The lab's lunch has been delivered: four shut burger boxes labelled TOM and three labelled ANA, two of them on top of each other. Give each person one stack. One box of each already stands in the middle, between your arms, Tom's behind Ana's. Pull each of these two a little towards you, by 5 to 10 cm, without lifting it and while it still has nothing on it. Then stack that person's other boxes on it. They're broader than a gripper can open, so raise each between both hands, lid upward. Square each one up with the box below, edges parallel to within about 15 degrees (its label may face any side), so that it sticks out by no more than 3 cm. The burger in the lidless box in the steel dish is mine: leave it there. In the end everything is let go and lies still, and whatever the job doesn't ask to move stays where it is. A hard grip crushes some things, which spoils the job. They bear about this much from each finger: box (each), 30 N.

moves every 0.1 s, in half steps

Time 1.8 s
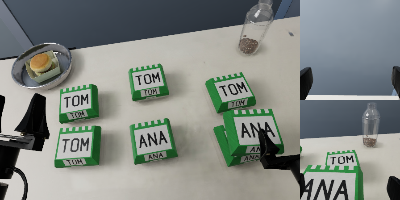C557 R568625308487516598599511511100 L431582308515476596594475479100

R490500503494494497460 L509512507493502507460
R481500504489488495460 L518524516487504513460
R467498506481480490460 L532540524477508522460
R459490509477476485460 L543548529473512527460
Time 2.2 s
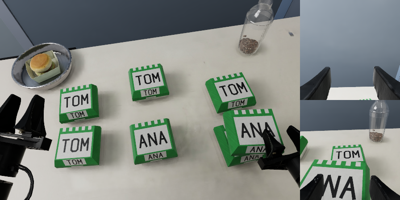C557 R565627309482522596598510516054 L433585310518482597595479479054

R454488511478472483460 L549552528468514531460
R450490513478470481463 L549556526468516533463
R446492514478468481479 L550558522468516533479
R444494516478468481500 L550560518468518533500
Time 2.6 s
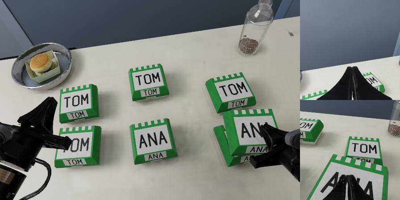C557 R556626311468539586594504533000 L440596314528507596596493473000

R442494518478468483500 L551562516468520531500
R442496518478466483500 L549562514468520531500
R439498519480466484500 L547562511468522531500
R437502519480466484500 L545562509470522531500
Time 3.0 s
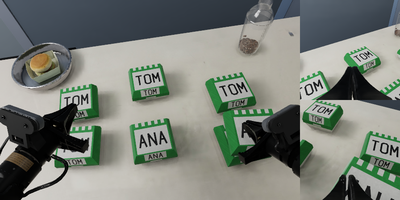C557 R546626314457554573587501550000 L447607316534529589593503463000

R439506521479466486500 L543564509472526531500
R439508519480468484500 L541564509473526529500
R437512519482466484500 L540564506471528527500
R439516521481468486500 L540564506471530527500
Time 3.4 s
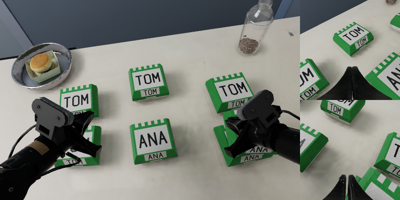C557 R537629317451566557577501564000 L453618316540550577585511449000

R441522522482466484500 L536566506473530525500
R441524520480466484500 L532566506475530525500
R440528517479466486500 L530570503475532523500
R442534518479468486500 L528568501475532523500
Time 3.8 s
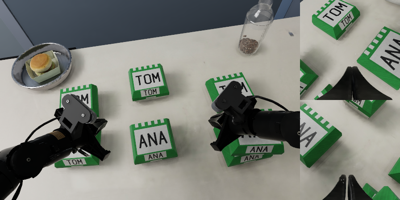C557 R528634320449577539564504577000 L458630317542567561573514433000

R440538515481466486500 L526570501473534521500
R440544515479466488500 L526572499474536519500
R442548512481466488500 L525572497474536515500
R449548510481470490500 L523566495477534511500
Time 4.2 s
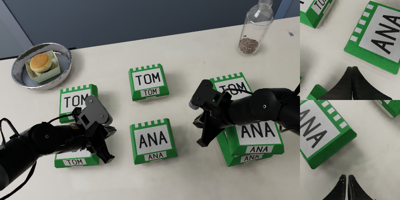C557 R519642323450584520550509586000 L461643317544580542558511419000

R459538505487476492500 L519550494483526508500
R469534505489480495500 L515540494485520504500
R475528503490484497500 L513534495490516503500
R478526502492486497500 L510530497490512501500
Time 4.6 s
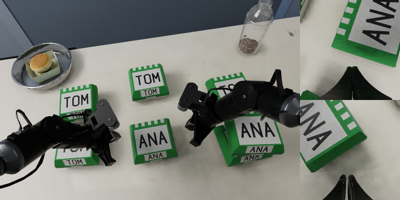C557 R514649323451587510541513590000 L462650316545584531548507412000

R480522500494490499500 L510524497492510499500
R484518500496492500500 L508520499492508499500
R486514502496492500500 L508516499494508499500
R485512506496492500500 L508516499494508499500
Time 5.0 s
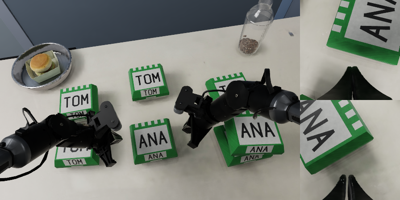C557 R512652323452588505538515591000 L463654316545585526544505410000

R485512506496492500500 L508516497494508499500
R486512502496492500500 L508514497494508499500
R488508501498494500500 L506508499494504497500
R490502499 L506504499
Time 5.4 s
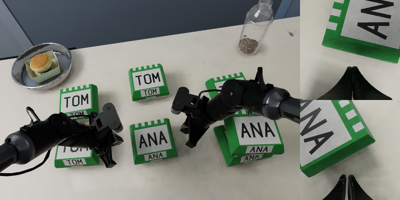C557 R511655324453588503535516592000 L463656315545586523541503409000

R492498501 L506500499
R494498501 L506500499
R496498504 L506500499
R496498504 L506500499
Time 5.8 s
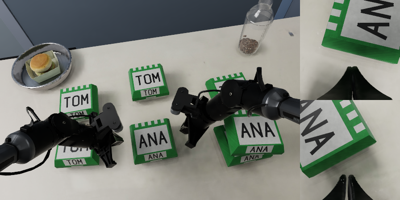C557 R511654324452588503535516592000 L463656315546586523541502409000

R496498502 L506498501
L504498500
hold
hold
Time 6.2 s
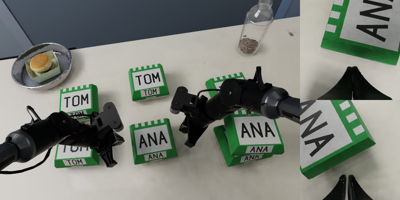C557 R510654324452588502534516592000 L464656315546586522541501409000

hold
hold
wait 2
R498524500500496500500 L502526500498502504500
R496548498500492498500 L506550499495502506500
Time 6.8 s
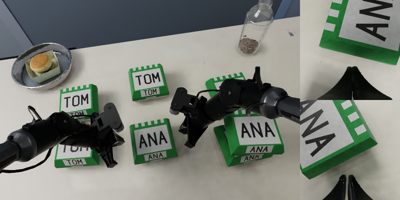C557 R510656324452588501533517593000 L464658315546586520541500409000

R488560499500490498500 L514562502495502508500
R482564496502492498500 L522562504497502506500
R475544489500494500500 L528538499
R472522483 L534514498500504500500
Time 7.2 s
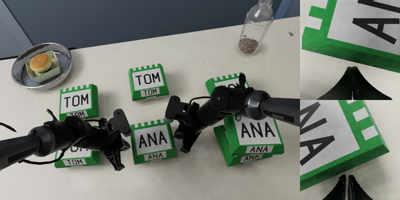C557 R506664323452588499528517595000 L467666315544588517540498409000

R480506482498500502500 L529498493
R484500478 L525492491500504498500
R487500454 L526492469500508498500
R491500433496504502500 L526492447500510496500
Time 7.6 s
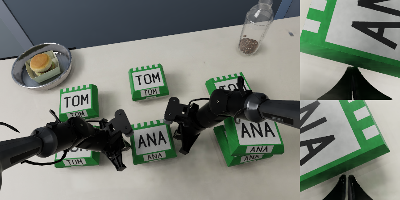C557 R506664323452588501529515595000 L467667315543588518542498409000

R494500409496504502500 L529492421500512496500
R496500395494504501500 L529492407500512496500
R496498407496504502500 L527490419502512496500
R494496425498506504500 L526488432502510496500
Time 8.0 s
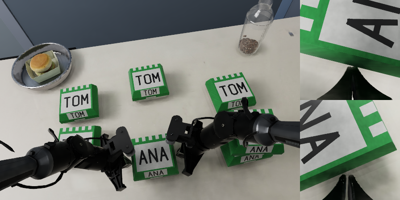C557 R507665309454589500530516594000 L468668302543589515539497408000

R493498453500506504500 L521490458504508496500
R493498475502506504500 L517492476504506496500
R497502490 L509496491504504496500
R501506492502504500500 L503498494506504499500
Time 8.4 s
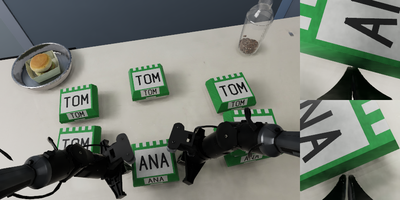C557 R508666303453588501532517593000 L469668298543589516538498407000

R513500493 L493494493504504498500
R525494495 L481488492
R533480514502500500500 L467476506
R539468531502498498500 L458466519502502500500
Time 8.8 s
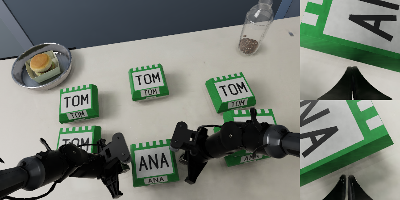C557 R510664304452588502533516593000 L466666298545588516537498407000

R530464554504494496500 L459466540502500502500
R516460572508492497500 L467466561
R508464573510492497500 L475470564504498500500
R506474575508492497500 L480478566
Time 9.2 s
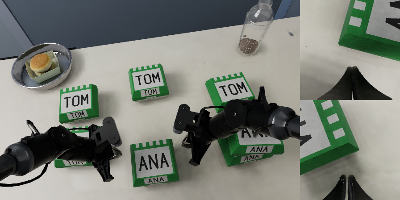C557 R512658314452588503530513594000 L461661307545588518538500408000

R505482577506492497500 L482486566500498500500
R503482581506492497500 L484486571
R503484583506494497500 L488486575500498500500
R501486585506494499500 L489488577
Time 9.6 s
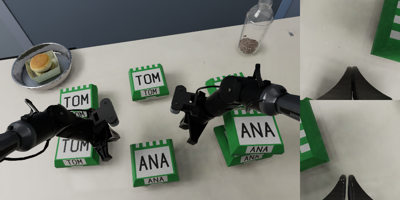C557 R510654329453588504526510596000 L460658321545587520540500408000

R501488583506494499500 L492488576500498500500
R501490585506492499500 L493490578500498500500
R501490585508492499500 L495490580500496502500
R503492585508492499500 L497490580502496502500
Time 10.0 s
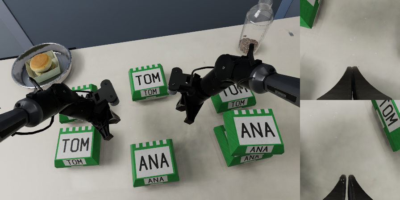C557 R509653341452587505523507597000 L459656333546587521541500409000

R503492585506492501500 L497490580
R500492587506492501500 L497490580500498500500
R501492585506494501500 L497490578500498500500
R501492585506494501500 L497490578500496500500
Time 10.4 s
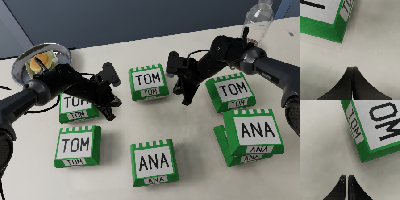C557 R507651358450586507518503598000 L460655349546586522543500410000

R503494583506494501500 L499490578
R503496577506494499500 L498490574500496500500
R506498555504496498500 L496494552
R507500545504496498500 L495498542
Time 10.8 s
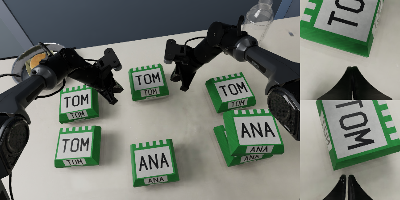C557 R506651369449586507515501599000 L460654361546586523545500411000

R507502541504496498500 L498502538
R508504539504496498500 L498502536502498502500
R508504535504498498500 L497502530
R509502529504498498500 L495500526
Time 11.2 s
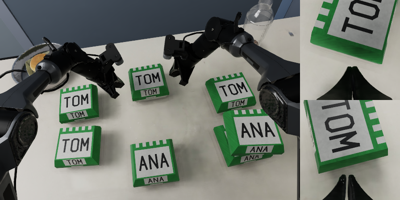C557 R505652375448585507512499599000 L461655367546586524546500411000

R509502525 L496498522
R510500521 L496498520500498502500
R510500521502498500500 L496498518
R510500521 L496500518
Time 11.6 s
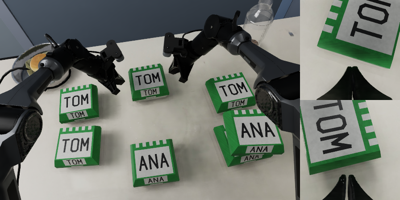C557 R505652378448585507511498599000 L461655369546586524546500411000

R510500519 L496500516
R509500513 L495498509
R507498507 L495498506
R508498505 L496496504
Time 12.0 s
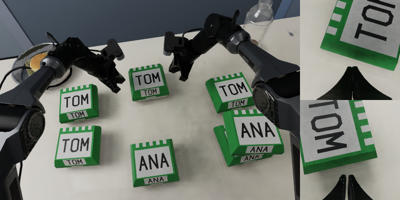C557 R505653379448585507510498600000 L461655371546586523546499411000

R508496505 L496496504
R508496505 L494498501
R508496503 L494498501
R508498503 L496498502
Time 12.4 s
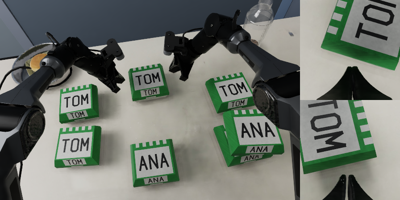C557 R505653380448585507510498599000 L461655371546586523546499411000

R506498503
R504498502
hold
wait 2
R500526500502498498500 L502524500502496498500
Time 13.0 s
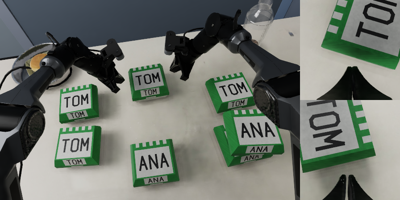C557 R506653380448585507510498599000 L460655371545586523546500411000

R500552502504496498500 L504550502502492498500
R490568501504494500500 L511564505502490500500
R478574498502494500500 L523566509502492500500
R456552483498494504500 L546546501500498496500
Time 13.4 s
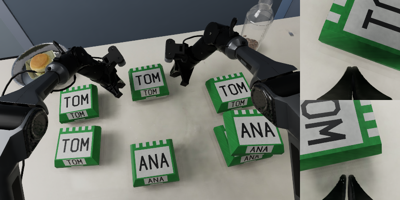C557 R505661380448585508508496600000 L460664372543586526551500414000

R437530471493494507500 L568526489497504494500
R438510463493492507500 L564508483497506494500
R448502462493494507500 L552500482499504494500
R456502441493496505500 L549498459499506494500
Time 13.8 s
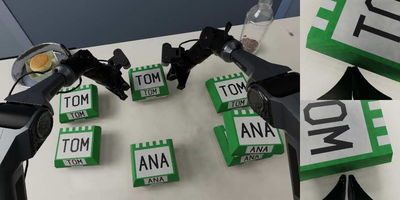C557 R503663379448585507507497600000 L464666370544586525551499414000

R463502419493498505500 L547498439498508496500
R465504397493498505500 L548500417498512496500
R470504390495498506500 L546498409498512496500
R471502400498498504500 L546496417500512496500
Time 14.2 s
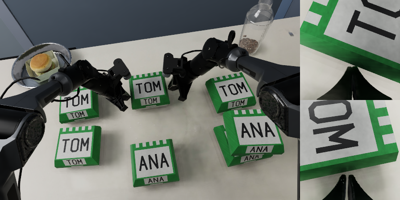C557 R504663366448585507510498599000 L465667359545587522549497413000

R472500412498498504500 L544494428501512494500
R474502441498498504500 L535496456502508496500
R478504463500500504500 L527498475504506496500
R490508485502500502500 L513502491506502499500
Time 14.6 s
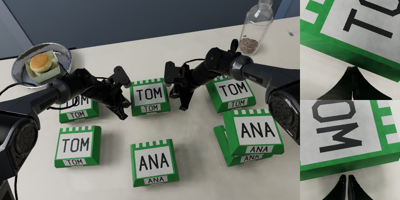C557 R504664360448585508511497599000 L465667353545586523548498412000

R502510496504502500500 L500506500506500501500
R512508497 L490502497
R522502498 L480496496
R524478503 L462476496
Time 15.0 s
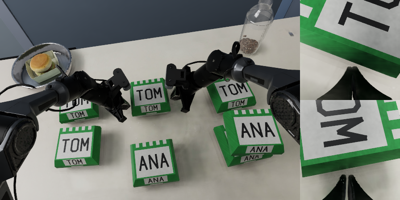C557 R505665359448585509511496599000 L464668352545586523547499412000

R528458505504498502500 L448456498
R509436505506496503500 L430436498506498501500
R492422503508492503500 L418428495506498503500
R467426504510490503500 L416434493506498503500
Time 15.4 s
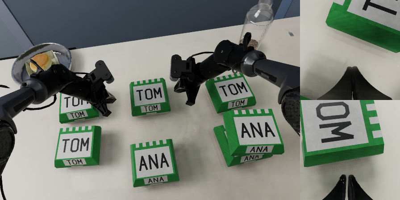C557 R508655361447584512509492599000 L452657353544585528550502414000

R449438504508492503500 L420446491
R438450499508492503500 L424454492504500502500
R426464496506492503500 L426464494
R416476495506494505500 L428468498506500503500
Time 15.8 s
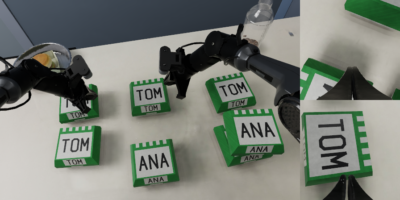C557 R498646362444582513505487599000 L439650352543585529552503415000

R412484498506494505500 L428472500506500503500
R408496498506496503500 L430478500506500503500
R407502500506496503500 L432482500506500503500
R407502502508496503500 L434486501506502503500
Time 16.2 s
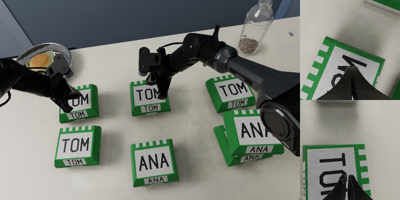C557 R484644361443581513501484599000 L427647352542585531554505416000

R407504502508496505500 L436488501506502501500
R407506504508498505500 L435492503506502501500
R407508504508498505500 L437496503
R407510502508498503500 L439500503
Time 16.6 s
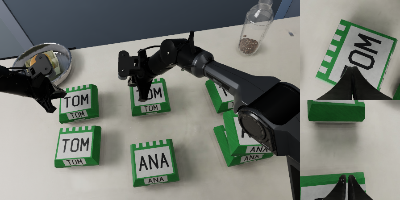C557 R469646361441579515498481598000 L415646352541584534554508416000

R407512502508498503500 L441506501502502500500
R413512500506498503500 L446510500
R436508501506498503500 L462508500
R448512500 L468512500
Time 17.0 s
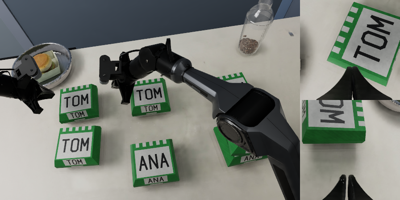C557 R456647361440578516496477597000 L406646352541584535555508417000

R454514497504498502500 L474514501500502498500
R458516497 L476514501
R464514498502498502500 L480514502
R466510498 L484510502
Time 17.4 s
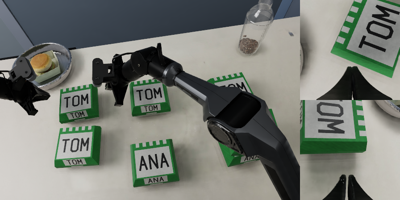C557 R451649362439578517496475597000 L401648352541584535555508417000

R472508497 L488508503
R474508495502498502500 L490508503
R476508495 L492508503
R476508495 L492508503
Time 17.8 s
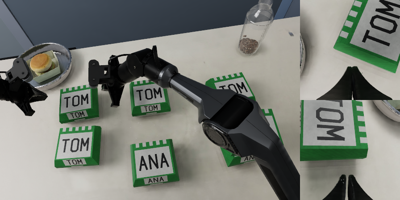C557 R448650361438577517495474597000 L399648352541584535554508417000

R476508497 L492508503
R482506496 L496506504
R489504495 L500506502
R492504495 L502504502
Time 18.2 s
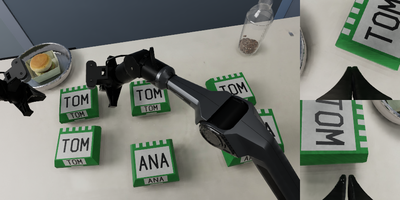C557 R446651362438577517495474596000 L398649352541584535555508417000

R492504495 L504504502
R492502495 L504504502
R492502495 L504504502
R494502497 L504504502
R496502500 L504502502
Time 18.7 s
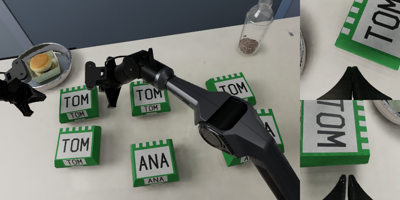C557 R446651361438577517495474597000 L398649352542584535554508416000

hold
hold
hold
hold
R498524500502500500538 L504526498498502498500
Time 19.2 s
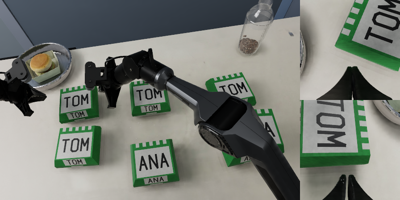C557 R445651361438577517495474597005 L398650353542584535554508416000

R496550500500500498538 L506550499496502498500
R494578499500498498528 L506576499492504495500
R494596495496498496508 L506590499491506495500
R497576494 L504570498494504497500
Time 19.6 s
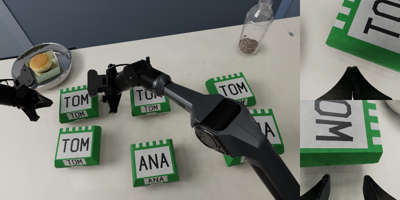C557 R445662361439578517494474597038 L399661352546584530551503414000

R492560495 L510556499
R485548494 L514546504
R471526491 L528532503500500500500
R461506488502498504500 L540520502498502498500
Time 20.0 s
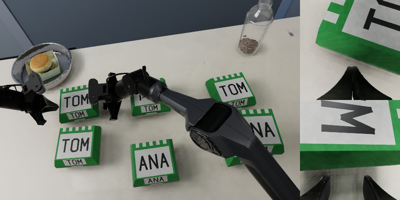C557 R442670360440578516494476597038 L402667353547583530551502414000

R450480476503496510500 L553506496495506491500
R447466466501494512500 L561498491493508489500
R455434469502494514500 L564478489495508487500
R457400471506496517500 L568460487495510487500
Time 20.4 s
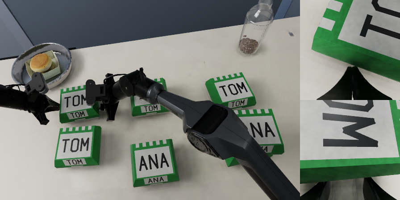C557 R441670360440578516494476597038 L404666353547583530551502414000

R485380470506496517500 L592436488497512488500
R509368471504496517500 L612414486499514488500
R527378475504496515500 L629416484499516488500
R533394478507496513500 L635426481500516486500
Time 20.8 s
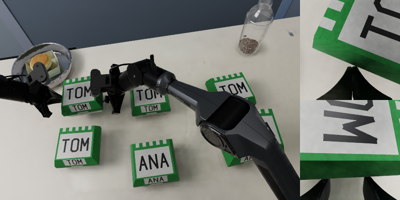C557 R449657360439578516495476597038 L412655355548582532550504413000

R533406476505496513500 L633438481498516486500
R511422475505496513500 L611454480497514488500
R512424479505498513500 L611454482497514488500
R521424478505498513500 L617452483499514488500
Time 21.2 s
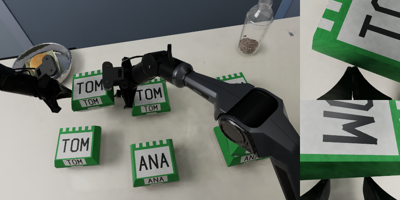C557 R460651359440578516495476597038 L422649355550581532547505412000

R534422480503500510500 L629446484500516486500
R518428482505498513500 L614454485499514488500
R520436482503498510500 L614460487499514488500
R528440485503500510500 L620462489501514488500
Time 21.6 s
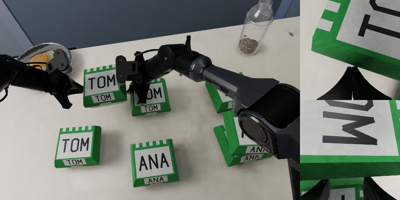C557 R470645360441579517495475597038 L433644355552580531545505411000

R540440486501502510500 L632458493501516488500
R524444487503502512500 L616460493503514490500
R525452489501502512500 L618466491503512490500
R532460487501502510500 L622474492503512490500
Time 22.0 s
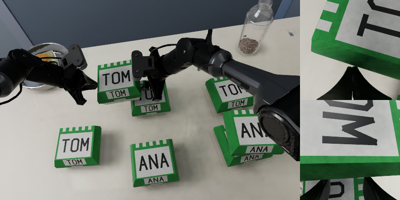C557 R482643360442580518496476597038 L445641356554579531542507409000

R539464490501502508500 L630478492501512490500
R527466489501500508500 L618478491501512490500
R515476488501498510500 L604490490501510492500
R506484485501498510500 L592504488499508492500
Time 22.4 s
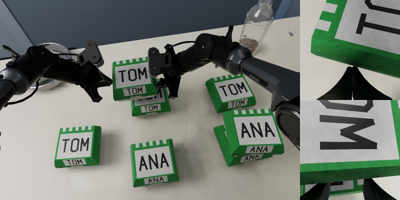C557 R492642362444581519497475597038 L455639357555577531540508409000

R498488484499498510500 L586510488499508494500
R492488483501498508500 L578510489497508494500
R486484482501496508500 L572506488497506492500
R482482484501496510500 L568502486499506492500
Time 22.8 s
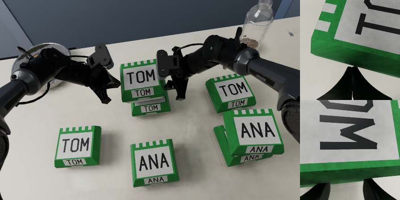C557 R498645362445581519498476597038 L461642358555578530539508408000

R479480486501496510500 L566498487499506492500
R476480483501496510500 L564498487499506494500
R476482481501496510500 L562502485499508494500
R476482481501498510500 L562500485499508494500
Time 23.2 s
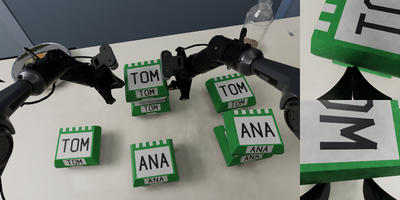C557 R501647362445581519498476597038 L464644358556577531539508408000

R472478481501498510500 L558496484499508494500
R466476482501496510500 L554494484499506494500
R464472482499496510500 L550492483499506494500
R462472482499496510500 L548490483499506492500
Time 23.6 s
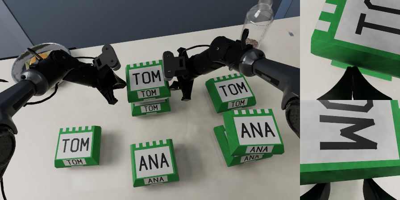C557 R502647362445581519498476597038 L465644358555577531539509408000

R460472479499496510500 L548490483499506492500
R460472479499496510500 L546492483499508494500
R460472479499496510500 L546492483499508494500
R460472479499496510500 L546492483499508494500
R460472479499496510500 L546492483499508494500
R458482479499496510500 L544500483499508494500
R456492481499494510500 L542510481499506494500
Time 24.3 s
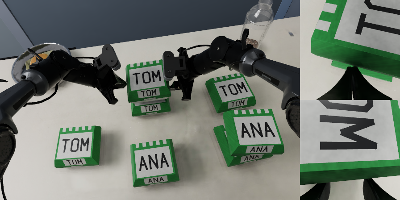C557 R502647363445581520498475597038 L465645359556577531539509408000

R458500481499494508500 L540518482499506494500
R462508482499496508500 L538524482496506496500
R479512490497498506500 L521518490498504498500
R494514497500502502500 L504512496500500502500
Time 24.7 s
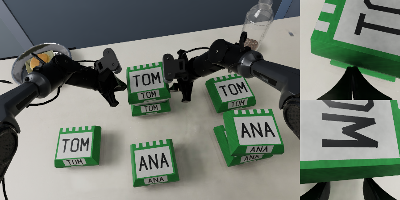C557 R502650363445581520498475597038 L465648359556577531539509409000

R512506499 L488504497
R528502501 L472502495
R550490502498504502500 L467478492502500502500
R566476501496506502500 L467454490
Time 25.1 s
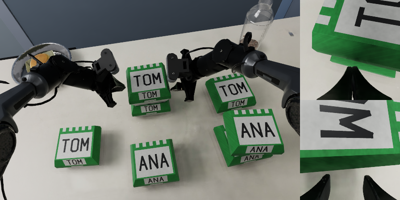C557 R505650364445581521498474597038 L463648358556577531539509408000

R581478499492510501500 L489430489504500504500
R589486496490512501500 L511418489504502504500
R585496491490510501500 L521420492504502504500
R586500490490510501500 L543430491504504504500
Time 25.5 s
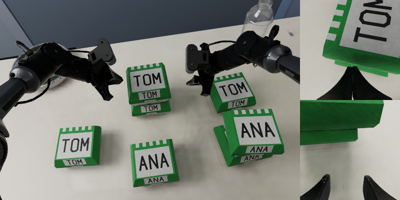C557 R520646366446581523508477597038 L464636358555577531537510408000

R588500490490510501500 L559440491504504504500
R586500490490512503500 L567446491504504504500
R582500489490512503500 L575456494506502505500
R578500489492510503500 L579468497506500505500
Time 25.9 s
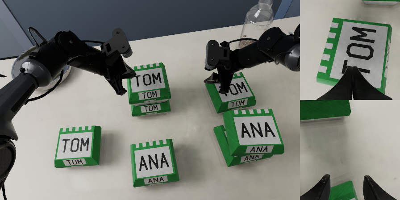C557 R533646367448582524515481597038 L474629356555578530534512407000

R574500488492510503500 L583480499504500504500
R570500488491510505500 L582494503
R568500489491510505500 L582506507504500504500
R564500489491508505500 L581512509506500505500
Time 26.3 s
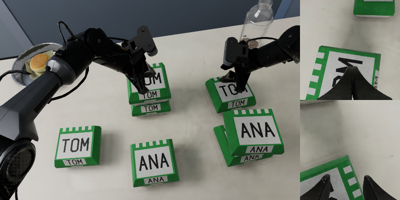C557 R546646367449582525523485596038 L490628355554579528531513406000

R561500491491508505500 L581518511506498503500
R561498493491508505500 L581522511506498503500
R559498497494508503500 L579524511506498503500
R559500497492506503500 L577530513508498503500
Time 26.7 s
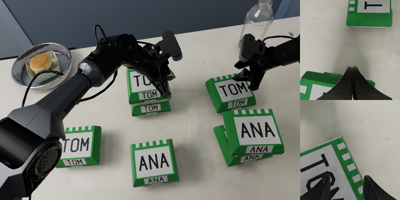C557 R555645367448582526529488595038 L503632355553580528529514405000

R557504494492506503500 L575534512508498501500
R555504494492506503500 L573536512508498501500
R555506494492506503500 L571540512508498501500
R553506494492506503500 L569542512508498501500
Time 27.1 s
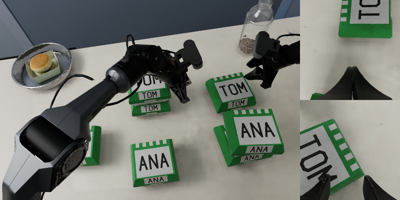C557 R566645368449582526534491594038 L516641355551581528528516405000

R549506493492506503500 L565540513508498501500
R533506492494504503500 L547524511506498501500
R525506493494504503500 L537520512506498499500
R521508492494504503500 L529516513508498499500
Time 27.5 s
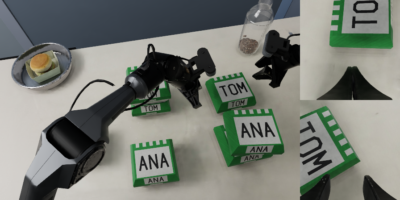C557 R572645368450582526537493593038 L524648355551581528527516405000

R519510492494504503500 L527516511508498499500
R517510492494504503500 L525514511508498499500
R515510494494502503500 L523510511506498499500
R513508493494502503500 L519506510506498499500
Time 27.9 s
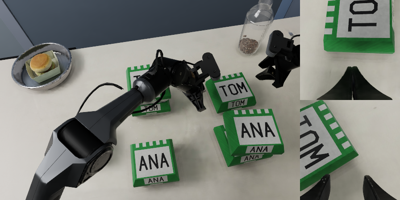C557 R575646369450583526539494592038 L527652356550582529527517405000

R511506493496502504500 L517502510506498499500
R509506493496502504500 L515502510506500499500
R509506493496502504500 L515502510506500499500
R509506493496502504500 L515502510506498499500
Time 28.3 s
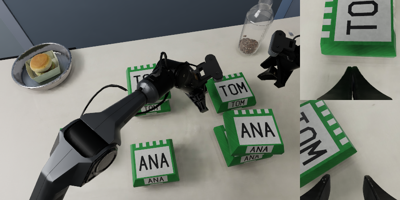C557 R577647369450583526540495591038 L529655356550582529526518405000

R505506492496502504500 L511498509506498499500
R503504492 L507494507506498499500
R501504492 L505490509506498499500
R499504492 L505488509506498499500
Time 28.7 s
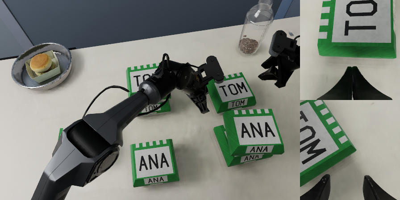C557 R577647369450583526541496591038 L530655356550582529526518405000

R499504492 L505488509506498497500
R499504492 L505490509506498499500
R499504494 L503492506
R498502496 L502494504
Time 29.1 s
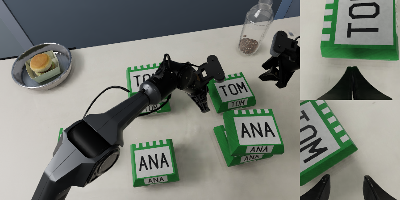C557 R577647368450582526541497591038 L530655357549581531527520406000

R498502498 L502494502
L500494502
L500496502
hold
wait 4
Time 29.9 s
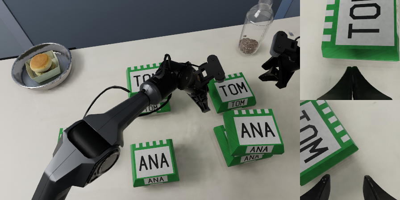C557 R577647368449582525541497591038 L530655357550581531527520406000

R498526498498498502462 L502520500500500498540
R496550498496498502462 L504542502500500498540
R496574500496498502477 L506570501500500500540
R498584502498498500500 L506592499498502502522
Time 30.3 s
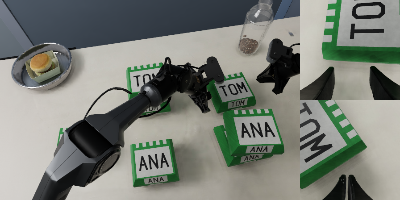C557 R576656366447582521540502592000 L531659358551579534528522407048

R499562506 L505584494496502504508
R495548508 L509576493496502504500
R487542505 L515564494
R474528501504496500500 L529538495498502498500
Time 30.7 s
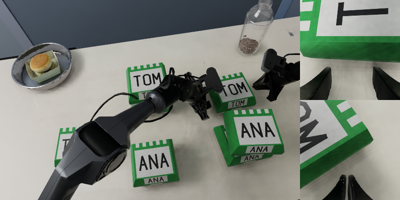C557 R576664366447582521541502591000 L532669358550580533527521406052

R462516496502494502500 L539516496
R447502486497490506500 L547488493503502492500
R438494479493488509500 L550472485503502488500
R436474477495486511500 L546438485508504485500
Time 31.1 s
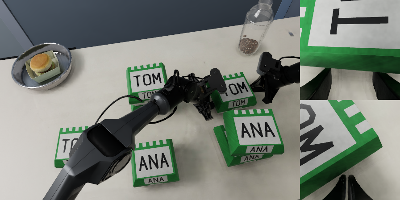C557 R573666366447582521540502592000 L535671359550580533528521406052

R432454476494484513500 L546406489510504483500
R419426473496484514500 L528384485510504483500
R407406471498482514500 L512366483510504485500
R385388471500480514500 L490354483510506485500
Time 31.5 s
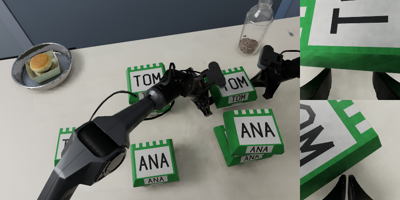C557 R570657366446581524540500592000 L532661358551580533529521406052

R371378467502480514500 L472352483510508487500
R389412467498480514500 L490386485510508487500
R383412467498480514500 L484392484507508489500
R375404466501480512500 L474390481507508489500
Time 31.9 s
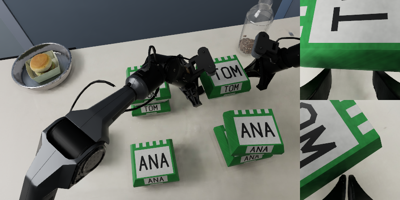C557 R560643366444579526539497592000 L523646358551579533527521406052

R355390464503480512500 L452384481505508489500
R377412466503482512500 L476406485505508489500
R377414466503482512500 L472408485505508489500
R377426466503484512500 L472420485503508488500
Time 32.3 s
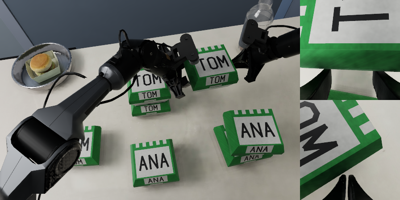C557 R548631365443577528537494593000 L511634357551580532525521406052

R369426467503484512500 L463424486503508490500
R367426469505484511500 L461426488505508491500
R366436471505484511500 L461434488505508491500
R364444471505486509500 L459444487503510490500
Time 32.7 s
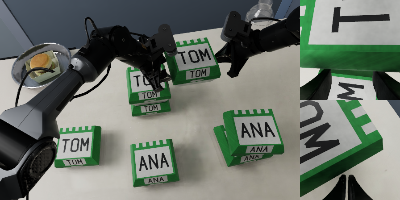C557 R535623365441575530536491593000 L497626357551581530523521405052

R364448473505488509500 L459450489503510490500
R362456474505488509500 L457460489501508490500
R362464474507488509500 L457470489501508490500
R370470475507488509500 L463478490501508490500
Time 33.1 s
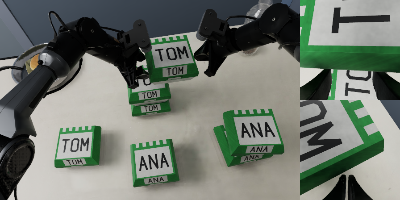C557 R520620364440573532535489593000 L482624358550582529521521404052

R392474476505490509500 L485480490503508490500
R404486477503490506500 L499486490503506488500
R414494480501490506500 L507492489501506488500
R418498481503490506500 L511496489501506488500
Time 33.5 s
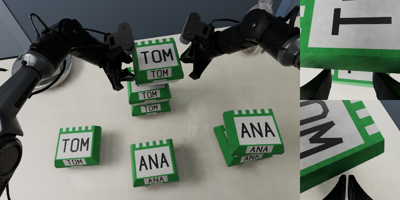C557 R511622364440573531534488593000 L473625357549583527520520404052

R422496481503490506500 L517494492503506488500
R428492482503490508500 L521490492503506488500
R434490480503492508500 L527488491503506488500
R436490479503492506500 L529488491503506488500
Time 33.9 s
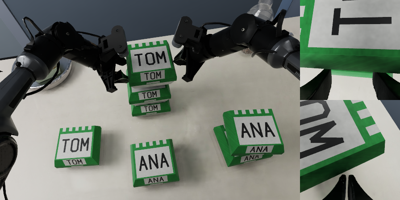C557 R507623364439573532533487593000 L469627358549583528520520404052

R438490479501492508500 L531488491503506488500
R438490479501492508500 L531490491503506490500
R438490479501492506500 L531490489501506490500
R442486479501492508500 L535486490501506488500
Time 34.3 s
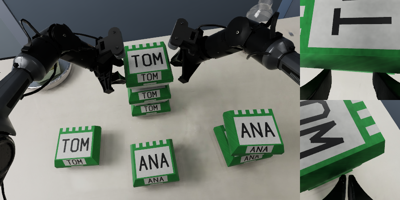C557 R505625364439573532533487593000 L467628358549583528520520404052

R446484478501492508500 L539484490503506488500
R450482476501490506500 L544482489503506488500
R452480479501492506500 L546480489501506488500
R452480479501492506500 L544480489501506488500
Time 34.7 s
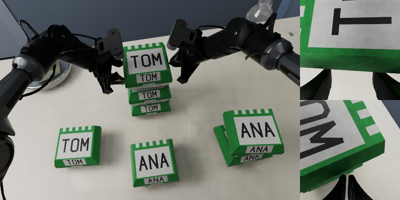C557 R505625364439573532533487593000 L467629358549583528520520404052

R452480479501492508500 L546480489501506488500
R452480479503490506500 L546480489501506488500
R452480479503490506500 L546480489501506488500
R450488478503492506500 L543488491501508488500
R448498478503494506500 L539498492501508488500
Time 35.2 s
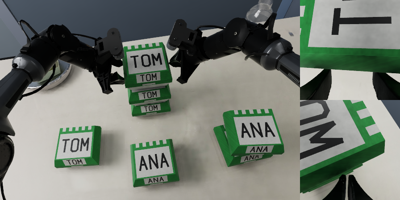C557 R505626364440573532534487593000 L467629358549583528520521404052

R450504480503494506500 L537506492501508490500
R454506481501494506500 L535514492499506490500
R473500493504496504500 L519518496498502496500
R487494505506498501500 L500524500498500500500
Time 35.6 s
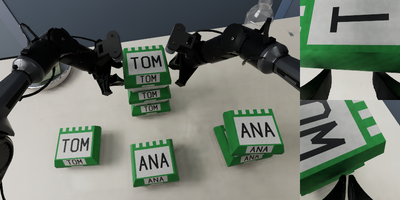C557 R504628364440573533535487593000 L466631358549582528519521404052

R505490507508498501500 L484520498
R521488508508500501500 L468516496496502502500
R535476492508498497500 L449506484492496499500
R545462477509498495500 L439496473488490497500
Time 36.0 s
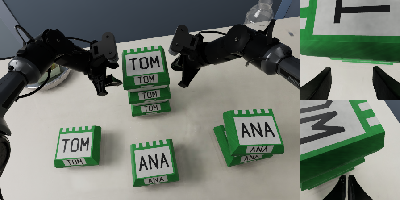C557 R506629363440573532534487593000 L462632359548583529520522404052

R538462450509496493500 L432500456485484494500
R530472429509492491500 L432506446483482492500
R520482426507492491500 L438512445481482492500
R502494426507492489500 L438518443481480490500
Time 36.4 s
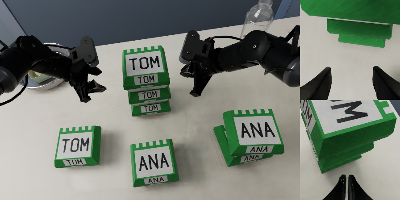C557 R512625352442574532531484594000 L449631352547583529531516406052

R484500424509492489500 L436520439481478490500
R474504423509492491500 L435524436481476490500
R461506437511494491500 L436524439483476490500
R449508448511496493500 L440524441483478490500
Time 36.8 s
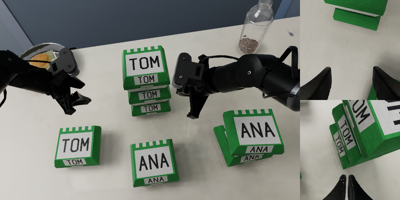C557 R507628338445578530524481595000 L438634343546584529543507410052

R441512455511496493500 L444524443485478490500
R434514462511496495500 L448524446487480490500
R429514470511496495500 L452526446487480490500
R424518473511496495500 L455524449489482491500
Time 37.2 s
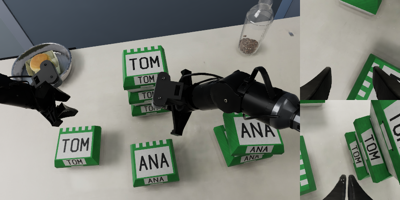C557 R497632330448580530521478595000 L428637335545584530555501416052

R422522477508496497500 L457524453491482491500
R417520483508496497500 L461524455493484491500
R413514486510496499500 L461524455493484491500
R409510490510494501500 L463524458493484493500
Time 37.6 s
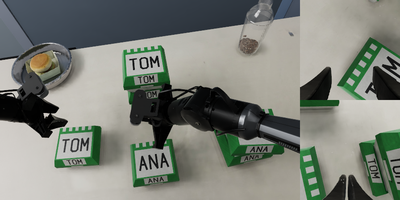C557 R485639325452583529517477596000 L421640328544584531563496422052

R407510490510494501500 L463522458493484493500
R405512489510494501500 L464522460493484493500
R405512489510494501500 L466524460495484493500
R407514490508494501500 L468526460495484491500
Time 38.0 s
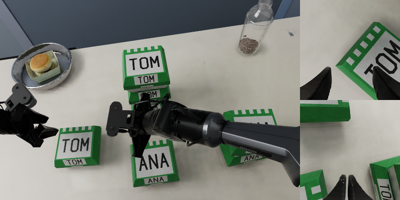C557 R472645322454584530514474596000 L414643322542585533570493429052

R413512490508494501500 L472524463495486491500
R434504493506494503500 L481518472495490493500
R446504494506494503500 L487516476495490493500
R452502495506494501500 L490518479495490493500
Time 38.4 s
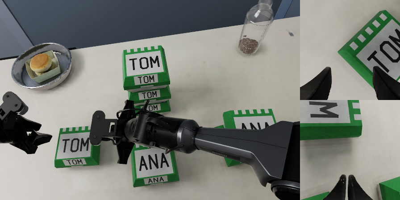C557 R463649320454584529511473596000 L409646318541585535575491434052

R454502497506496501500 L492518479497490494500
R458500497506496501500 L494518481497492494500
R462498498506496503500 L496514483497494494500
R466494498506496503500 L498512486497496494500
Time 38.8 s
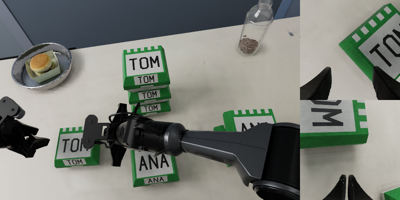C557 R458652319456585529510472595000 L407647316540585535577490438052

R470492499506496505500 L500512486497496494500
R470492499506496505500 L502514486497496494500
R470492499506496505500 L502514486497496494500
R470490499506496505500 L503514488497496494500
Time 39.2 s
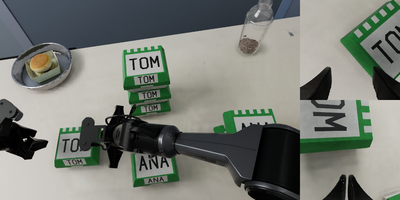C557 R456654319456585530509472595000 L405648315539585536579489439052

R474486499506496505500 L505512489497496494500
R480484502504496504500 L507510491497498494500
R484482502504496504500 L507508491497500494500
R484482502504496504500 L509508493497500494500
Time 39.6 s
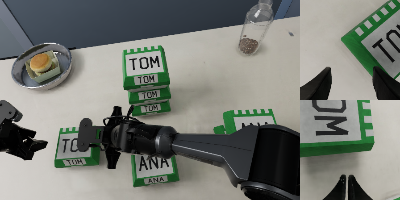C557 R455654319456585530509472595000 L405649315539585536579489440052

R484484500504496504500 L509506493497500494500
R484484500504496504500 L509506493497500494500
R488486501504496504500 L509506493
R492490499 L507504495
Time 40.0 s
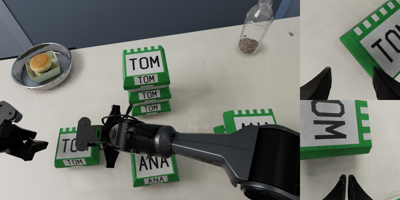C557 R454653319455584530509471595000 L406649314540584536579487441052

R494494499 L504504496
R494494499
R496496500
R498496500
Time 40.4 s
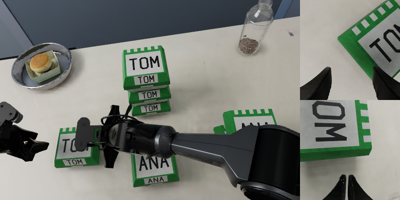C557 R453652319454584530508471595000 L406650314541584535579486440052

hold
hold
hold
R498522500500500500531 L502524500500500500460
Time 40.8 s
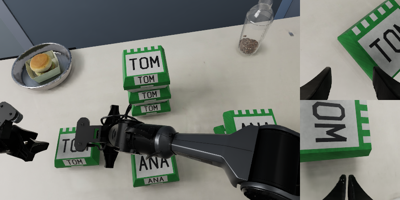C557 R453652319454583530508470595005 L406650314541584535579486440045

R496548500500500500531 L504548500500500500460
R494576499500500498522 L502572502502500502462
R498600498 L499582506504498504481
R502582496 L495562508504498504500
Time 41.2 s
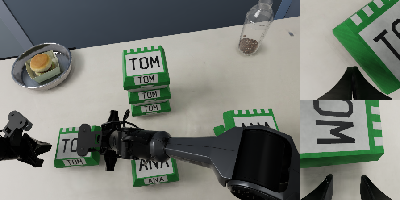C557 R451662319453583531507469595031 L408661313543584535579484441000

R498566498 L501550508
R490554497 L507542509
R476534495498502502500 L522530504502502502500
R465514492497500506500 L534514502500504500500
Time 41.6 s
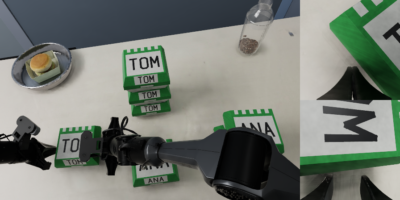C557 R450669319454583530506469595031 L410667313543583535579485441000

R447482484498496514500 L545500495499508494500
R438460477500492522500 L554494488495510487500
R446462478500492520500 L550492485495510487500
R444434480501490524500 L552474486497512488500
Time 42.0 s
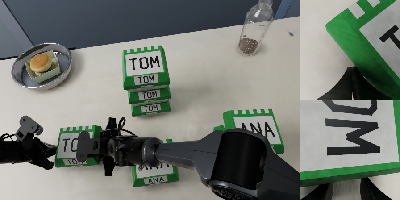C557 R448669319454583530507469595031 L411668314542584535579485441000

R440404481503490528500 L556458484498514486500
R449378486505490529500 L562432489502514486500
R460358494505490529500 L569412494504516486500
R473338505507490531500 L578390503505516489500
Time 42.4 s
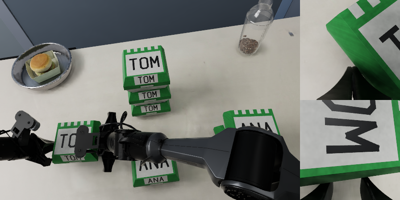C557 R449662319453583530507469595031 L412661315541583538580487442000

R485332510507490529500 L586376508505518489500
R494332513505490527500 L591368510507518489500
R500334514505492525500 L593366510507518489500
R502338516505492525500 L593366514509516491500
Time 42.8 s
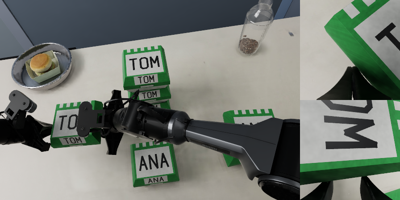C557 R456639325449580531507469595031 L419639320541580543579492439000

R504342519505492525500 L593366518509516491500
R508348521504490523500 L594368523511516491500
R509352523504490523500 L596368525513514493500
R513356528504488521500 L599372531517514494500
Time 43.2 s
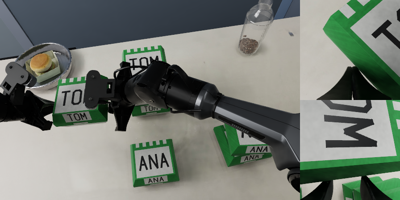C557 R465621332447579530506469595031 L427621327542577548577497437000

R517362532502488520500 L602374538519514494500
R519384530502490520500 L604396540517514494500
R517406526500490520500 L604416538515512494500
R513424524500490518500 L600436537513510493500
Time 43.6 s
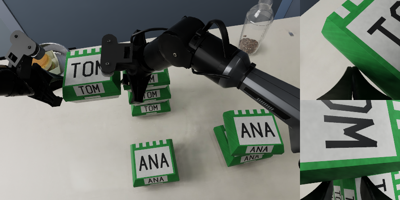C557 R473608340445578529505468595031 L436607335542573553576504435000

R515438526498490516500 L604452542513510493500
R517448530500492516500 L608458546513510493500
R517456530498492516500 L608464546513510493500
R517468532498492516500 L609472547513508493500
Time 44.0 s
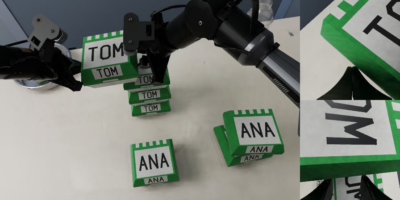C557 R485602349445579528502468595031 L448604344543571556574508433000

R517476532498492516500 L610476545513508493500
R513482530498494516500 L608478542511508493500
R496482518496494516500 L591476530511508493500
R487490511496496516500 L582480521511508493500
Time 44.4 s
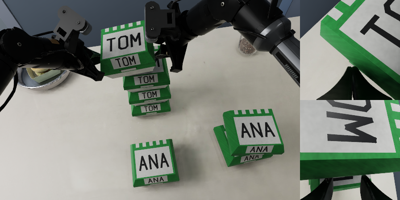C557 R495603356445579527500468595031 L457605351542571557574510433000

R479494506496496516500 L575482516511508491500
R477496504496496516500 L575484514511508491500
R476500501496496516500 L571482512509510491500
R474502499494498513500 L570478508509510491500
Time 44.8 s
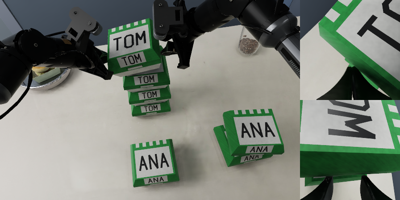C557 R498604359445579527499467595031 L461609354542570557573510433000

R470502499494498513500 L566474505511508491500
R470500499494498513500 L564470505511508491500
R470500499494498513500 L564468503511508491500
R468502498494498515500 L564470503511508491500
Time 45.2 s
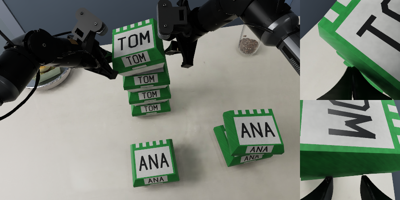C557 R500605361445579527499467594031 L463610356543570557573511432000

R466500496494498515500 L562468503511508491500
R463498492494498515500 L558466501511508491500
R457496489494498515500 L553462498511508491500
R455494489494498515500 L551460496511508491500
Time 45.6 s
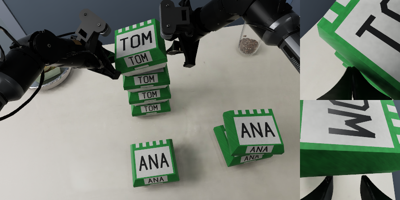C557 R502606361445579527499468595031 L464611357543570557573511432000

R455494489494498515500 L551458496511508491500
R455492489494498515500 L551458496511508491500
R455492489494498515500 L551458496511508491500
R455492487494500515500 L551458494511508491500
R455490487496498516500 L551460494511508491500
R455490487496498516500 L551460494511508491500
R455490487494498515500 L551460494511508491500
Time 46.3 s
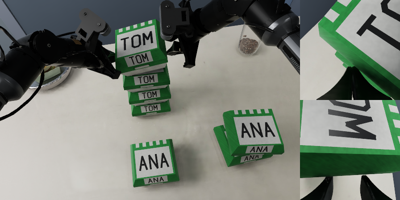C557 R502606362445579526499468595031 L464611357543570557573511432000

R455488487494498515500 L551460494511508493500
R455488487494498515500 L551460494511508493500
R455496491494494515500 L553466494511502491500
R456502493494490515500 L553474496511498491500
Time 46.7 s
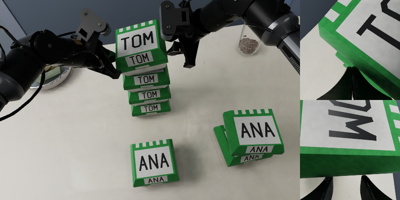C557 R502607362445580526499468595031 L464611357542570558573512433000

R458508493494490513500 L549480497511498491500
R459510491497492512500 L545484495511500493500
R476516495495496506500 L526484499510502497500
R498524502496500502500 L508482503510500501500
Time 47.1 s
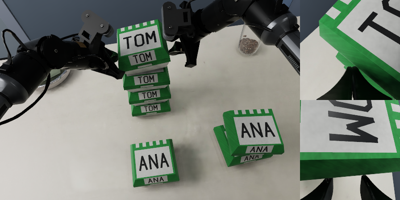C557 R503609364445579526498467595031 L465612358541568561575512435000

R514522504494500499500 L492478499508500501500
R530518505494500499500 L476474499508500501500
R551508494494508501500 L466464478510506501500
R571504480492516503500 L463452456510512501500
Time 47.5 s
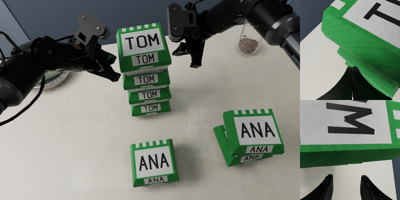C557 R506611365446580526498468595031 L463612357541569560574513434000

R576512464491522505500 L481454435508518501500
R575516460493526505500 L498462425508520501500
R571522458493528507500 L509474420508520501500
R550518469493522505500 L508480443508514501500
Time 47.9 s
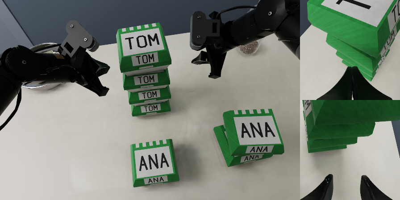C557 R520613358449580531511470595031 L461609344547569556566514426000

R550520469495522506500 L522486450508514501500
R556522464493524507500 L538490450508518501500
R569528457493528507500 L549494441506520503500
R554524466493522505500 L541490454508516501500
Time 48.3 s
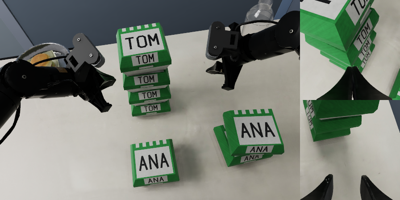C557 R530616352452580536522471593031 L466610335551569551558515420000

R552522466493522505500 L549494459508516501500
R555522462493524507500 L561500463508518501500
R565526457491526507500 L573504462508518499500
R550520465493522507500 L557498474510514499500
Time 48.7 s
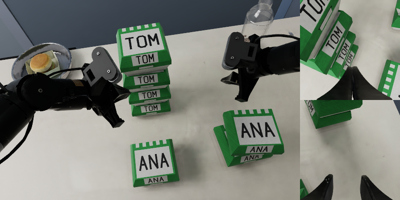C557 R540619345456580540533473591031 L475613328555570544549515414000

R546518467493520507500 L561498481510512499500
R548518465493520507500 L568500484510512499500
R555522462491522507500 L579508481508514499500
R544518469493518505500 L562510489506510499500
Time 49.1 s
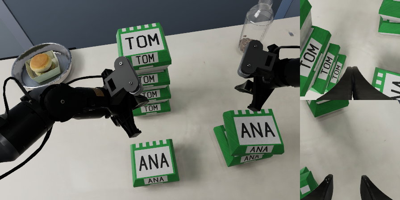C557 R549621340459581543543475587031 L486615323559570541541517410000

R540518466493516505500 L561514491506510501500
R544518463491516505500 L569514492506510501500
R551520457491518507500 L582516491508512499500
R536520464491514507500 L565504497508510499500
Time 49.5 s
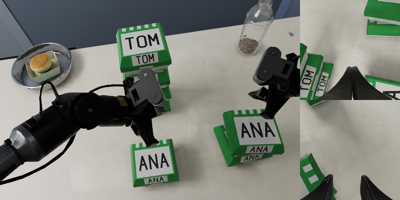C557 R557623336463581546551477583031 L496622320561571535534517407000

R535518462491514507500 L568500502510510497500
R537518460491514507500 L576500501508510497500
R545518455489516509500 L587506498510512497500
R533516461491512507500 L570500500508508497500
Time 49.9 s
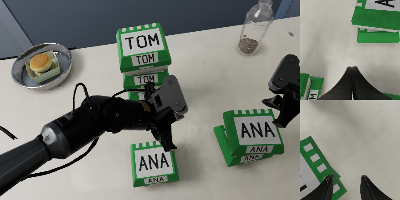C557 R564624331466581547558478579031 L506625318562572531527518405000

R531516461491510509500 L570500500508510497500
R535516458491512509500 L576502503509510495500
R539516454491512509500 L585504499509512495500
R529514461491510509500 L572502500509510495500
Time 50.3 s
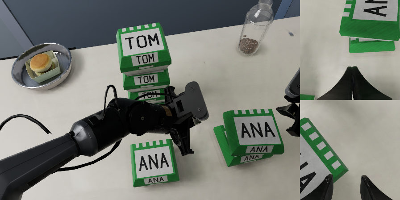C557 R573625325469582548565481574031 L518630317563573527520518404000

R520514466491510509500 L562498501509510495500
R515514472493510509500 L556496502509510495500
R513516473493510511500 L552494504509508495500
R509516477493508509500 L546494503509508495500
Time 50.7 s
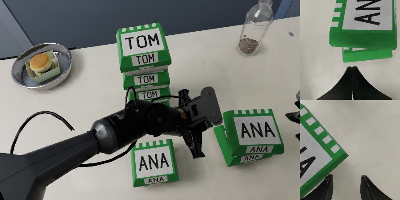C557 R578627321471583548569484570031 L525634316564573523514519403000

R504512480495506509500 L540490504509506495500
R500510482495504509500 L534488504509504495500
R498510484495504509500 L532486506507504495500
R496510485495504509500 L530484505507504495500
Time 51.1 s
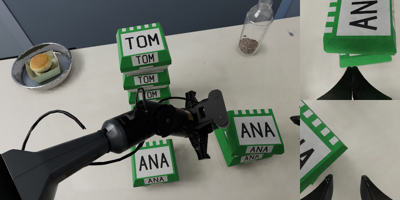C557 R580628320472583548572485568031 L529636316565573522511519403000

R496510485497504510500 L530484505507504495500
R498510486497504510500 L530486501507504495500
R495508487497502508500 L524486499507502495500
R491506491497500508500 L518484500505502494500
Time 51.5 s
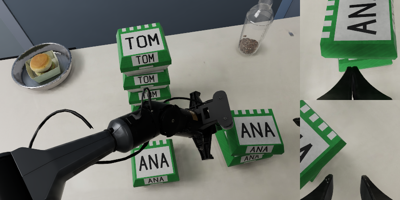C557 R582628319473583548573485566031 L531637316565573521509520402000

R487506492497500508500 L516480504505500494500
R487506492497500508500 L513478506507500495500
R487506494497500510500 L513478506507500495500
R487506494497500510500 L511478505507500495500
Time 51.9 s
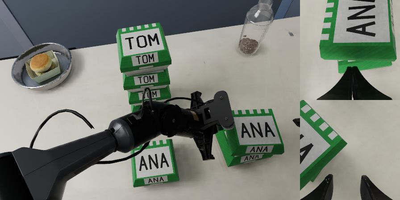C557 R581628318472583548573486566031 L532637315566573521509520402000

R489504495497500508500 L509480505505500494500
R492504497 L508486505
R496504500 L504490502
R500502500 L502494500
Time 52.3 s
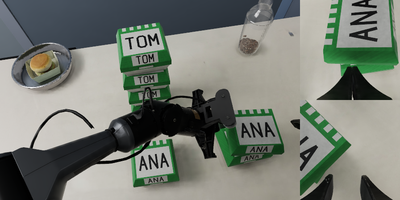C557 R580629318470583547574488567031 L533635316567571522509521403000

L502496500
hold
hold
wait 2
R498524500497496506469 L502522500500500500540
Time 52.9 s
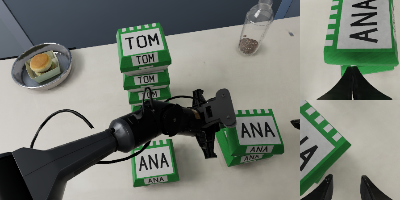C557 R580629318470583547574489567024 L533635316567571522509522403005

R496548500495492511469 L502548500500500500540
R494570499492486515483 L504576500500500502536
R494580499492484517500 L502602498498498504517
R500560502495490511500 L500586496498498504505
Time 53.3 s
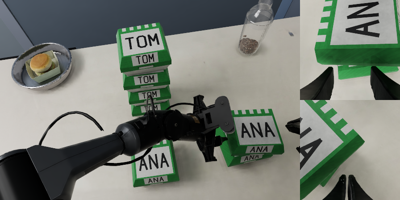C557 R579639317459582540570500572000 L534642317568569523510523403047

R496546502500494504500 L504570496
R488542503 L510558499
R476530499500498500500 L519542496
R466516498500496502500 L525528495
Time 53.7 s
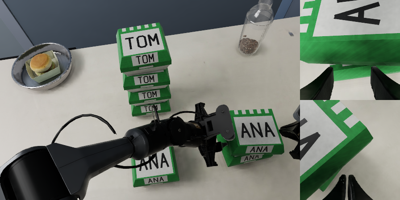C557 R577646317456581539569503573000 L536650316568570524510523403047

R457502491497492508500 L527504489498502500500
R449494484496490514500 L528488485500504498500
R446476482496488516500 L521458488503504494500
R442460481496486516500 L519430494505502492500
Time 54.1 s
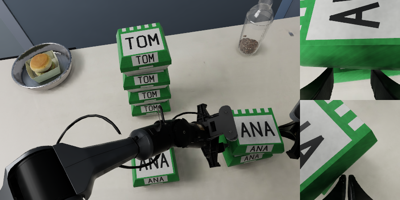C557 R575646317456581539568502573000 L537652316567571523511521403047

R417448483496482516500 L491422495507502495500
R397444484496478516500 L466414496507502495500
R380454476496474516500 L447424490506502497500
R373464468494472517500 L437440485504500500500
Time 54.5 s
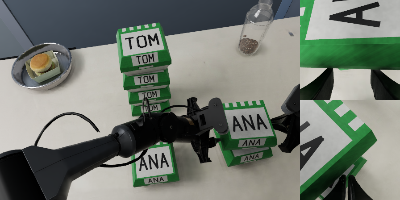C557 R566639319454579540565500576000 L529643317565572525513522403047

R375472464494472515500 L438452483504498500500
R380474456492472515500 L438456477506498501500
R383476453494474513500 L439456473506496501500
R387478451495474511500 L441456471506496501500
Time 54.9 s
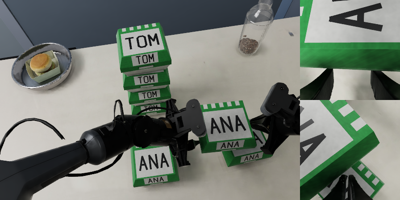C557 R552635317449578536557500582000 L515640314561574527516522404047

R389482451495476511500 L441460471506496501500
R389486451495478511500 L439464471506496499500
R392486454495480511500 L441466473506496499500
R394490458497482510500 L438472477506496499500
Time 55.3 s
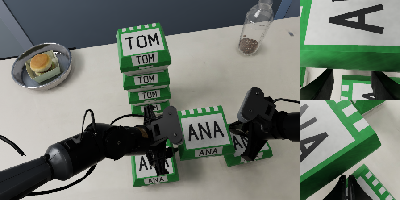C557 R538633314445577531549501587000 L501639308557577528518522404047

R396494462497484510500 L438476481506496499500
R397494466499484508500 L438480483506496499500
R424494473497490508500 L467476492508500497500
R426500478497492508500 L466482494508500497500
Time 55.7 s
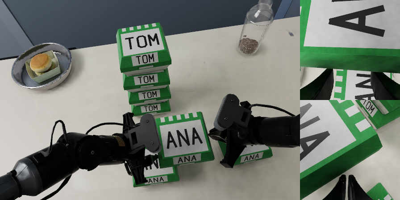C557 R526634310442577528544501590000 L489639304554579529520521404047

R418502481499492508500 L456490495506500497500
R409502482501490508500 L446494494506498499500
R425498486501492508500 L462490496506498497500
R437500489503494508500 L474494499506498497500
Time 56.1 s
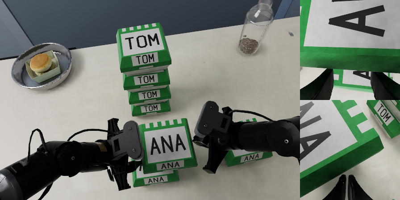C557 R516637308441577524540502591000 L479642302552580529520521404047

R445502492503496508500 L482500502505500494500
R448502494505496509500 L484502502505500494500
R454498497505496509500 L490500503505500494500
R458494499505496509500 L494496503505498494500
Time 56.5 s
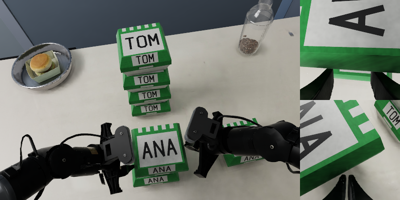C557 R512641307441577523539503592000 L474645300552581528520521404047

R460490500505498509500 L497494506504498496500
R462488500505498509500 L497492506
R464488500505498509500 L499492506
R464486500507496507500 L500492504505500494500
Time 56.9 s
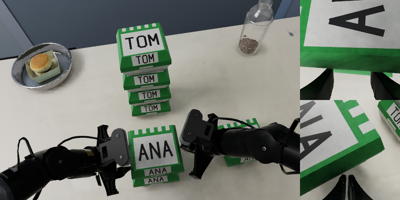C557 R509643306440577522538503592000 L471647300551581529520521404047

R464486500507498509500 L500494504
R470482501505498509500 L506490505
R473480503505498509500 L509486507
R475478503505498509500 L511484507
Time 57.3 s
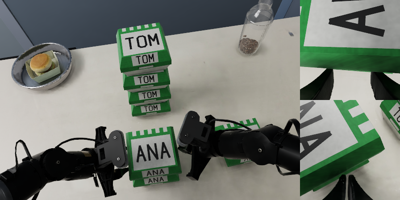C557 R508644306440577522538503592000 L470648300551581529520521404047

R477476504507498507500 L511482507
R477476504507498507500 L513482508
R477476504507498507500 L513482506
R477476504507496507500 L513482506
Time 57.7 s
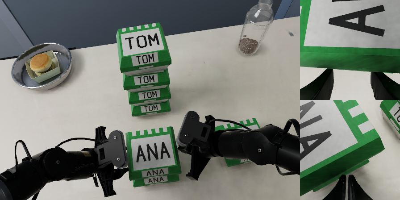C557 R508644306440577522538503592000 L470648300551581529520521404047

R477476504507496507500 L513482508
R477484504507498507500 L513492508502502496500
R475492505507500507500 L513500508500504496500
R477498504507500507500 L511508505500504496500
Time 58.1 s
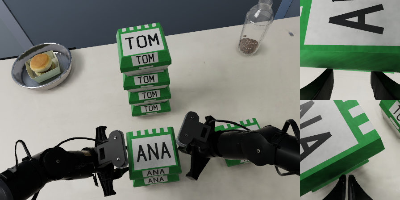C557 R508645306441577523539503592000 L470648300551581529519522404047

R478502502507498507500 L512514503
R483498504508496505500 L504516502498500498500
R487494507508496503500 L494516503498498502500
R503488506506498503500 L482510500
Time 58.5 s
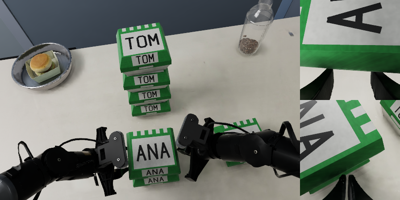C557 R508647307440577523539503592000 L470650301551581529519522404047

R519486506 L468508496
R541480509504500500500 L460482494496500502500
R559472511502502498500 L459458487492500501500
R573478514498504498500 L477438485488502503500
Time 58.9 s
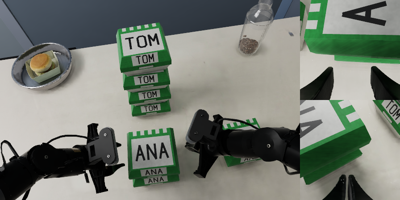C557 R514645308440577524541504591000 L465645302551580530520523405047

R583486515496504496500 L493428491487502505500
R581492515498504496500 L503428494485502504500
R577496513498504496500 L523440496486500502500
R577498513496504496500 L545450497486500502500
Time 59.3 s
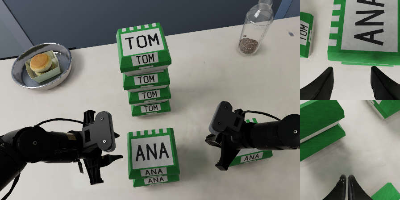C557 R526644311443578524545506589000 L466634303552582526518520404047

R579500513496504496500 L559458499486500502500
R551498510 L540482499487498505500
R545494511500502498500 L544496501487498505500
R549494514500504498500 L558504502487498507500
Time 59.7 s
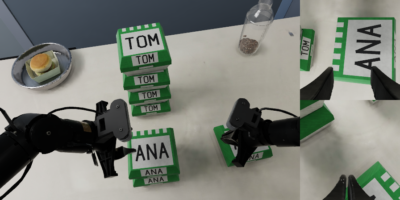C557 R538645312445580523549508587000 L477626304552582523518516403047

R558496519498504498500 L574502506487498505500
R543496515 L552506504491498505500
R541496515500500496500 L551512508491498505500
R547496515500502496500 L561518511491496505500
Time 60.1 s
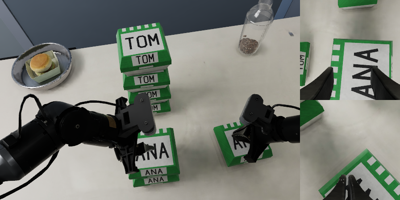C557 R545645314446581523551510585000 L486625305551583520518513402047

R557498516498504496500 L577520515492496503500
R543498511 L553518512496496504500
R543498511498500496500 L553524512496496504500
R547498511498500496500 L561530515496496504500
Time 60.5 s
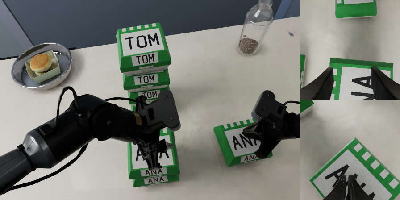C557 R552646316447581523554512583000 L497627306551584518519510402047

R557498512499500494500 L575536516496498504500
R541498509 L551530514
R541498509499500494500 L549536514
R545498509496500496500 L555544514498496504500
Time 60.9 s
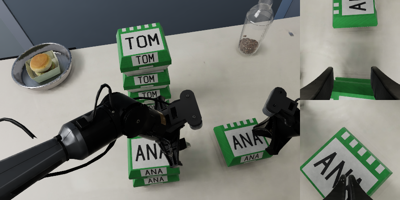C557 R560646318449583523557513581000 L509631308550585517519508402047

R555498510496502496500 L567552516496496504500
R539498508 L547542511
R540498506498500496500 L543546511
R544498507496500496500 L549552514
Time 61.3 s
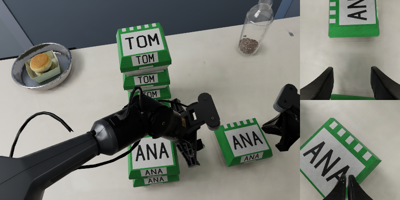C557 R566646319449583523559514580000 L517637309550585516520507402047

R549498510 L555558514498498504500
R538498506496498496500 L541550511
R532500506498498496500 L531546510
R526502503498500496500 L525542509
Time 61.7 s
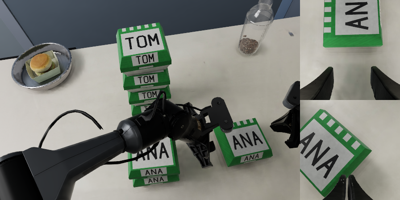C557 R572646320450584521560516579000 L525644310549586515520506402047

R526504503 L523540509
R522502502498500496500 L519538508498498502500
R520502504 L515532508
R518500504 L511528507
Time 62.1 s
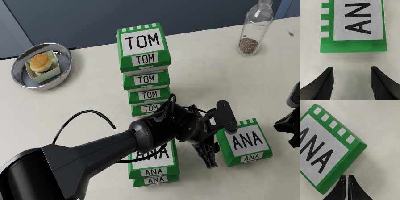C557 R575647321451584521561516578000 L529649312549586515520506402047

R516500502498498496500 L510526503
R516500502 L510524501
R514500502 L512524501
R514500502 L512524503
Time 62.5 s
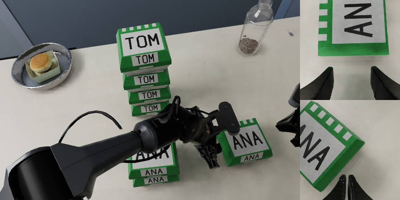C557 R577648321451585521561517577000 L531652312549586515520506402047

R512498501 L506518503
R508498501 L502514502
R506496501 L500512500
R506496501 L500510500
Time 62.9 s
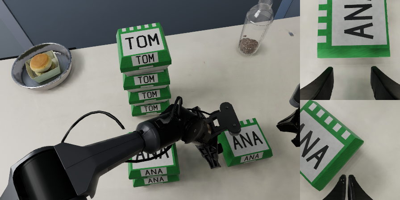C557 R577648321451585520561517577000 L531653312549586515520506402047

R506496501 L500512500
R504498500 L498512500
L498510500
L500506500
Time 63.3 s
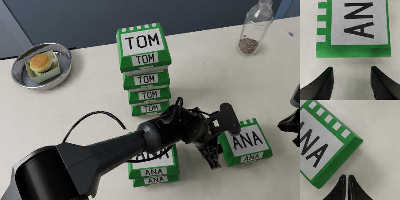C557 R578648321452585520561516578000 L531654312548586515520505402047

hold
hold
hold
hold
hold
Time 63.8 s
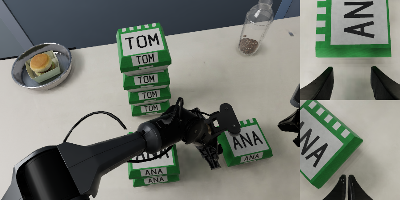C557 R578648321452585520561516578000 L531654312548586515521505402047

R498524502498500502500 L502524500500500502513
R498548502 L504548500498500502513
R496574500 L506572501498500502506
R492588499498500504500 L504588500
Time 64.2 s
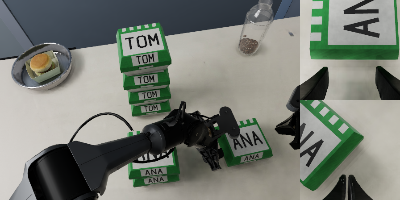C557 R578653321452585519560517578000 L532660313548586515522504402059

R492568499 L500570498
R488556501 L504556498
R482548498 L512546499
R471536491498502502500 L524526503502500498500
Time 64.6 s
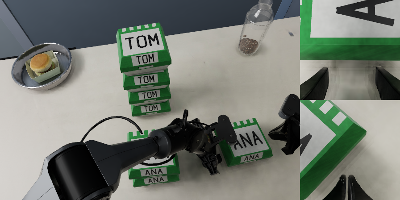C557 R577664321450585518559518579000 L534672312547587514522504402059

R459520485498500504500 L534506506504500496500
R448506476493496511500 L541474511507500489500
R443496469490494517500 L543454515512500485500
R447476470490492517500 L534430518512500483500
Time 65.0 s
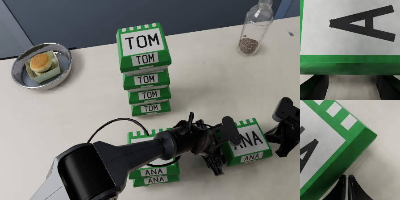C557 R574665320450585517559519579000 L537672313548587514522504403059

R443458471492492517500 L534400522514498479500
R430432474494490517500 L514378522514500481500
R418414477496488516500 L497358524514502481500
R396400476498486516500 L471348525514502483500
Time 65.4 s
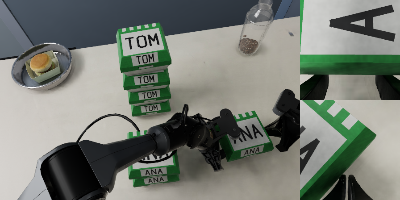C557 R570655322451585521559514580000 L534662314549586515524503403059

R380394476498486518500 L453350523514504485500
R368392471498486518500 L438354517513506487500
R367392467498486516500 L432358513513508487500
R366394461500488516500 L427364504512508487500
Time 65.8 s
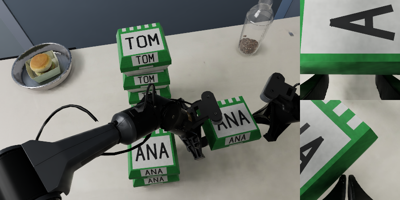C557 R556638324450583526556508583000 L519645316550585515522504403059

R366398455500488514500 L426368496510508487500
R363402448500490514500 L423376485510508487500
R363406444502490514500 L420384477507510489500
R374426442502492514500 L428404474507510489500
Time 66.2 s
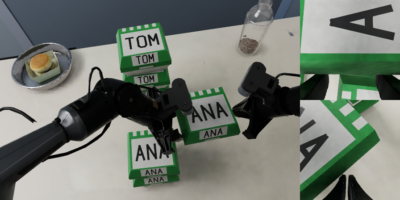C557 R539623320448581529553503585000 L502630313550586513519504402059

R383442445500492514500 L439424471507508489500
R391452450502494514500 L447436472507506489500
R417462465502496514500 L474450483508504487500
R417468467504498517500 L474462485508502487500
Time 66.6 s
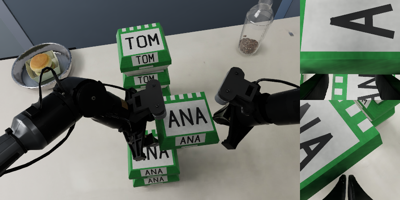C557 R527619314448580528551503586000 L490624308549586510515504401059

R409474468506496517500 L464472482508502487500
R399476465506496517500 L454474479507502489500
R413476470506498519500 L470476485505502489500
R424488477504498519500 L481486488505500489500
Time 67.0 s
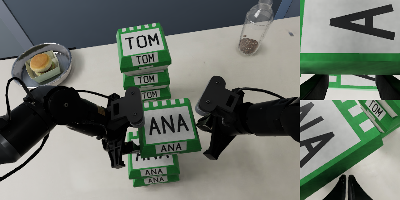C557 R517618309446579530549501587000 L480624304549587510513504401059

R432496482504498517500 L487494490505500489500
R435500485504496517500 L491498493505498489500
R439498489504498517500 L496494498507498489500
R444492494504498519500 L502490500507498489500
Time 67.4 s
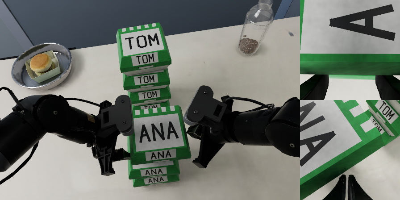C557 R512621307446579529548501588000 L475627302548587509513503401059

R448488494506498519500 L504488502507498489500
R450484494506498519500 L508486503507500489500
R452484497506498519500 L508486503507498489500
R452482497506498517500 L508486503507498489500
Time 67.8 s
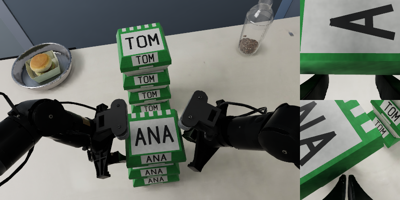C557 R510623306445578529547501588000 L472629301548587509512503401059

R452482497506498517500 L508488503505498489500
R456480499506500519500 L511484505505498489500
R460476500506500519500 L515482508507498489500
R462474502506498519500 L519478508507498489500
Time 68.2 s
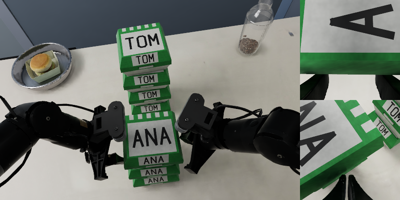C557 R508624305445578529548501588000 L471630300548587509512503401059

R464472502506498517500 L519478508507498489500
R464472502506498517500 L519478508505498489500
R464472502506498519500 L519478506505498489500
R464472500506498519500 L519478506505498489500
R464470502506498519500 L519478506505498489500
R464470502506498519500 L519478506505498489500
R464470502506498519500 L519478506505498489500
R462478502506498519500 L515490506505498491500
R460488501506498519500 L513498508505500491500
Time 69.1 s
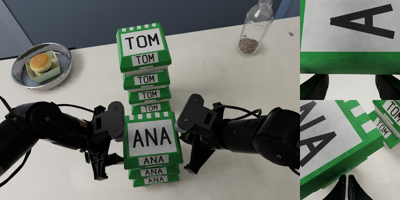C557 R508625305445578529548501588000 L471630300548587509512503401059

R462496502506500517500 L511506507505500491500
R466498502506500515500 L511510505505500492500
R480500502505500511500 L502512504502500496500
R494500503503500506500 L492512501500500502500
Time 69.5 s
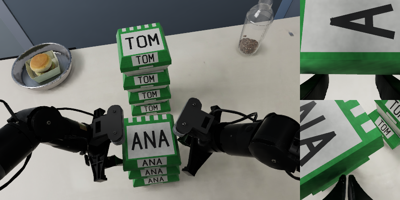C557 R507628305445578530548500588000 L470633300549587510512504401059

R509492505502498504500 L478502500
R524488505500496504500 L464498496500500502500
R522488502 L468498494
R528466499495482506500 L469474486506502503500
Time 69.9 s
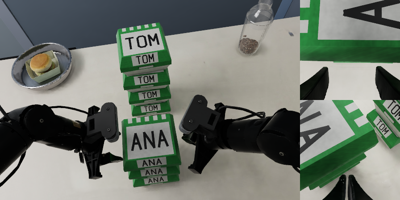C557 R510627306443577528546501589000 L467632302548587512514506401059

R534442498493470507500 L466452484512502503500
R523446496495472509500 L472460485510502503500
R505462494499482508500 L481476490
R496482496501494506500 L489492493
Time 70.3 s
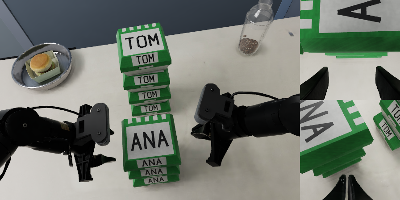C557 R514620306439577517534506594000 L464627300548586516512511401059

R498490500 L492496495
R498492504 L492496495
R498492504 L492496495
R498492502 L494498495
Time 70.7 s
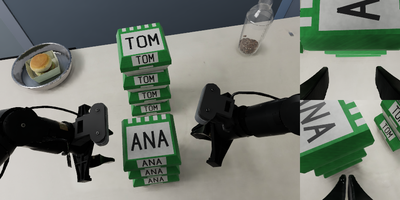C557 R514620306438577517533506594000 L463627300548587515512511401059

R498494502 L496498498
R498496504
hold
hold
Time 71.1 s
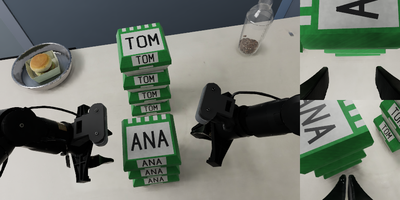C557 R514619306438576517533506594000 L463626300547587515512511401059

hold
hold
hold
hold
R513490487502502500540 L489490487506498499540
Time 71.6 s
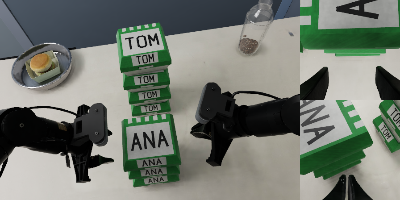C557 R514619306437576518534506594005 L463626300548587516512512401066

R527478477504504500540 L479478475512494499540
R540468466506504501540 L470470462516490500526
R549470461504504496540 L465472456516488502507
R546478463502504496540 L466476458514488502500
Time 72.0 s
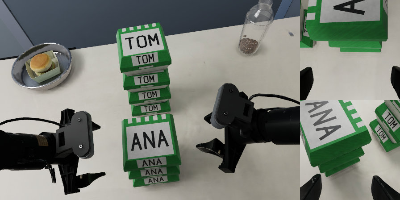C557 R519612302436573523536502593068 L458619295547584528517522404099

R542482466500504496540 L472482463512490501500
R529490479500504496524 L485494476506494501500
R517498490498502496509 L494504485
R510504497 L499510492
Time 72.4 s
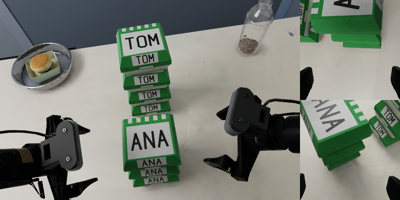C557 R523610299436573525537501593099 L455616292546582534521527406099

R506504499 L501510494
R506504499 L501510494
R506504497 L501510494
R504504498 L502508496
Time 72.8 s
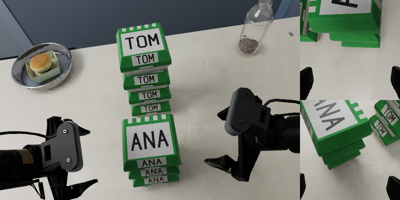C557 R523610298437574524537501593099 L455617291546583533521527406099

L502504498
L500502498
hold
hold
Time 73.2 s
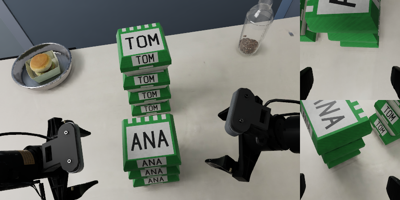C557 R523611298438574524537501593099 L455618291546583533520526406099

hold
hold
hold
hold
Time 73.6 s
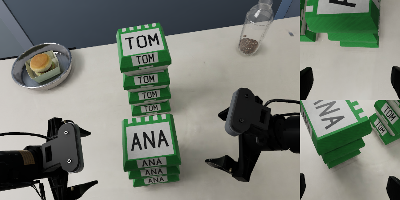C557 R523611298438574524537501593099 L455618291546583533520526406099

hold
hold
hold
hold
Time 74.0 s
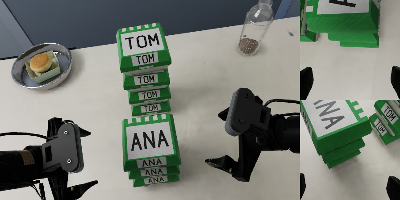C557 R523611298438574524537501593099 L455618291546583533520526406099

hold
hold
hold
hold
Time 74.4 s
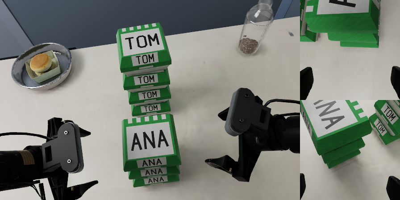C557 R523611298438574524537501593099 L455618291546583533520526406099

done
